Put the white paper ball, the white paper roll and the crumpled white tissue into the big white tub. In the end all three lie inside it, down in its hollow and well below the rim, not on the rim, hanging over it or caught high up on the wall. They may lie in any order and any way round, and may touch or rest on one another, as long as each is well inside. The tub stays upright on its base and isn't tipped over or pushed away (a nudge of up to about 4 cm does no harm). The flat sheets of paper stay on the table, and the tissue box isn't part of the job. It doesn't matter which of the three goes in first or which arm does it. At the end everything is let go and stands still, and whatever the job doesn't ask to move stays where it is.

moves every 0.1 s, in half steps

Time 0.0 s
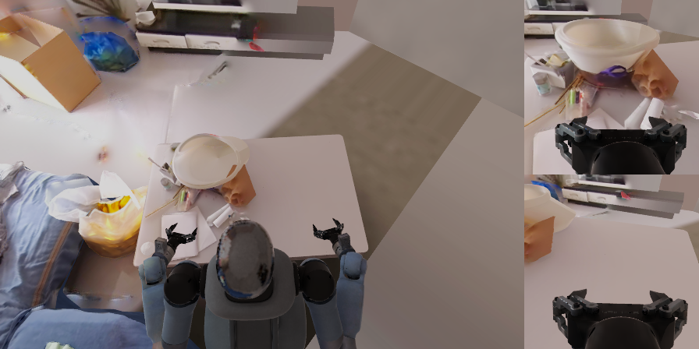C562 R576807349480558579596497526104e566766203 L409808346521559578597497477104e422768200

L473500488
L444500475
L428506468e458450477
L430506466490502505500e433438481
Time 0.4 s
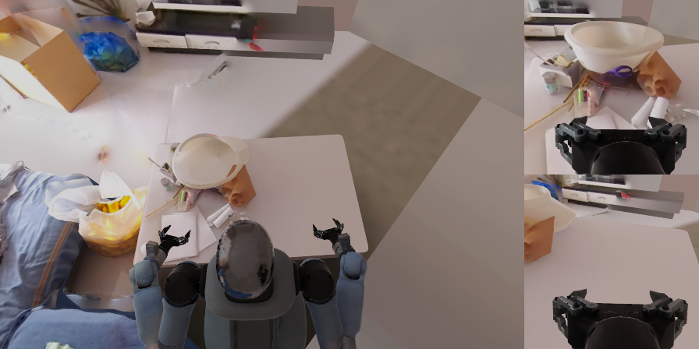C562 R576807349480558579596497526104e566766203 L400807342522558578597496476104e417763198

L428512459483506509500
L431506465483508509500
L431506465483508509500e428442500
L430502466482508510500e425432503
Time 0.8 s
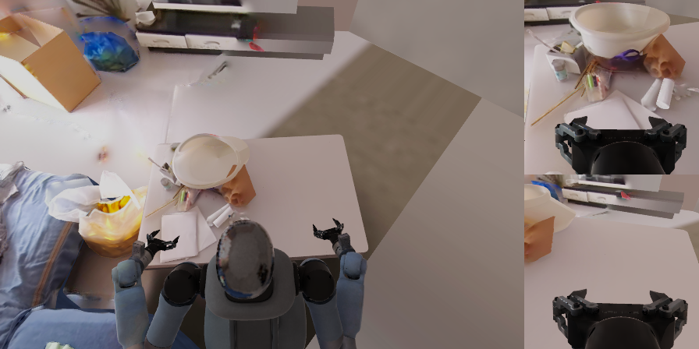C562 R576807349480558579596497526104e566766203 L388808336523568570595499470104e404753198

L431506465480508509500
L431506465482508508500
L428504462480508509500
L430504464482506510500e447432513
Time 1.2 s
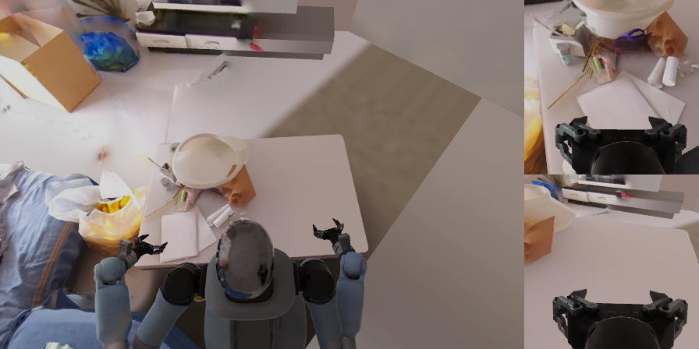C562 R576807349480558579596497526104e566766203 L375809329523578559593500464104e392742200

L430506466483508509500e447428516
L428510462480508509500
L431510465482508508500
L434516468483508509500
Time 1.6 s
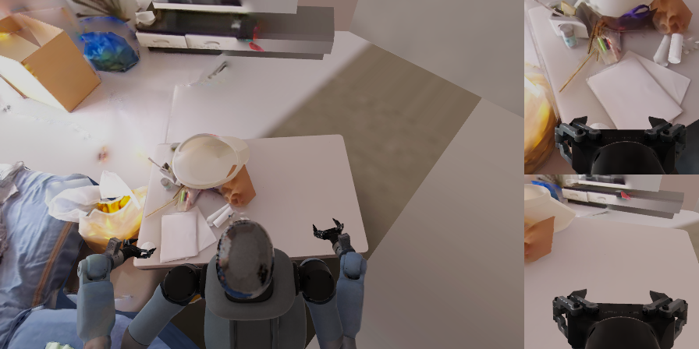C562 R576807349480558579596497526104e566766203 L362811322522585547591500458104e383731204

L436524469483508509500
L443526473485506507500e461456529
L461516483489504506500e472462521
L474522489493502504500
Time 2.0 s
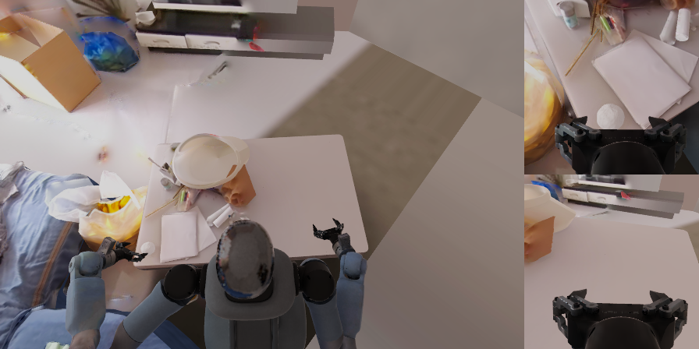C562 R576807349480558579596497526104e566766203 L353815318519590539589501454104e377725209

L482528496
L484530496497500500500
L486524498
L489518500499502501500
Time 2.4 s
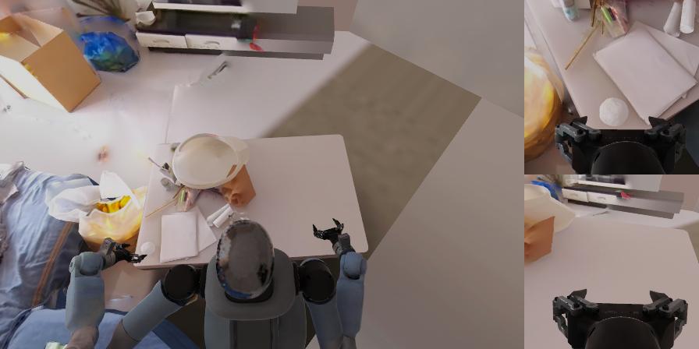C562 R576807349480558579596497526104e566766203 L351820317519591537589500454104e375725211

L492516500e490492510
L493512502
L493514496
L493512496
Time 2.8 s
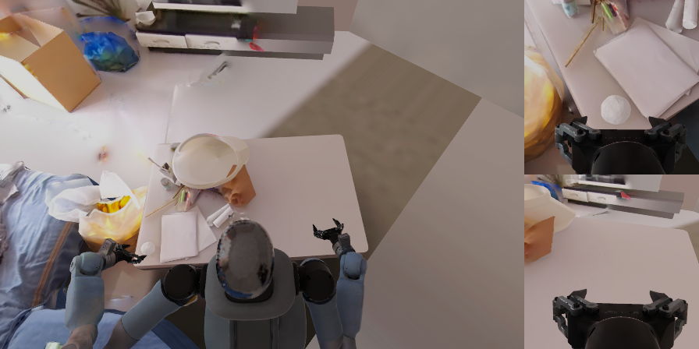C562 R576807349480558579596497526104e566766203 L350822317519591537588500453104e374724212

L493512499499500501500
L493508502
L496504502
hold
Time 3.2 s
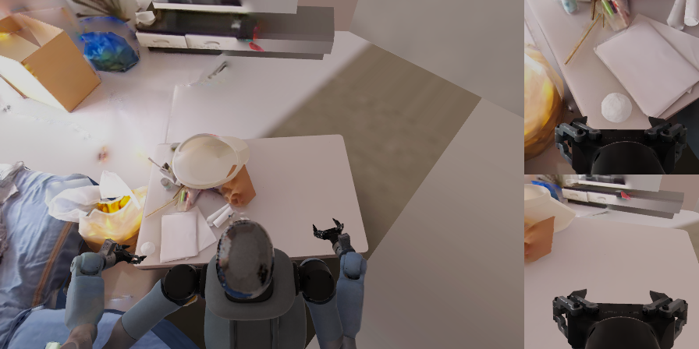C562 R576807349480558579596497526104e566766203 L349824317519591536588500453104e373724213

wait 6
L507528513
L512550519
L517550519
L513540515
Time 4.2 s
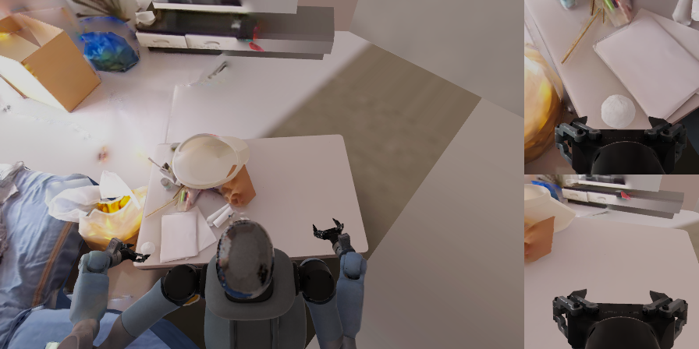C562 R576807349480558579596497526104e566766203 L350832320518591536588501453104e371727216

L510532512
L507528510
L506522508
L506514506
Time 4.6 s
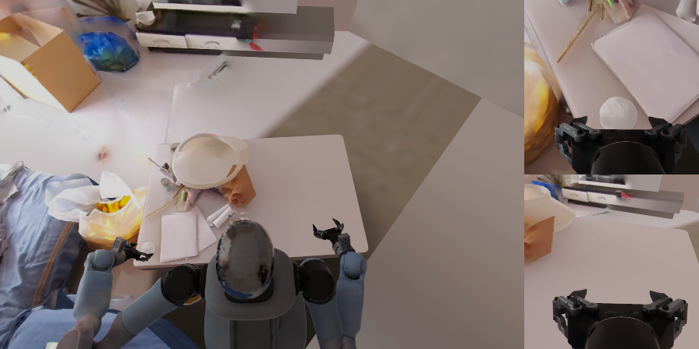C562 R576807349480558579596497526104e566766203 L352837322518591536588501453104e369728219

L504510504
L503510506
L503512506
L504512504
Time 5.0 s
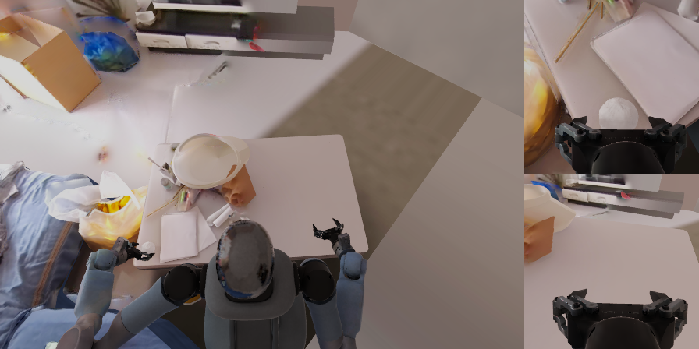C562 R576807349480558579596497526104e566766203 L352839323518591536588501453104e368729220

L504510504
L504510504
L503506503
L501502501499500499494
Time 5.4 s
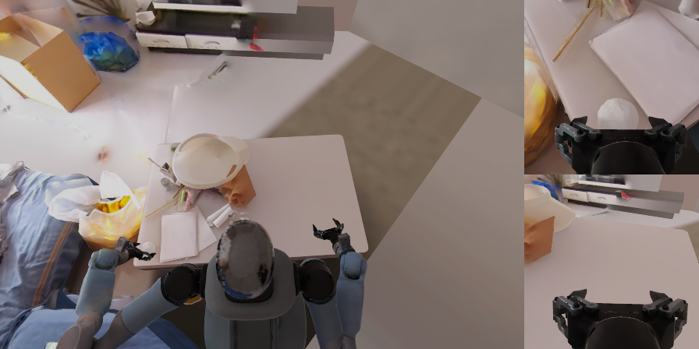C562 R576807349480558579596497526104e566766203 L353841324518591536588501453103e368730221

L500500503499500499494e494494506
L501500501500500500488
L501500496500500500488
L503500494499500499488
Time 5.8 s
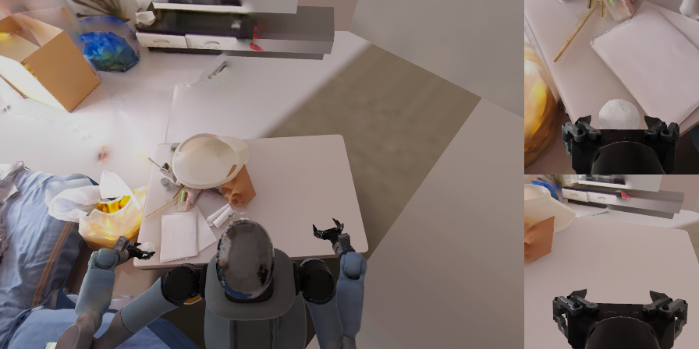C562 R576807349480558579596497526104e566766203 L353841324519591536588500453090e367729221

L501500499500500500488
L500500500500500500488
L500500500500500500488
L500500500500500500488
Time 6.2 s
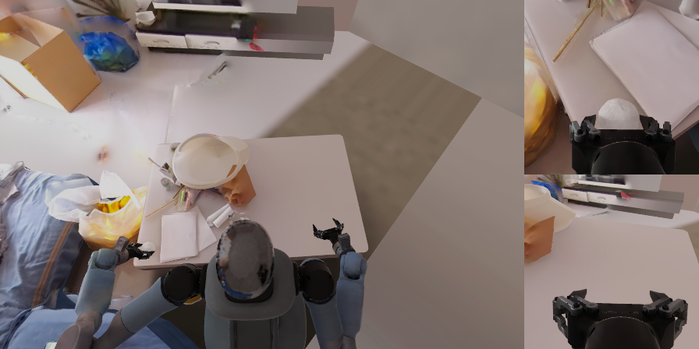C562 R576807349480558579596497526104e566766203 L353841324518592536588500453074e367729221

L501500501500500500488
L501500501500500500488
L500500500500500500488
L500500500500500500488
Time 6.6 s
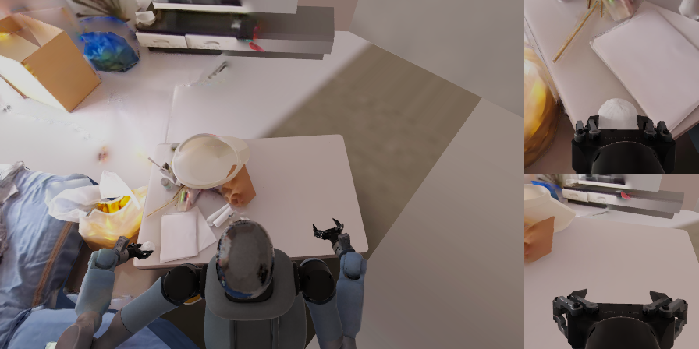C562 R576807349480558579596497526104e566766203 L353841324519591536588500453063e367729221

L500500500500500500488
L500500500500500500488
L500500500500500500494
L500500500500500500494
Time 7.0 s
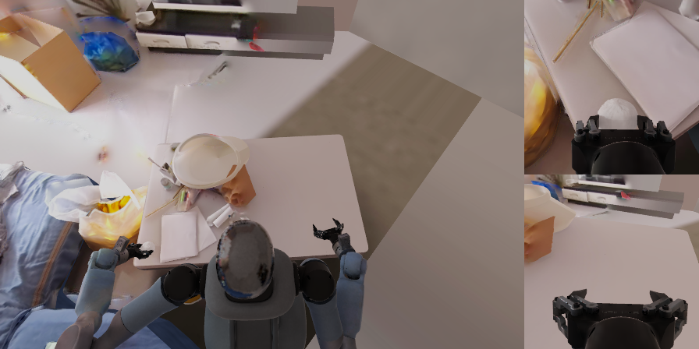C562 R576807349480558579596497526104e566766203 L353841324519591536588500453062e367729221

L500500500500500500494
L500500500500500500504
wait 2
L500462500
L501422501
L503400517504508504500
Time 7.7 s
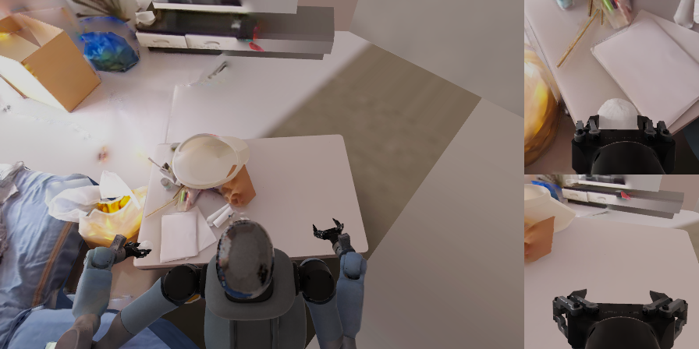C562 R576807349480558579596497526104e566766203 L353831324519591536588500453062e368727219

L509398528506516508500
L517408541509524511500
L521418550512530514500
L527430559512534514500
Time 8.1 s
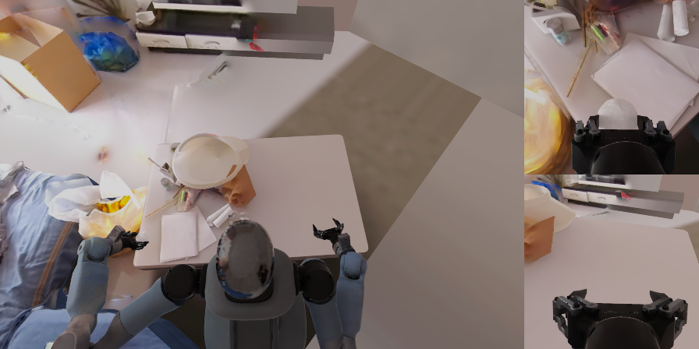C562 R576807349480558579596497526104e566766203 L356814332518591538578510438062e368723219

L531436566515534514500
L531450566513532512500
L530458561513528510500
L523468549512522508500
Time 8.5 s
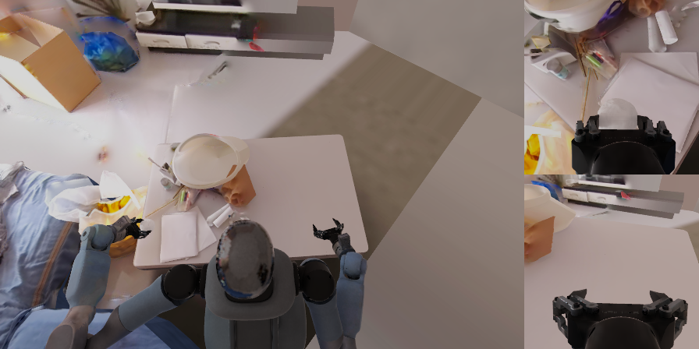C562 R576807349480558579596497526104e566766203 L362805344519589542562522425062e364723225

L523472549512520508500
L527472559513524510500
L525474555513522510500
L524476553513520510500
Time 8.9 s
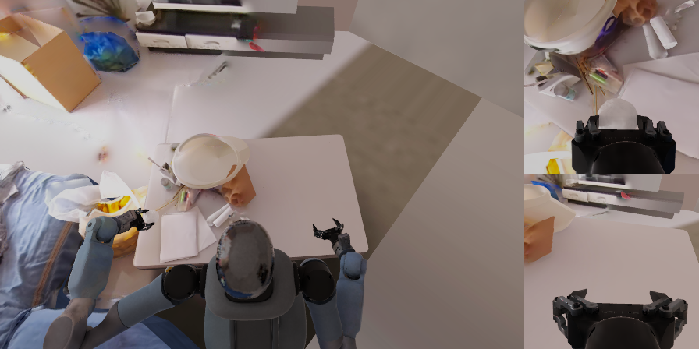C562 R576807349480558579596497526104e566766203 L367800354520587546548532418062e361723230

L526476560514522511500
L525478555512520508500
L525480552512520508500
L526478560513522512500
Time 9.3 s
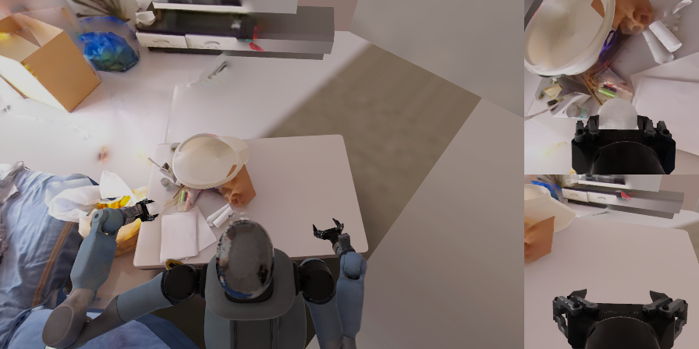C562 R576807349480558579596497526104e566766203 L373796365521584550533542415062e358722237

L521480553512520511500
L521478553510520510500
L521478559512522511500
L523478555513518510500
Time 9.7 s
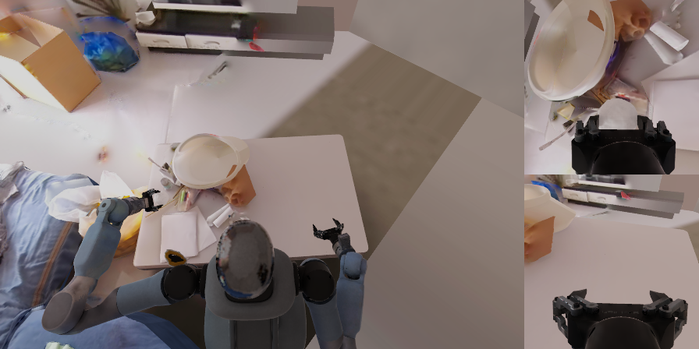C562 R576807349480558579596497526104e566766203 L379793376523582553516550415062e355721246

L521480553512518511500
L524480559512522514500
L524478556509520511500
L520478555507518513500
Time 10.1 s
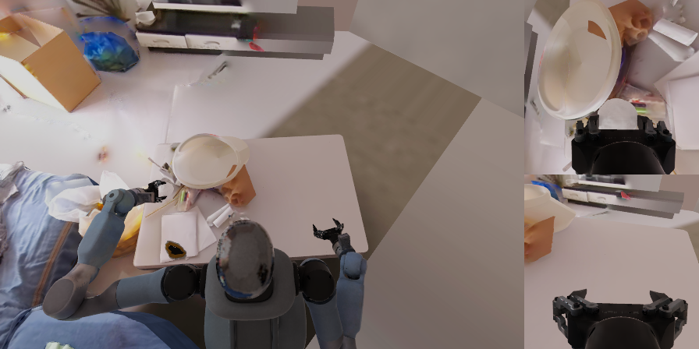C562 R576807349480558579596497526104e566766203 L384790386524580555500556417062e353720256

L520476560510520515500
L523476555510518512500
L520478555507518513500
L523476563507522515500
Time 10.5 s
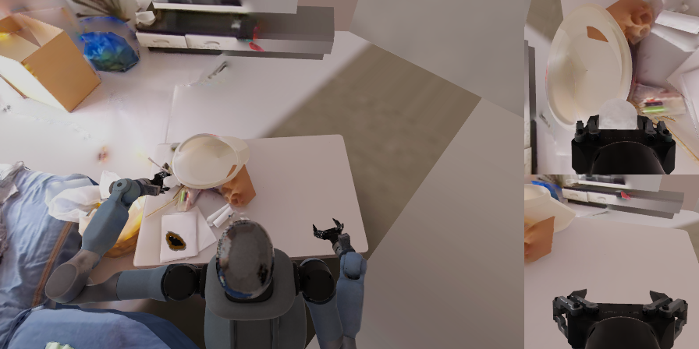C562 R576807349480558579596497526104e566766203 L389786397524580555482560422062e352718267

L521476556507520513500
L518482556506518514500
L520484563506520517500
L526484557506520514500
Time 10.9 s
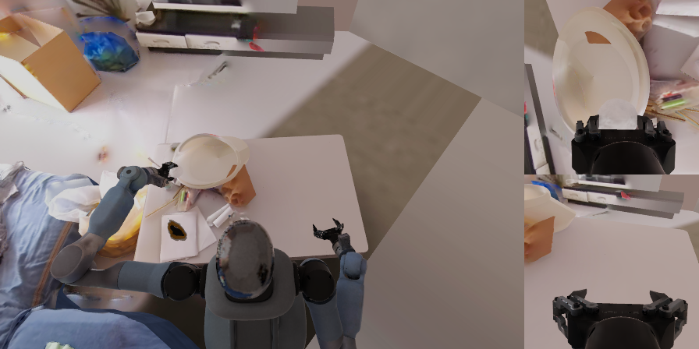C562 R576807349480558579596497526104e566766203 L395784408524580555464560428062e352715280

L520492557505518513500
L522496565505522515500
L521498556503520514500
L516508553500510508500
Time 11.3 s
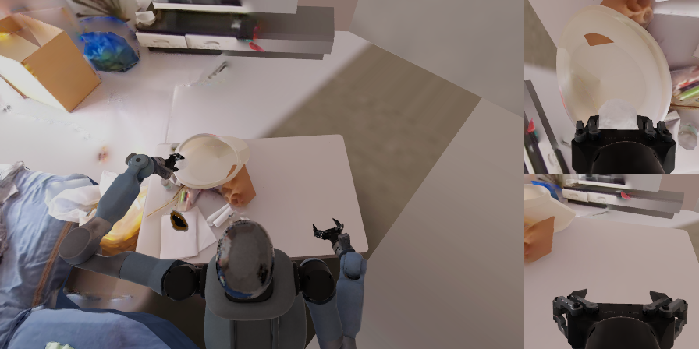C562 R576807349480558579596497526104e566766203 L400783419524581553449557436062e355712293

L519518559499506507500
L524522562497506509500
L521530559494502506500
L519536559494500503500
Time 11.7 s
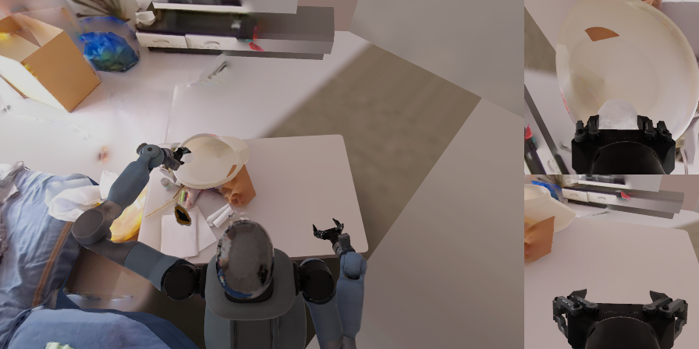C562 R576807349480558579596497526104e566766203 L406788431522583551444554436062e361711308

L519540559494498503500
L507526537
L507532534497498503500
L508544541496498502500
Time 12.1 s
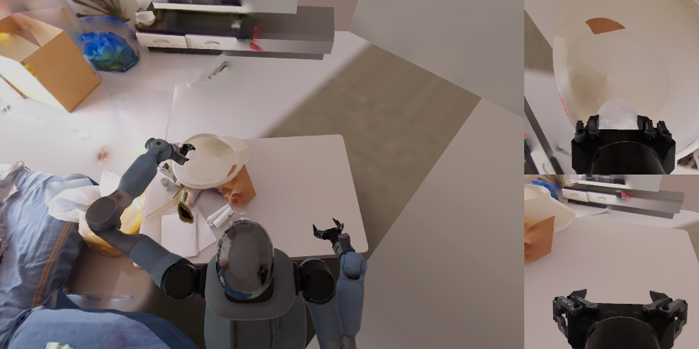C562 R576807349480558579596497526104e566766203 L409794440521585548444551435062e366711318

L520556546494500503500
L505536530
L501540525
L505552532497498500500
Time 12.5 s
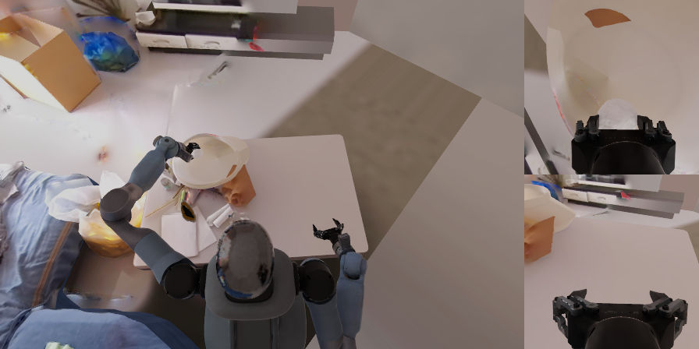C562 R576807349480558579596497526104e566766203 L412803447520586547443549434062e373714327

L514566535494500503500e548520551
L505542524
L496536521
L498538523
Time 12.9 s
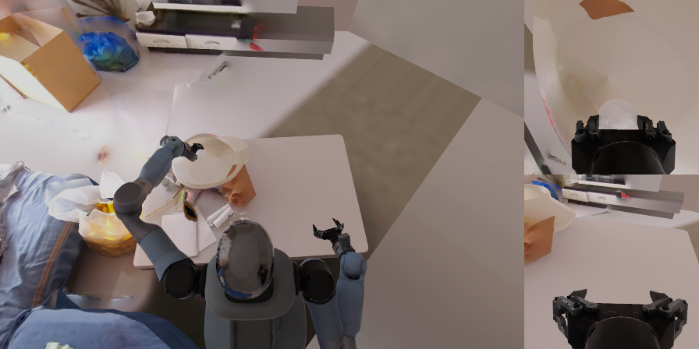C562 R576807349480558579596497526104e566766203 L414812452519587545443547433062e380718334

L506544520
L503534517
L498522514
L497518511
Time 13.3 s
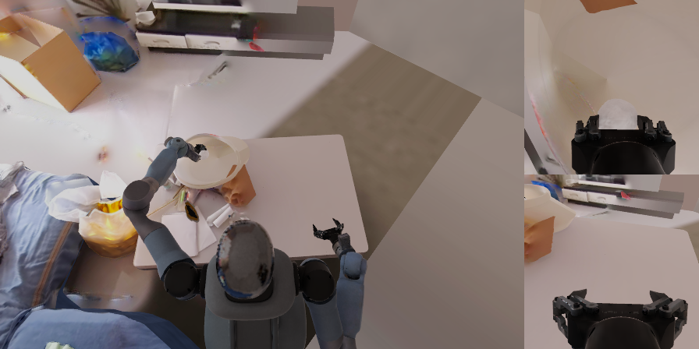C562 R576807349480558579596497526104e566766203 L416819455519587545443547433062e384721338

L497516509
L499514507
L499512507
L499510507
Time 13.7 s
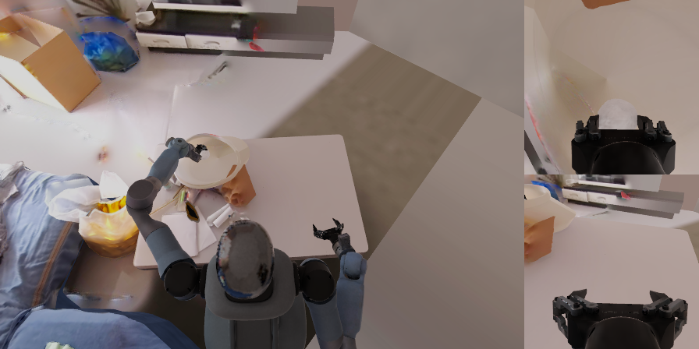C562 R576807349480558579596497526104e566766203 L416821456519587545443547433062e386723339

L499510507
L499510507e514496511
L497510506e513494510
L493502504500500503526
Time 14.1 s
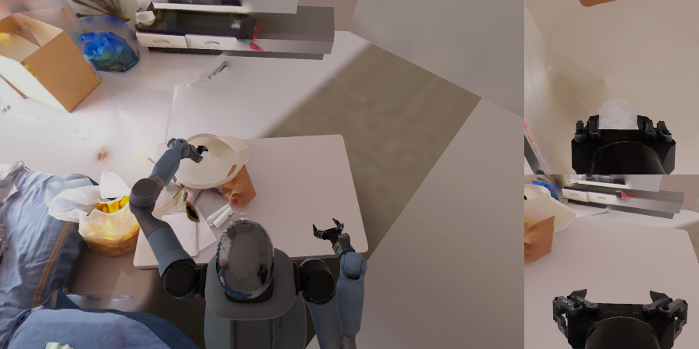C562 R576807349480558579596497526104e566766203 L417824457519588545443547433065e388723341

L494494506500500500526
L497492506501500499520
L496494504500500500505
L497494503
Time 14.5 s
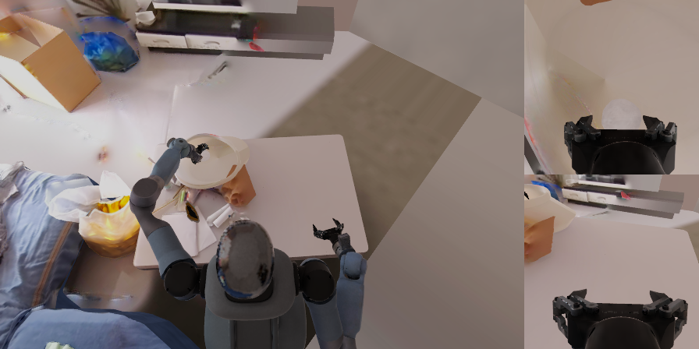C562 R576807349480558579596497526104e566766203 L416824457519588544443547433087e389723341

L497494503
L499496501
L499498501
hold
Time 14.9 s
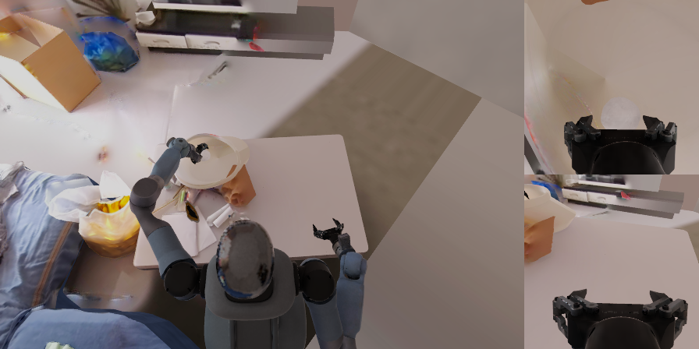C562 R576807349480558579596497526104e566766203 L416824457519588544443547433087e388722341

hold
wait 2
L501466476
L502434455
L507414438504500498500
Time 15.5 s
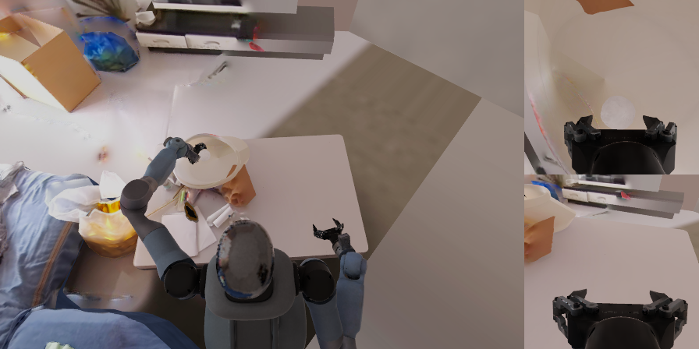C562 R576807349480558579596497526104e566766203 L415815452518587545443547432087e382717335

L518414426
L522424416506516503500
L525426419510528507500
L525438413514534508500
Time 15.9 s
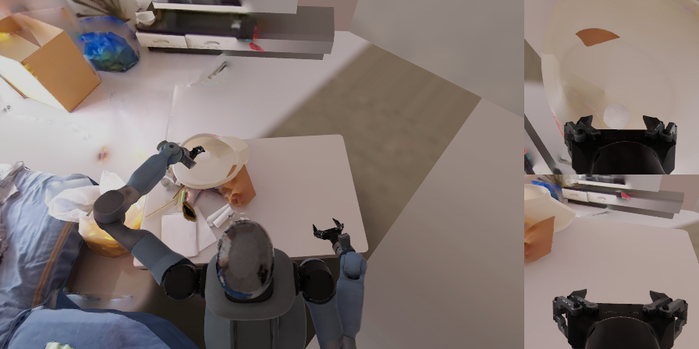C562 R576807349480558579596497526104e566766203 L417800436521585548434548442087e369709320

L527442410516534509500
L527456416513530507500
L531464427513526507500
L522472436511522505500
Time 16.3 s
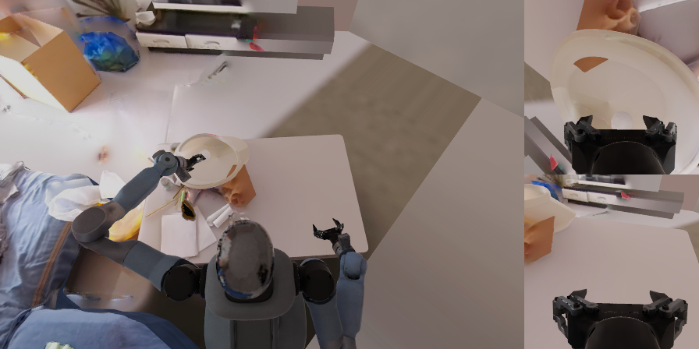C562 R576807349480558579596497526104e566766203 L421791421525582552421548461087e360707305

L525476433510522507500
L525478430512522508500
L528480430510522507500
L528484430507522507500
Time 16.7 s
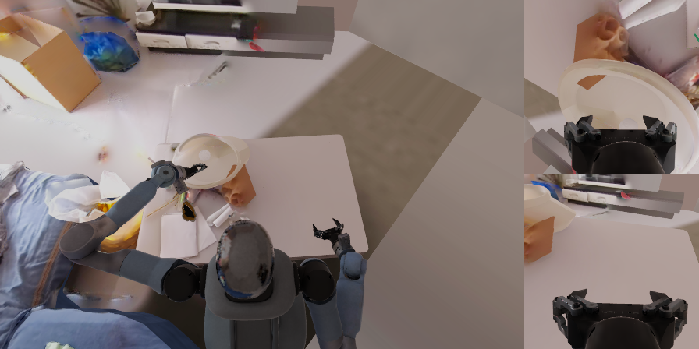C562 R576807349480558579596497526104e566766203 L424787408528580553414545477087e355709293

L528486430509522508500
L528488430507522510500
L528494427506522511500
L528496427506522511500
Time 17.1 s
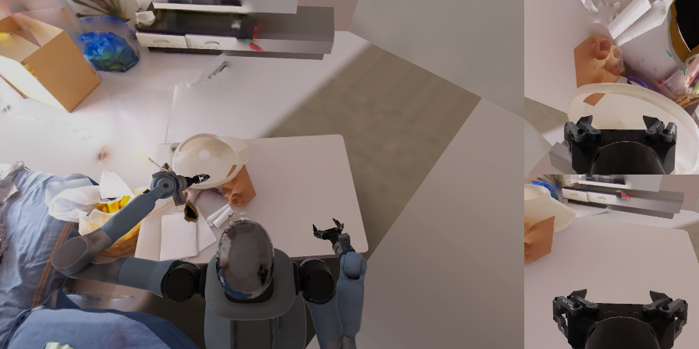C562 R576807349480558579596497526104e566766203 L428785394530579553408539493087e353712283

L528498427505522513500
L528506430503522514500
L529512428502522513500
L526514431500520511500
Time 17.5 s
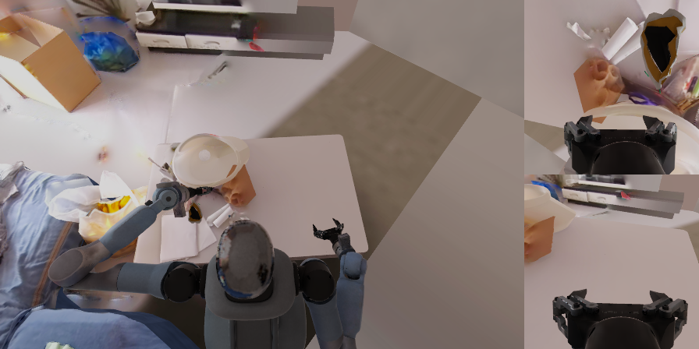C562 R576807349480558579596497526104e566766203 L433787381529581550405530508087e352714275

L525524436499522513500
L527534437499524516500
L527538440496520513500
L525548447496520513500
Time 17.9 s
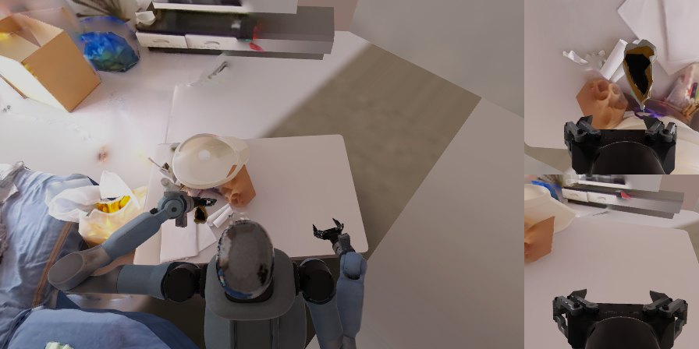C562 R576807349480558579596497526104e566766203 L437792370528584546404519522087e352715274

L521560454496522516500
L521560454493522513500
L519564463495522511500
L516570471495522511500
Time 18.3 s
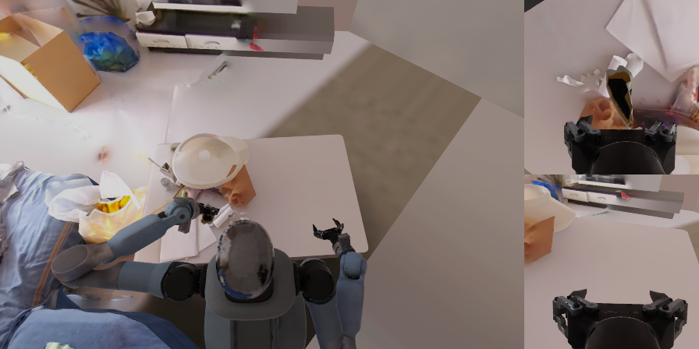C562 R576807349480558579596497526104e566766203 L440804364526588541407510537087e352714279

L515570473495520511500e509480555
L509572484497520511500e511478561
L507572493497522511500
L504570493497520511500
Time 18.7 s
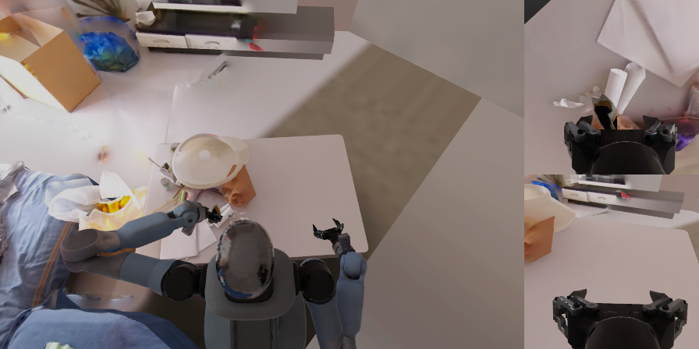C562 R576807349480558579596497526104e566766203 L442818362524590536414503550087e354711291

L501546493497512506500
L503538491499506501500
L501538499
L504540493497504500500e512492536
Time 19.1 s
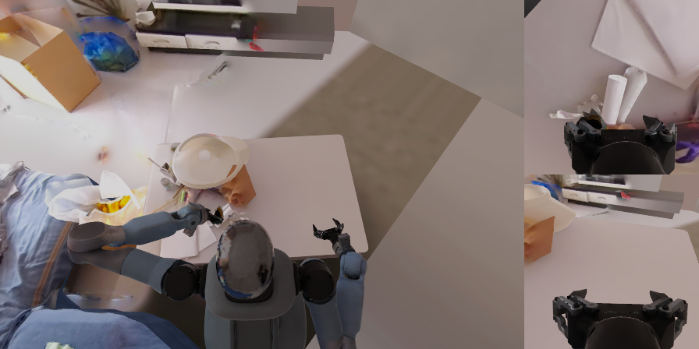C562 R576807349480558579596497526104e566766203 L442825361524591535416501554087e356711297

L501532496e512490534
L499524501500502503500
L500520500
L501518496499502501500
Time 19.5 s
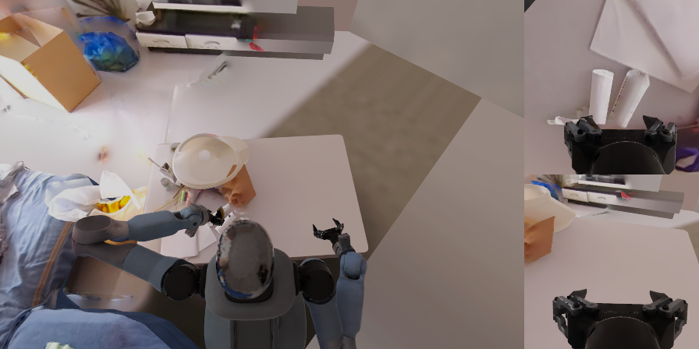C562 R576807349480558579596497526104e566766203 L443829361523591534417500556087e358710302

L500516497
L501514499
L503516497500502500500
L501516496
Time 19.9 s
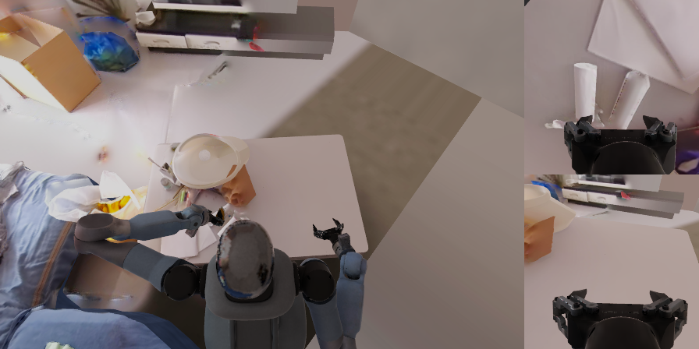C562 R576807349480558579596497526104e566766203 L443832362523591534417500556087e359710304

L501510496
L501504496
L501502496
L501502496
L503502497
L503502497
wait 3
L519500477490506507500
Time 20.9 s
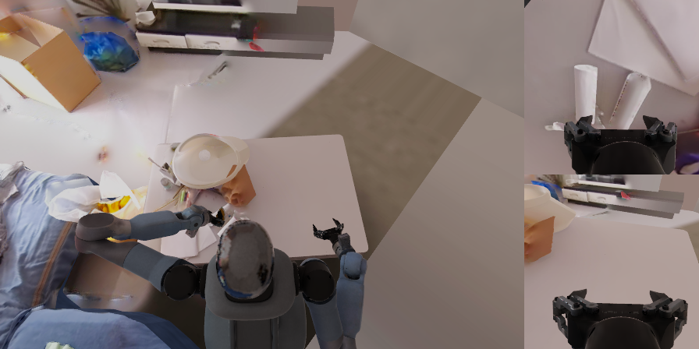C562 R576807349480558579596497526104e566766203 L443833360522592532418500557087e360710306

L538498454479510516500
L539492465485510513500
L540506472486512512500
L537522464479510516500
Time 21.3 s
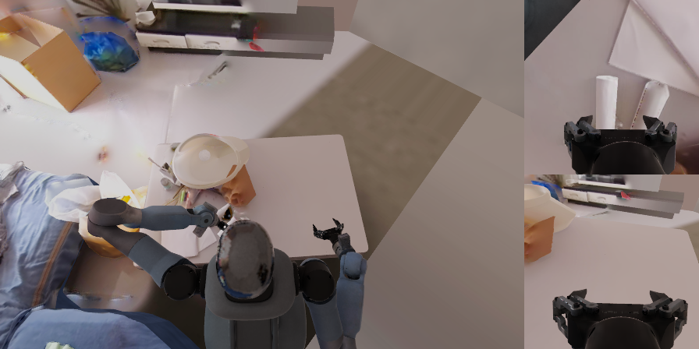C562 R576807349480558579596497526104e566766203 L451834351515597517421501562087e368708319

L531516477485510513500e564478580
L513526498494506506500e548484554
L500536508499502504500
L497538506
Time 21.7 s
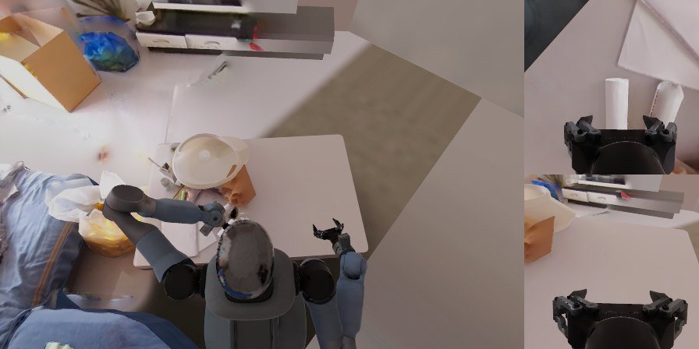C562 R576807349480558579596497526104e566766203 L454840350511599512424500565087e377707331

L500532503497500503500
L500520503e522500521
L500516503e520496519
L499514504
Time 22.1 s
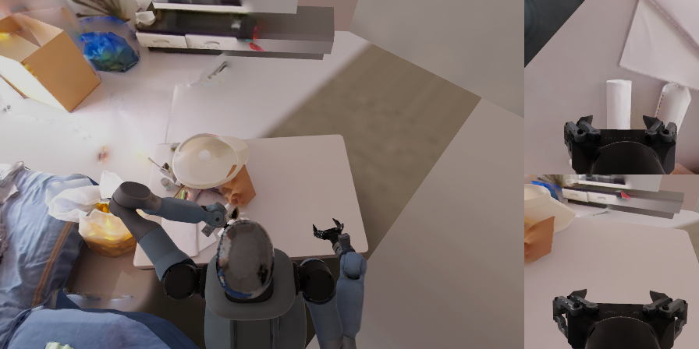C562 R576807349480558579596497526104e566766203 L454844350510599511424501565087e381708334

L497514506
L500514503
L499514501
L500512503
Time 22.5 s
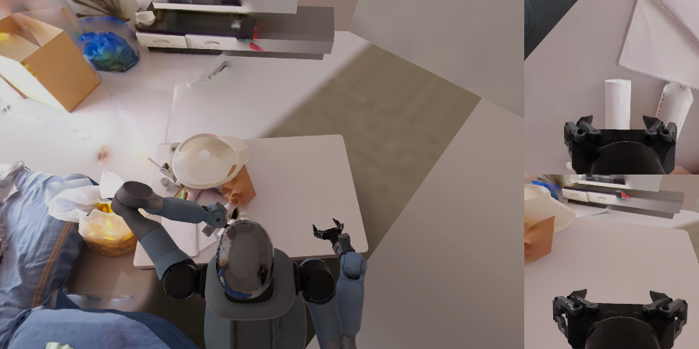C562 R576807349480558579596497526104e566766203 L454847350510599511424500565087e382709336

L500512503
L500508503500500500494
L499504501500500500494
L499502501500500500488
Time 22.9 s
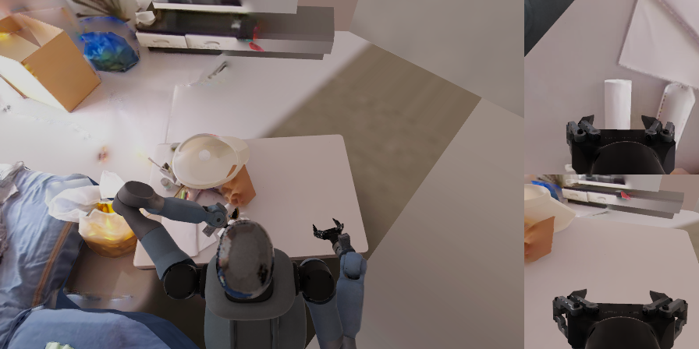C562 R576807349480558579596497526104e566766203 L455848350510599511424501565081e382710336

L499500501500500500488
L499500501500500500488
L499500501500500500488
L499500501500500500488
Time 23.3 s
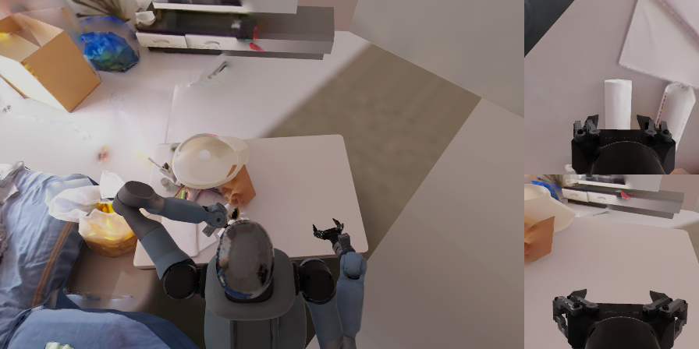C562 R576807349480558579596497526104e566766203 L455848350510599511424501565065e383710336

L499500501500500500488
L499500501500500500488e506494506
L500500500499500501488e506496506
L501500499499500501488
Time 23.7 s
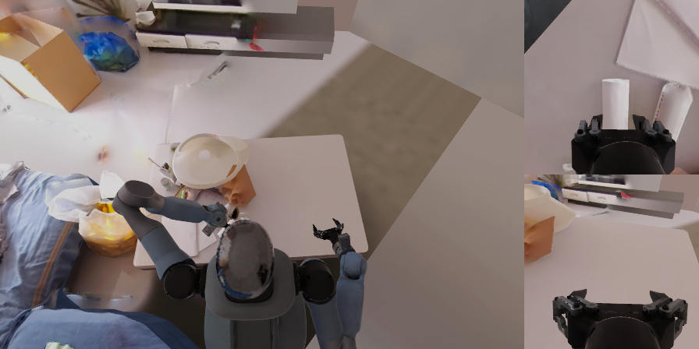C562 R576807349480558579596497526104e566766203 L454848351509599511424500565051e383710336

L504502496500500500488
L501502496500500500488
L503502494499500499488
L503498491499500499488
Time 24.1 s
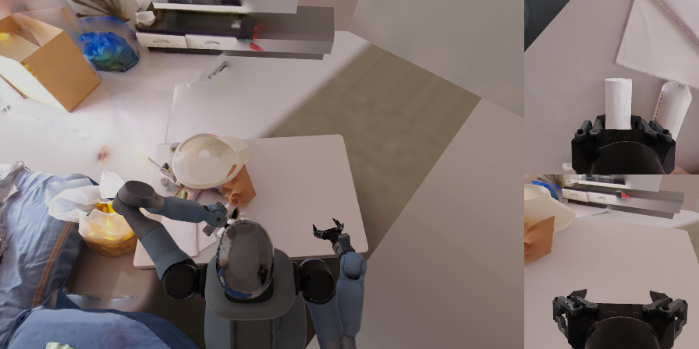C562 R576807349480558579596497526104e566766203 L454848351509599512424500565042e383710336

L501498493499500499488
L500500494499500499494
L500500497500500500494
L499500499499500501494
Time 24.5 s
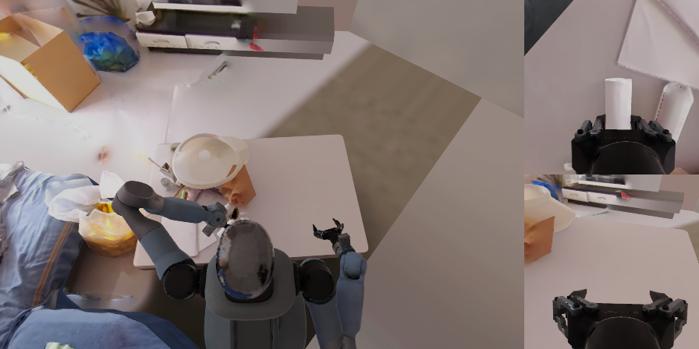C562 R576807349480558579596497526104e566766203 L454848351510599511424500565041e382710336

L499500499499500501504
hold
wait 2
L499460501
L497420500
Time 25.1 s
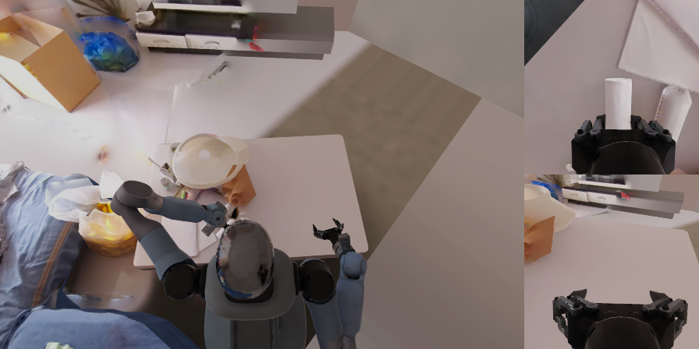C562 R576807349480558579596497526104e566766203 L453843349509599509423501564041e382706335

L502390513504494498500
L502384513504486498500
L499386521504474498500e488420458
L498388528504466498500e495418459
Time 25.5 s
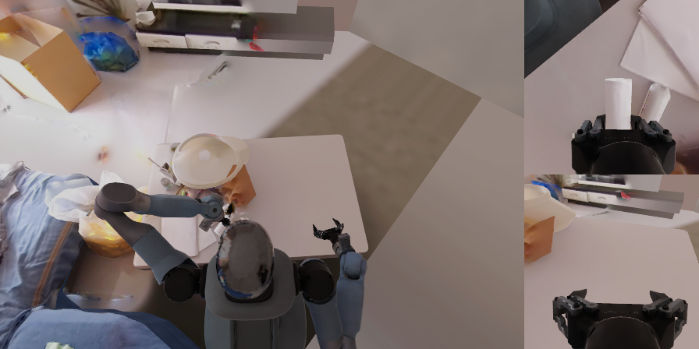C562 R576807349480558579596497526104e566766203 L453822351508599510415502552041e377693326

L491392544506464500500
L490396551506464500500
L486402567506462500500
L482408580506462500500
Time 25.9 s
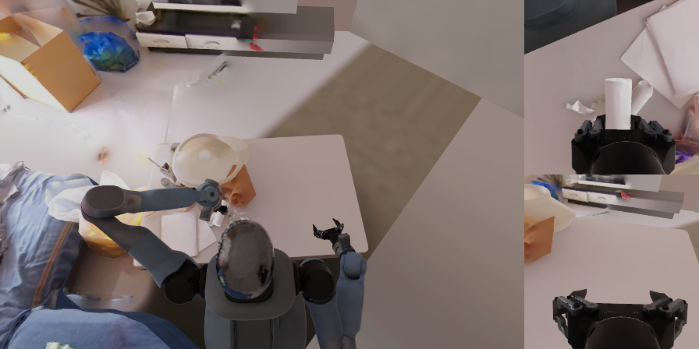C562 R576807349480558579596497526104e566766203 L450803359504599511404501527041e377681320

L478422595506462500500
L477432602504462501500
L477450594504466501500
L480464588506472503500
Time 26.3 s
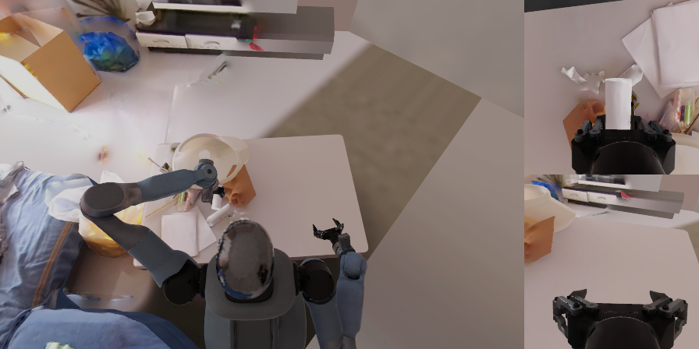C562 R576807349480558579596497526104e566766203 L446792375501599513400500503041e381675320

L481474575504474501500
L482478577503474500500
L479484577501472499500
L479486577503472500500
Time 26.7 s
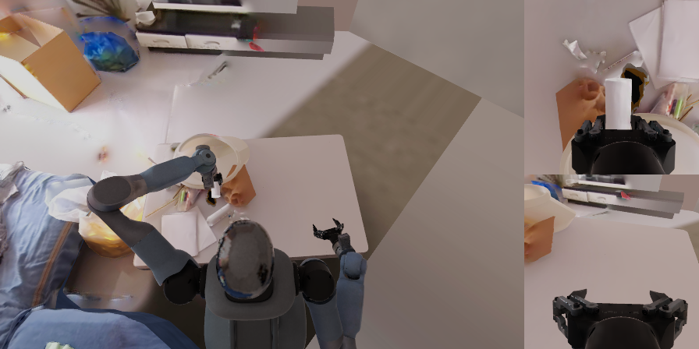C562 R576807349480558579596497526104e566766203 L443788389499599513401501484041e385674324

L479490577501472501500
L479494577501472501500
L479496577501474501500
L479502574501474501500
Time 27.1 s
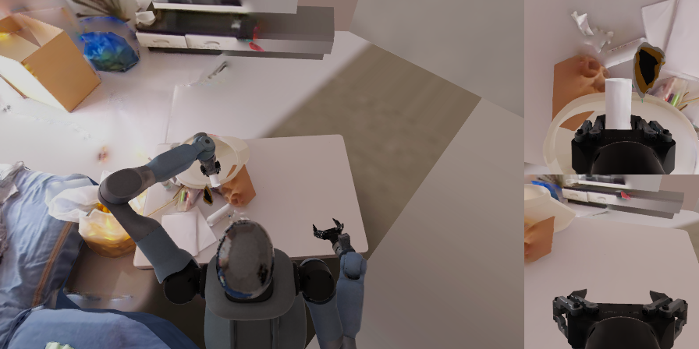C562 R576807349480558579596497526104e566766203 L439787403495599512406500466041e391676330

L481508575503472500500
L481510573503474500500
L481520570500474500500
L481530570500472500500
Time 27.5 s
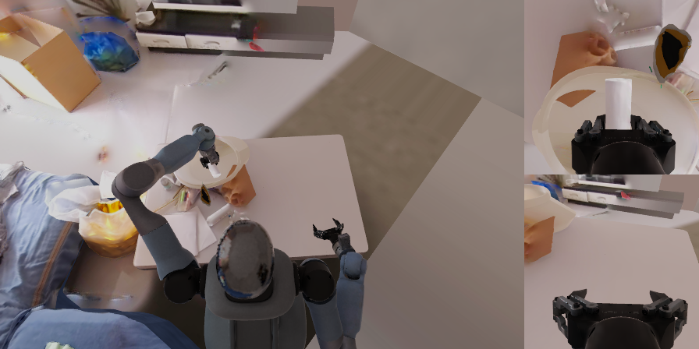C562 R576807349480558579596497526104e566766203 L436791417493599512414500450041e398680337

L479534566501474501500
L480544556501484501500
L484554549
L486560544
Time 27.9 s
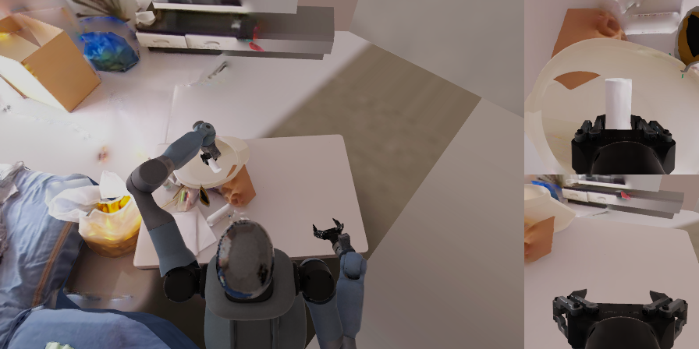C562 R576807349480558579596497526104e566766203 L433800428492599511418500442041e404688344

L488538530
L489544523
L492558523
L492574520
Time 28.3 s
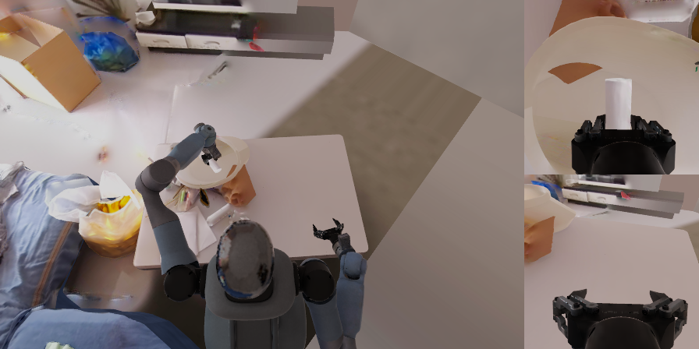C562 R576807349480558579596497526104e566766203 L432810432492599512418500442041e407696348

L492550512
L493542510
L496544510
L496550504
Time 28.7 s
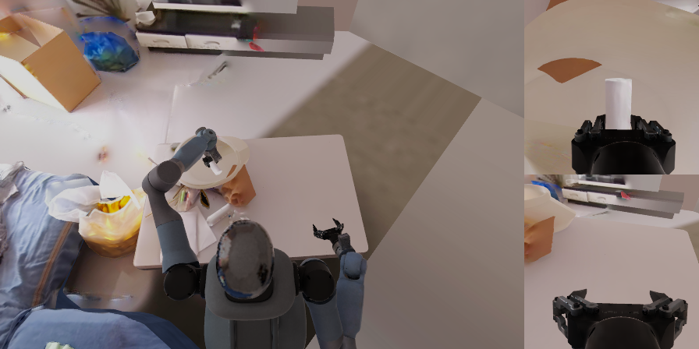C562 R576807349480558579596497526104e566766203 L431820434492599511419500442041e409703351

L494540503
L496526504
L499520504e496524502
L497520503e494522500
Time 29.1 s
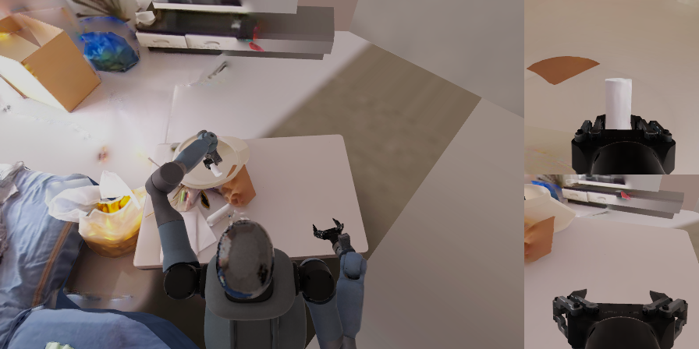C562 R576807349480558579596497526104e566766203 L431825435491599511418500442041e410707352

L500518500
L497514503
L499512504
L499512504
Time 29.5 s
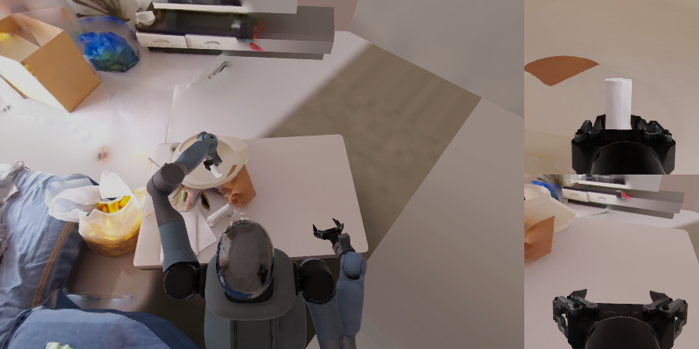C562 R576807349480558579596497526104e566766203 L430828435492599511419500442041e410710352

L500512503
L499510504
L499506501500500500526
L499502501500500500526
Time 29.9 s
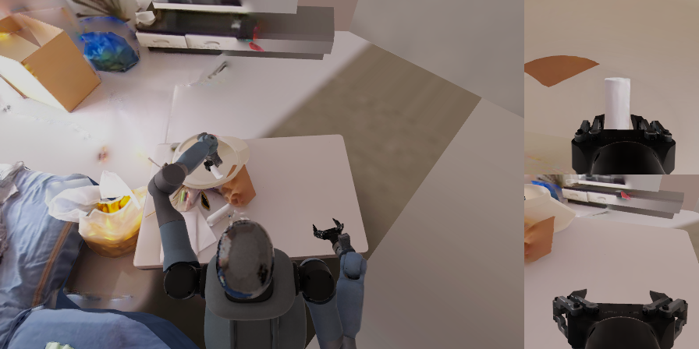C562 R576807349480558579596497526104e566766203 L430830435492599511419500442054e410711352

L499500501500500500520
L499500501500500500506
hold
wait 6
L506462494
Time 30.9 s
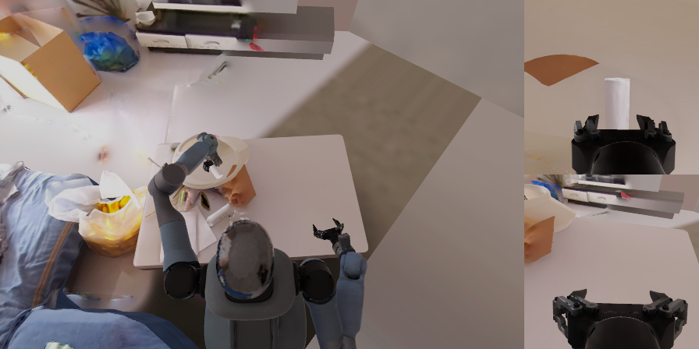C562 R576807349480558579596497526104e566766203 L430829434492599511419499442067e410709352

L511424486
L517392483
L521386475
L530392462498498496500
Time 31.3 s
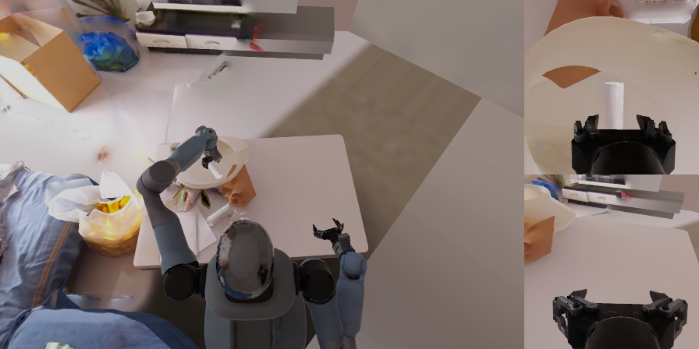C562 R576807349480558579596497526104e566766203 L433810430492599510419499441067e405697348

L536398454496496493500
L541412442496494493520
L545422432496494493520
L548448429494496494514
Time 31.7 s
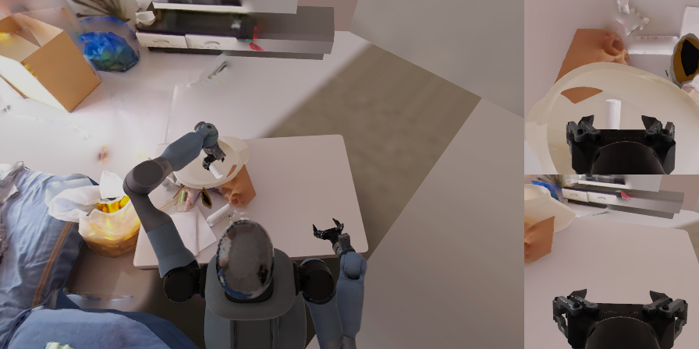C562 R576807349480558579596497526104e566766203 L441794418496600506422501437084e400687342

L542468435496496496500
L542482435496496496500
L539490435496496496500
L541498434496498496500
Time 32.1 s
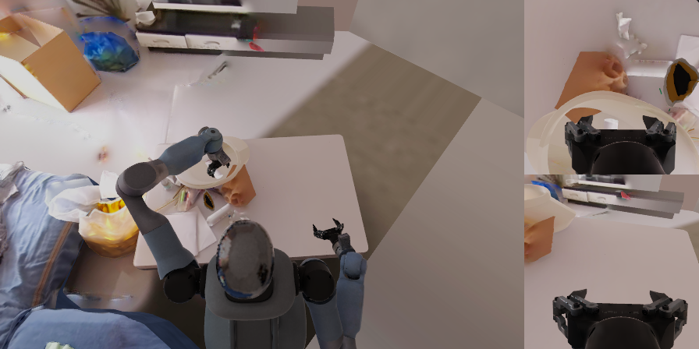C562 R576807349480558579596497526104e566766203 L450791405499600503424501435086e397682338

L541502434496498496500
L526500458
L526504461499498499500
L531512450497494497500
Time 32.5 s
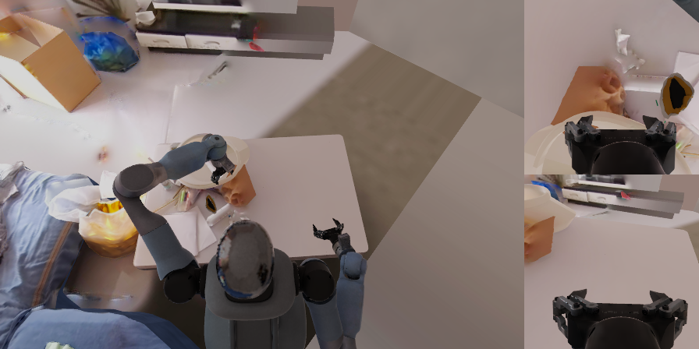C562 R576807349480558579596497526104e566766203 L455793396500600501426501433086e396681337

L541516437496496496500
L524510460
L523512461497498497500
L531520452496496496500
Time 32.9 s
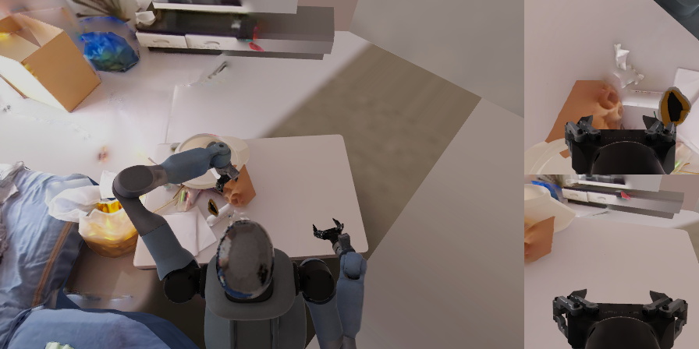C562 R576807349480558579596497526104e566766203 L461796387502600499428501431086e396681337

L538528440496496496500
L523520458
L522524460496500496500
L529532455496496496500
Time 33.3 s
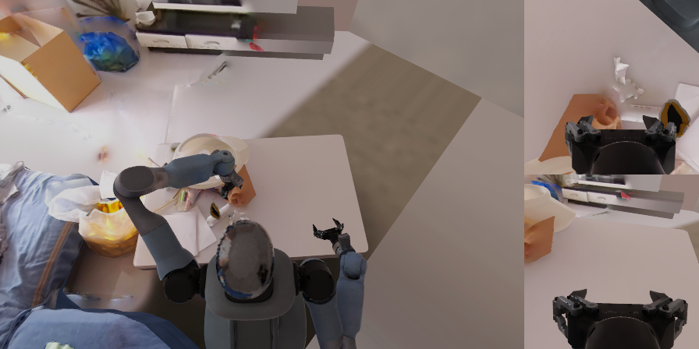C562 R576807349480558579596497526104e566766203 L467800379505600497429501429086e396683337

L532542440494496497500
L522526460
L520532464496498496500
L524544463496496496500
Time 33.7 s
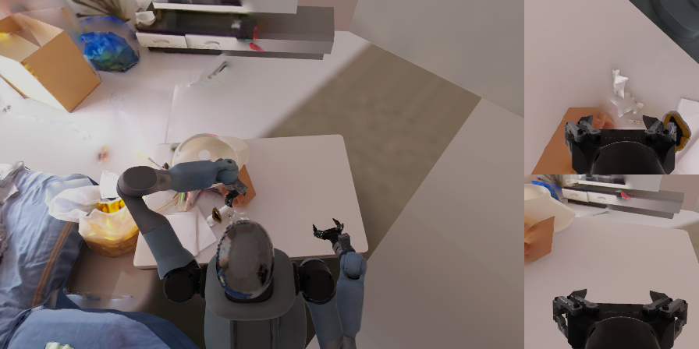C562 R576807349480558579596497526104e566766203 L472807371507600495431502428086e396686339

L527556448493496496500
L516534466
L512538473496498499500
L516554474497496497500
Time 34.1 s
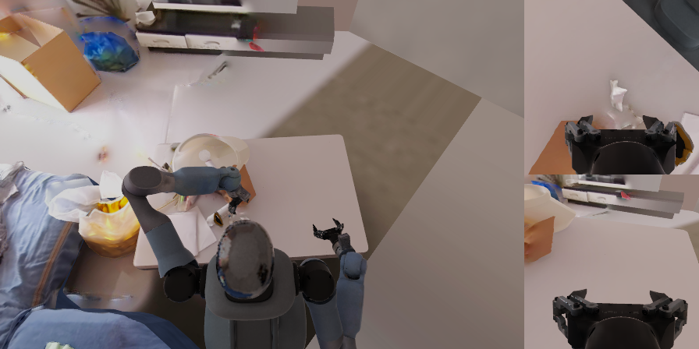C562 R576807349480558579596497526104e566766203 L476816366510599493433501426086e398691342

L516564466496496499500
L508542474
L505534483
L504534490
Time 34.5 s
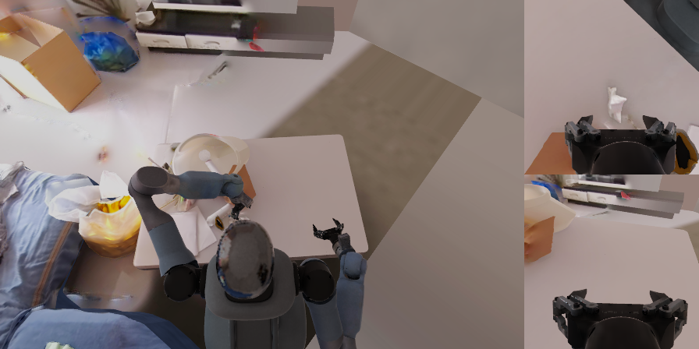C562 R576807349480558579596497526104e566766203 L479825361511599492433501425086e400697345

L501536487
L501530493
L501524496
L500520497
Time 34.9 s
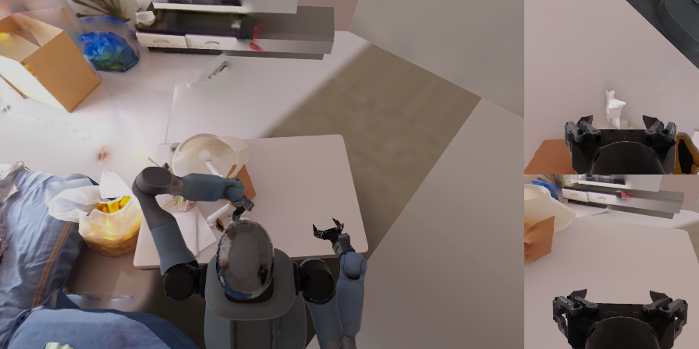C562 R576807349480558579596497526104e566766203 L479830360510599491433500425086e401700347

L499516499
L499514499
L500512497
L500512497
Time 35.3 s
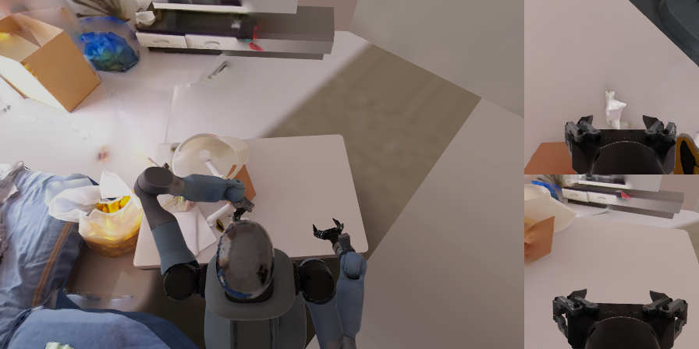C562 R576807349480558579596497526104e566766203 L480832359510599491433500425086e402702347

L499512499
L497508500
L497504500
hold
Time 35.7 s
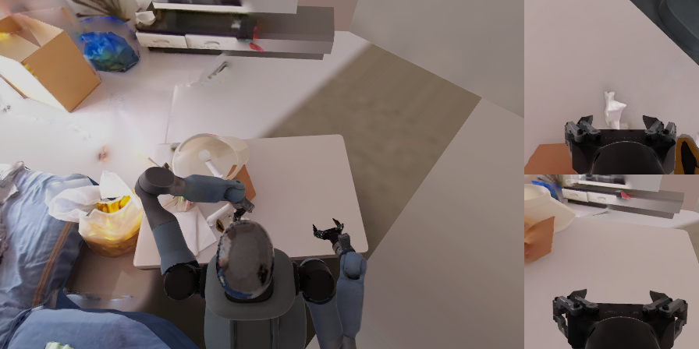C562 R576807349480558579596497526104e566766203 L480834359510599491434500425086e402703348

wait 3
L503524497
L507544496
L505548491497502500500
L504538496
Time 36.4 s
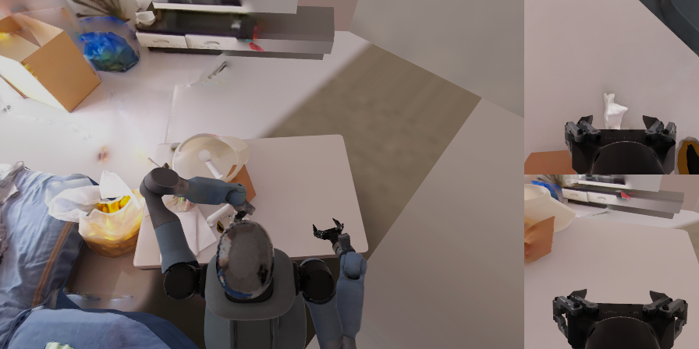C562 R576807349480558579596497526104e566766203 L481841359510599491433500426086e405707350

L504526498
L504520496
L503518497
L501518499
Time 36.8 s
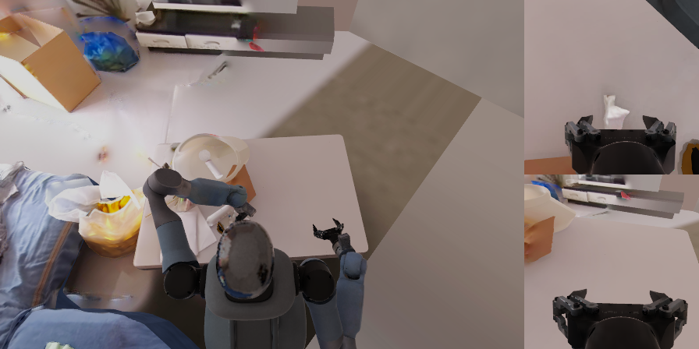C562 R576807349480558579596497526104e566766203 L481845358510599491433500426086e406710350

L501514499
L503512500
L503512500
L501512499
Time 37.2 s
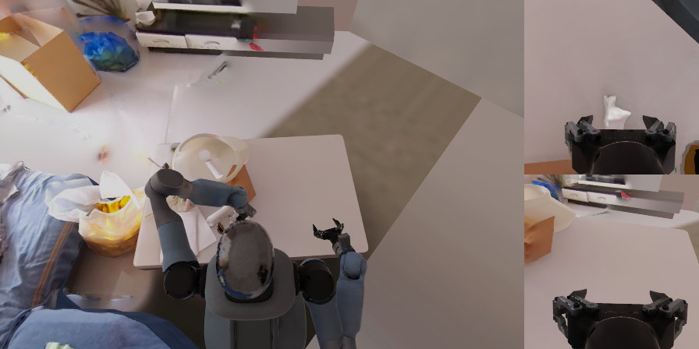C562 R576807349480558579596497526104e566766203 L482848358510599491433500426086e407712351

L503510497
L501506499500500500494
L500502500500500500494
L499500501500500500488
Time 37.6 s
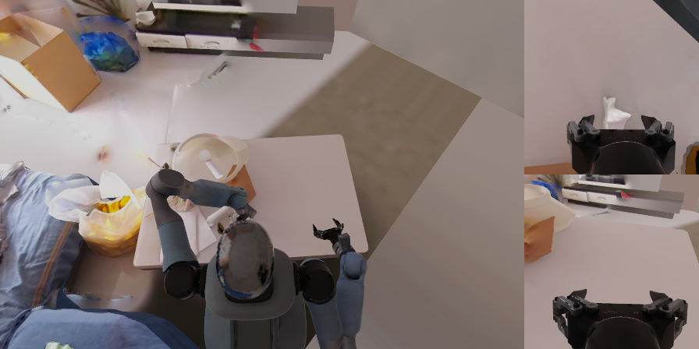C562 R576807349480558579596497526104e566766203 L482849357510599491433500426080e407713351

L499500501500500500488
L500500500500500500488
L500500500501500499488
L500502500501500499488
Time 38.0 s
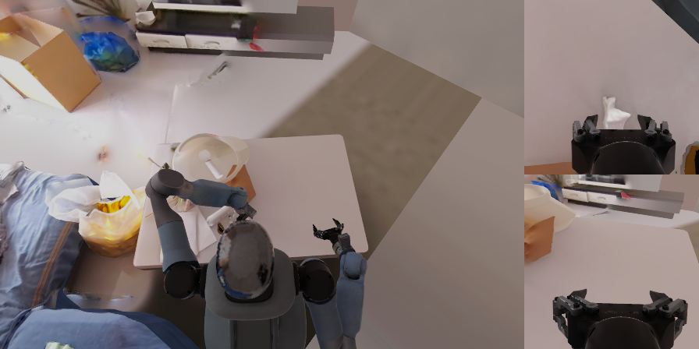C562 R576807349480558579596497526104e566766203 L482848357510599490433500426069e407713351

L499500501501500499488
L500500503500500500488
L500496503503500500488
L500496503503500500488
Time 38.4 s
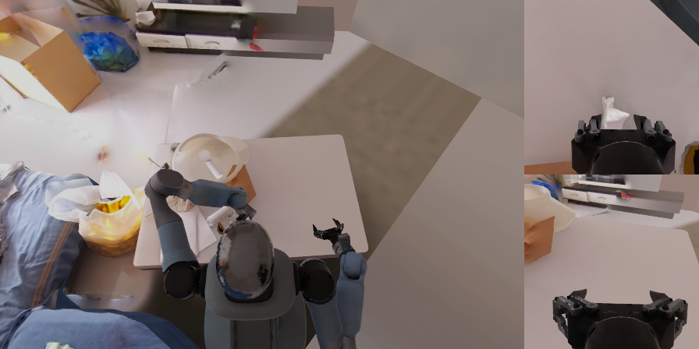C562 R576807349480558579596497526104e566766203 L482848357510599491433500426055e407712351

L500496503501500499488
L500498503500500500488
L500498503500500500488e506506503
L502498504500500500488
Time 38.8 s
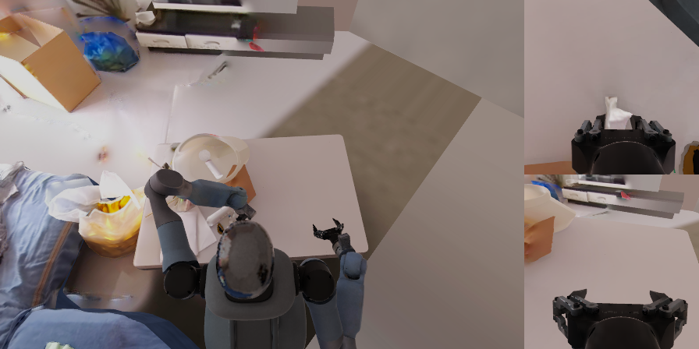C562 R576807349480558579596497526104e566766203 L481847357510599491433500426042e406712351

L502500504501500499488
L502500504500500500488
L501500501500500500494e506506503
L501500501500500500494
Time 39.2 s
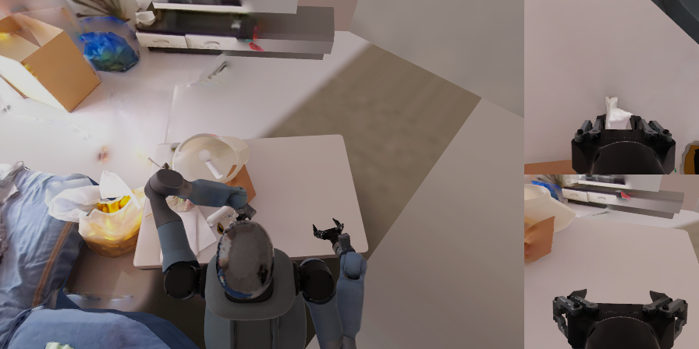C562 R576807349480558579596497526104e566766203 L481847358510599491433500426041e406712351

L501500499500500500494
L501500499500500500504
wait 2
L500460497
L498420496
L499388507504498498500
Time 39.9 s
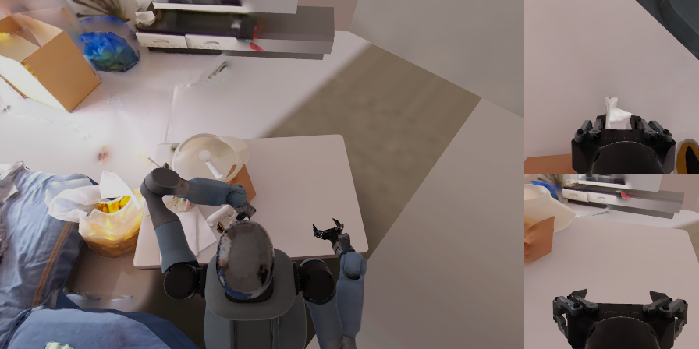C562 R576807349480558579596497526104e566766203 L481838357510599491434500425041e403706349

L497380511506496497500
L491380521507492496500
L487382531510488495500
L477390544511486497500
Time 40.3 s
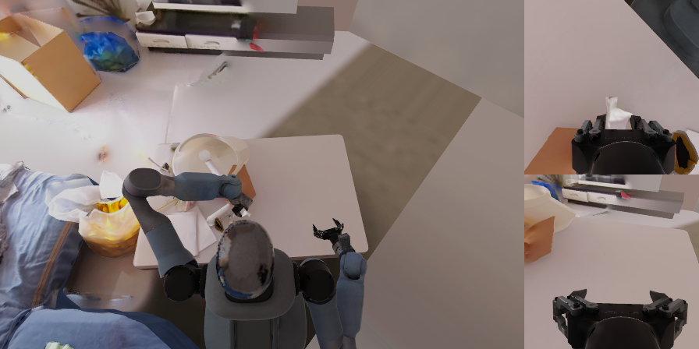C562 R576807349480558579596497526104e566766203 L478816362513599497439505421041e395693341

L473396554513488495500
L466408570513486495500
L462416577513486495500
L465436574510488495500
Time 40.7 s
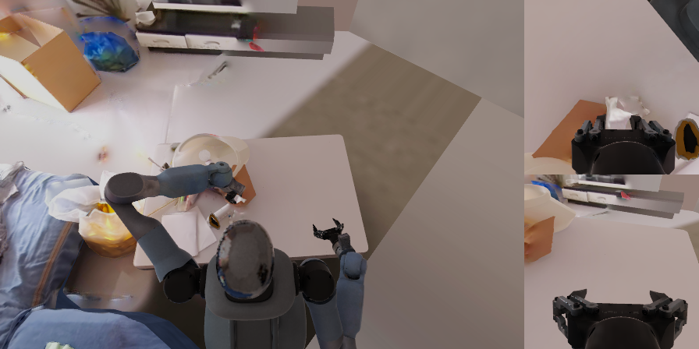C562 R576807349480558579596497526104e566766203 L472799375516599506447513416041e387686333

L468452569508488497500
L469462564507490498500
L480472542504494498500
L478476543506494497500
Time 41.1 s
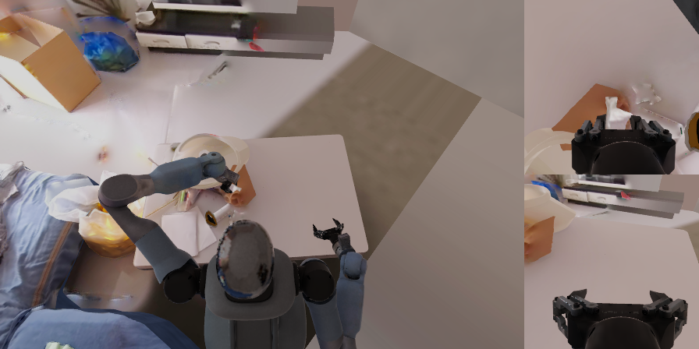C562 R576807349480558579596497526104e566766203 L467793386517598511452518414041e385684330

L472476553506492497500
L465472566508490497500e495490490
L477480544504492498500
L477480544504492498500
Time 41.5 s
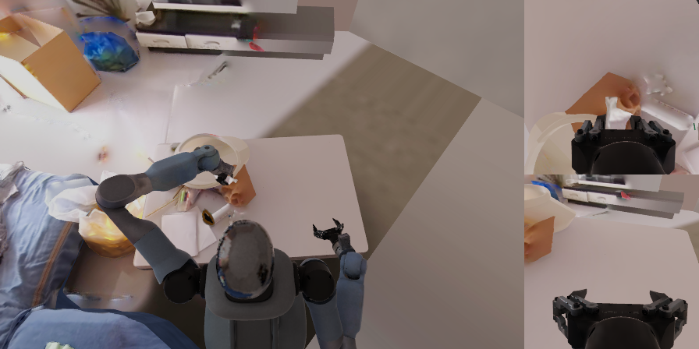C562 R576807349480558579596497526104e566766203 L462789396518597516458522412041e384684329

L473478554506492497500
L465474566507490498500
L474482545504494498500
L477486544504494498500
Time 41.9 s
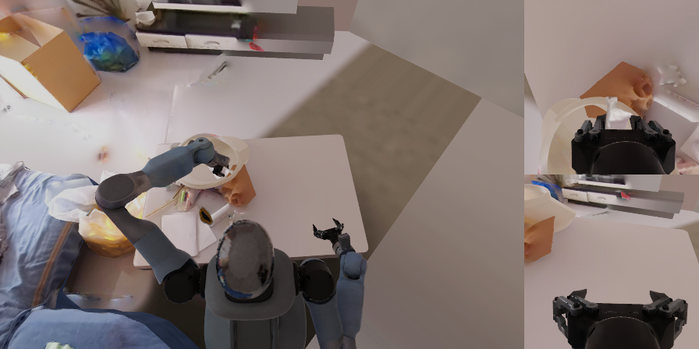C562 R576807349480558579596497526104e566766203 L457786407519596520463526411041e384684329

L473488554506492497500
L468486566507490498500
L478490543504494498500
L481496546504494498500
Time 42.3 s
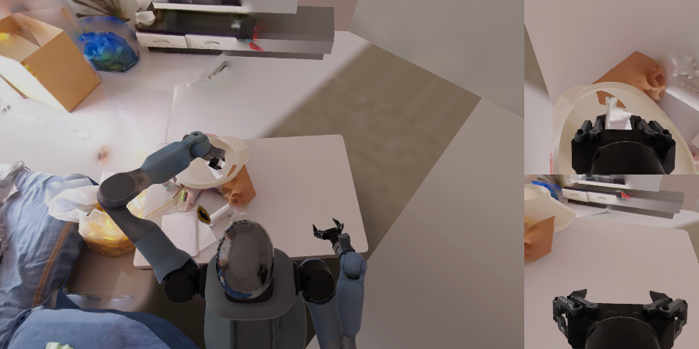C562 R576807349480558579596497526104e566766203 L451784417518595525468530410041e384685330

L477504559506492497500
L472506570507490496500
L480504544504494498500
L486516541504494498500
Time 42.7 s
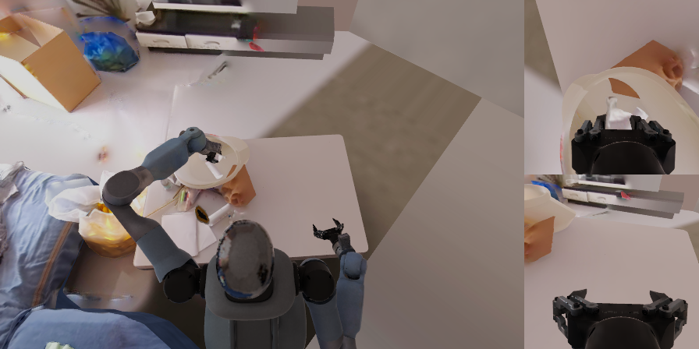C562 R576807349480558579596497526104e566766203 L447785428519594530473534410041e386688333

L489530550504494498500
L480540556504492498500
L487524537
L492534528
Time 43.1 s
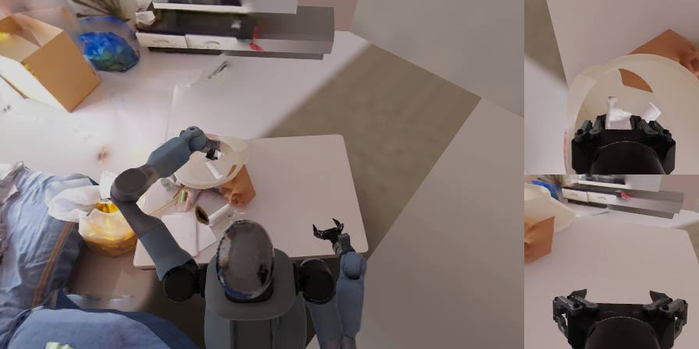C562 R576807349480558579596497526104e566766203 L444792437518593533477536410041e389693337

L497550533
L495566534
L494542524
L498544517
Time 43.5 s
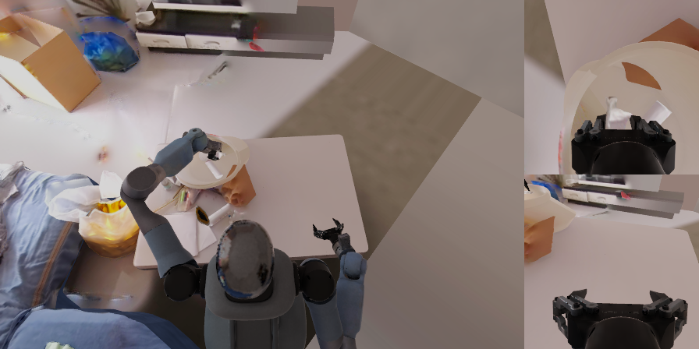C562 R576807349480558579596497526104e566766203 L443802443518593533477536410041e393699342

L503556520
L506574517
L502548510
L500540508
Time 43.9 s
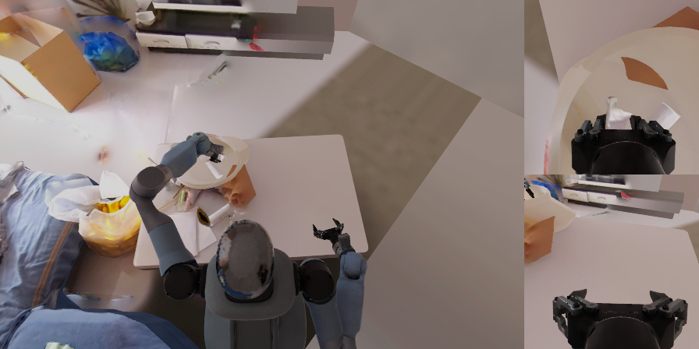C562 R576807349480558579596497526104e566766203 L444813446518593533477536410041e397706345

L505540513
L507548507
L504538504
L502524504
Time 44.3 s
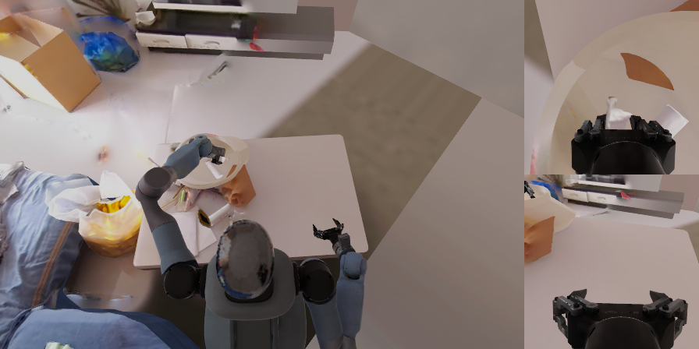C562 R576807349480558579596497526104e566766203 L445821447518593533477536410041e399711347

L503518506
L503516506
L503516503
L503512503
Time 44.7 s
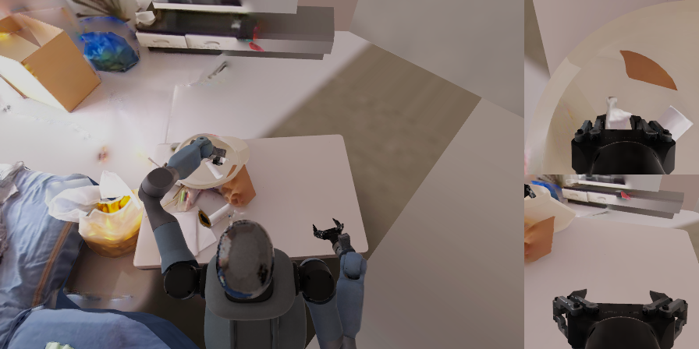C562 R576807349480558579596497526104e566766203 L445825448518593533477536410041e401713348

L503510503
L503510503
L503510503
L503510503
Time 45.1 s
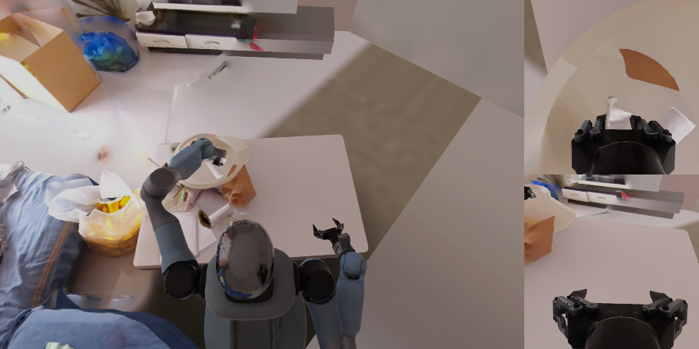C562 R576807349480558579596497526104e566766203 L445827448518593533477536410041e402715349

L501504501500502500526e497510500
L500500500500502500526
L503496500500500497520
L501498499499500499505
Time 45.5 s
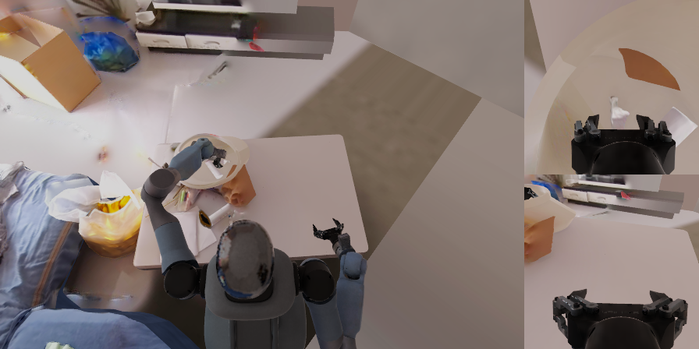C562 R576807349480558579596497526104e566766203 L445828448518593533476536410066e401716349

hold
hold
hold
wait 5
L491464489
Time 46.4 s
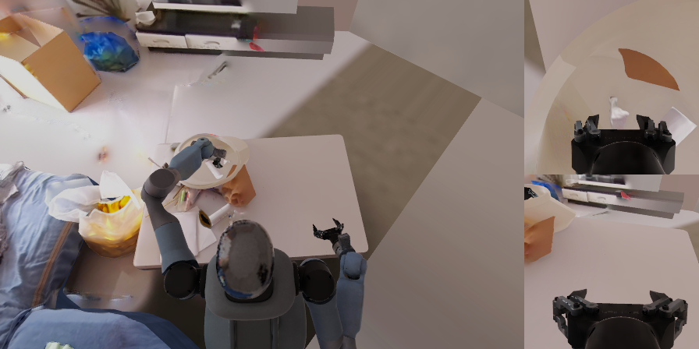C562 R576807349480558579596497526104e566766203 L445827448519593532476536410066e400715348

L482428475
L468400470
L466398463
L461402457
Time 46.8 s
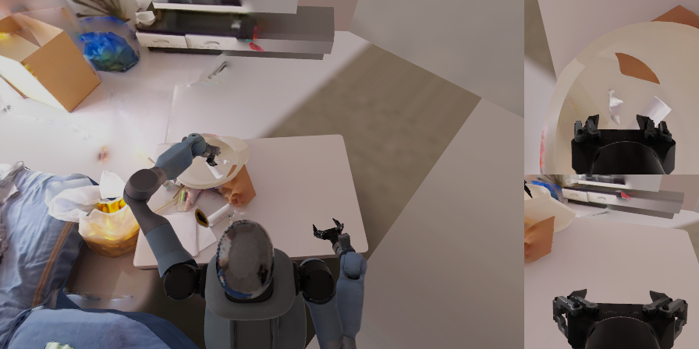C562 R576807349480558579596497526104e566766203 L439809441519593532477536410066e390704341

L458404457
L449408457
L445412456
L441416455
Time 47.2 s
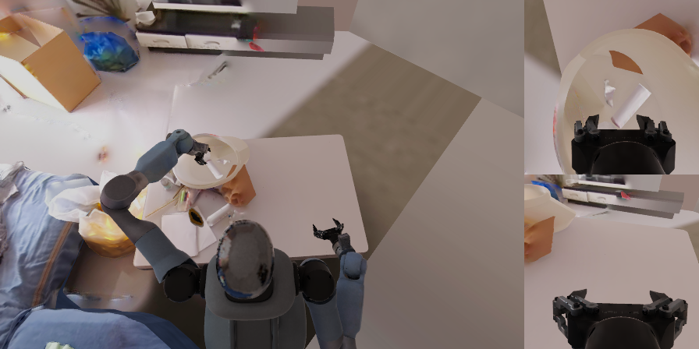C562 R576807349480558579596497526104e566766203 L429791432519593532477536409066e379694329

L439418453
L435420455
L432422455
L432424455
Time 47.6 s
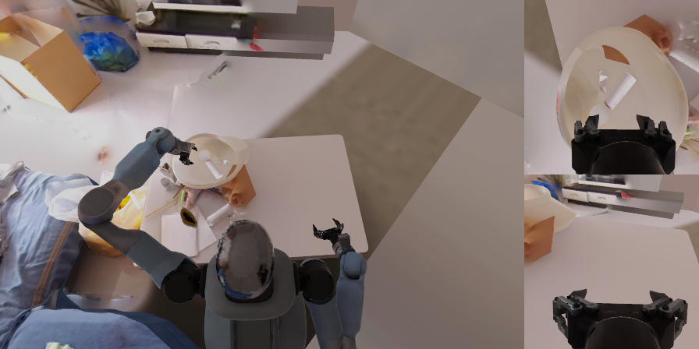C562 R576807349480558579596497526104e566766203 L415776423519593532476535410066e370689316

L432424455
L461452474
L487482493
hold
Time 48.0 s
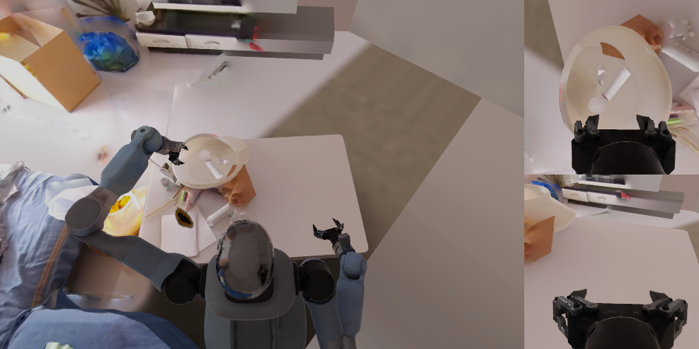C562 R576807349480558579596497526104e566766203 L408768419519593532477536410066e366688308

hold
hold
hold
hold
hold
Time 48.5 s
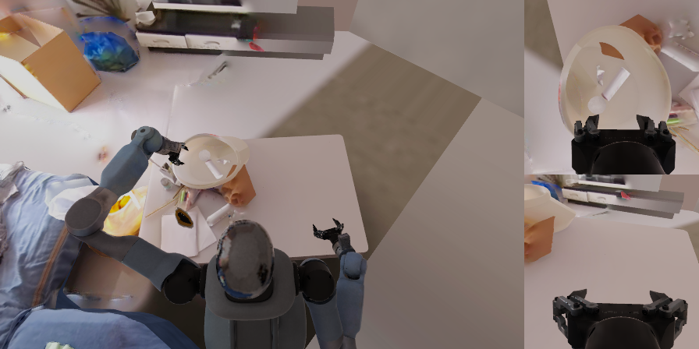C562 R576807349480558579596497526104e566766203 L408768418519593532476536410066e366688308

hold
hold
hold
hold
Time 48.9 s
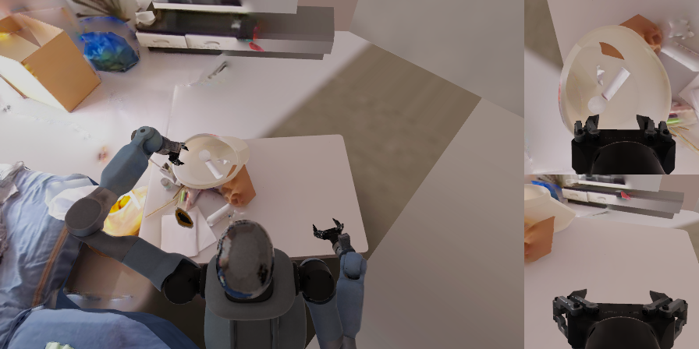C562 R576807349480558579596497526104e566766203 L408768418519593532476536410066e366688308

hold
hold
hold
hold
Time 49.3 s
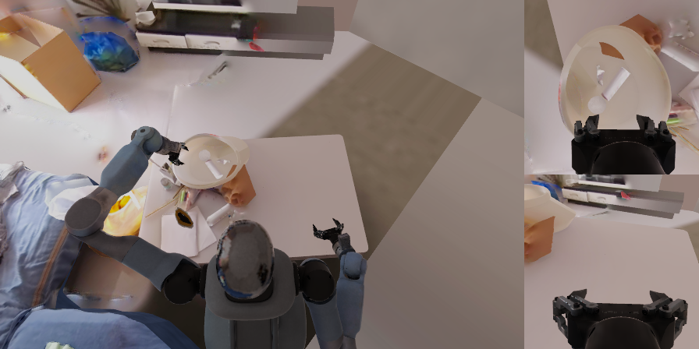C562 R576807349480558579596497526104e566766203 L408768418519593532476536410066e366688308

done
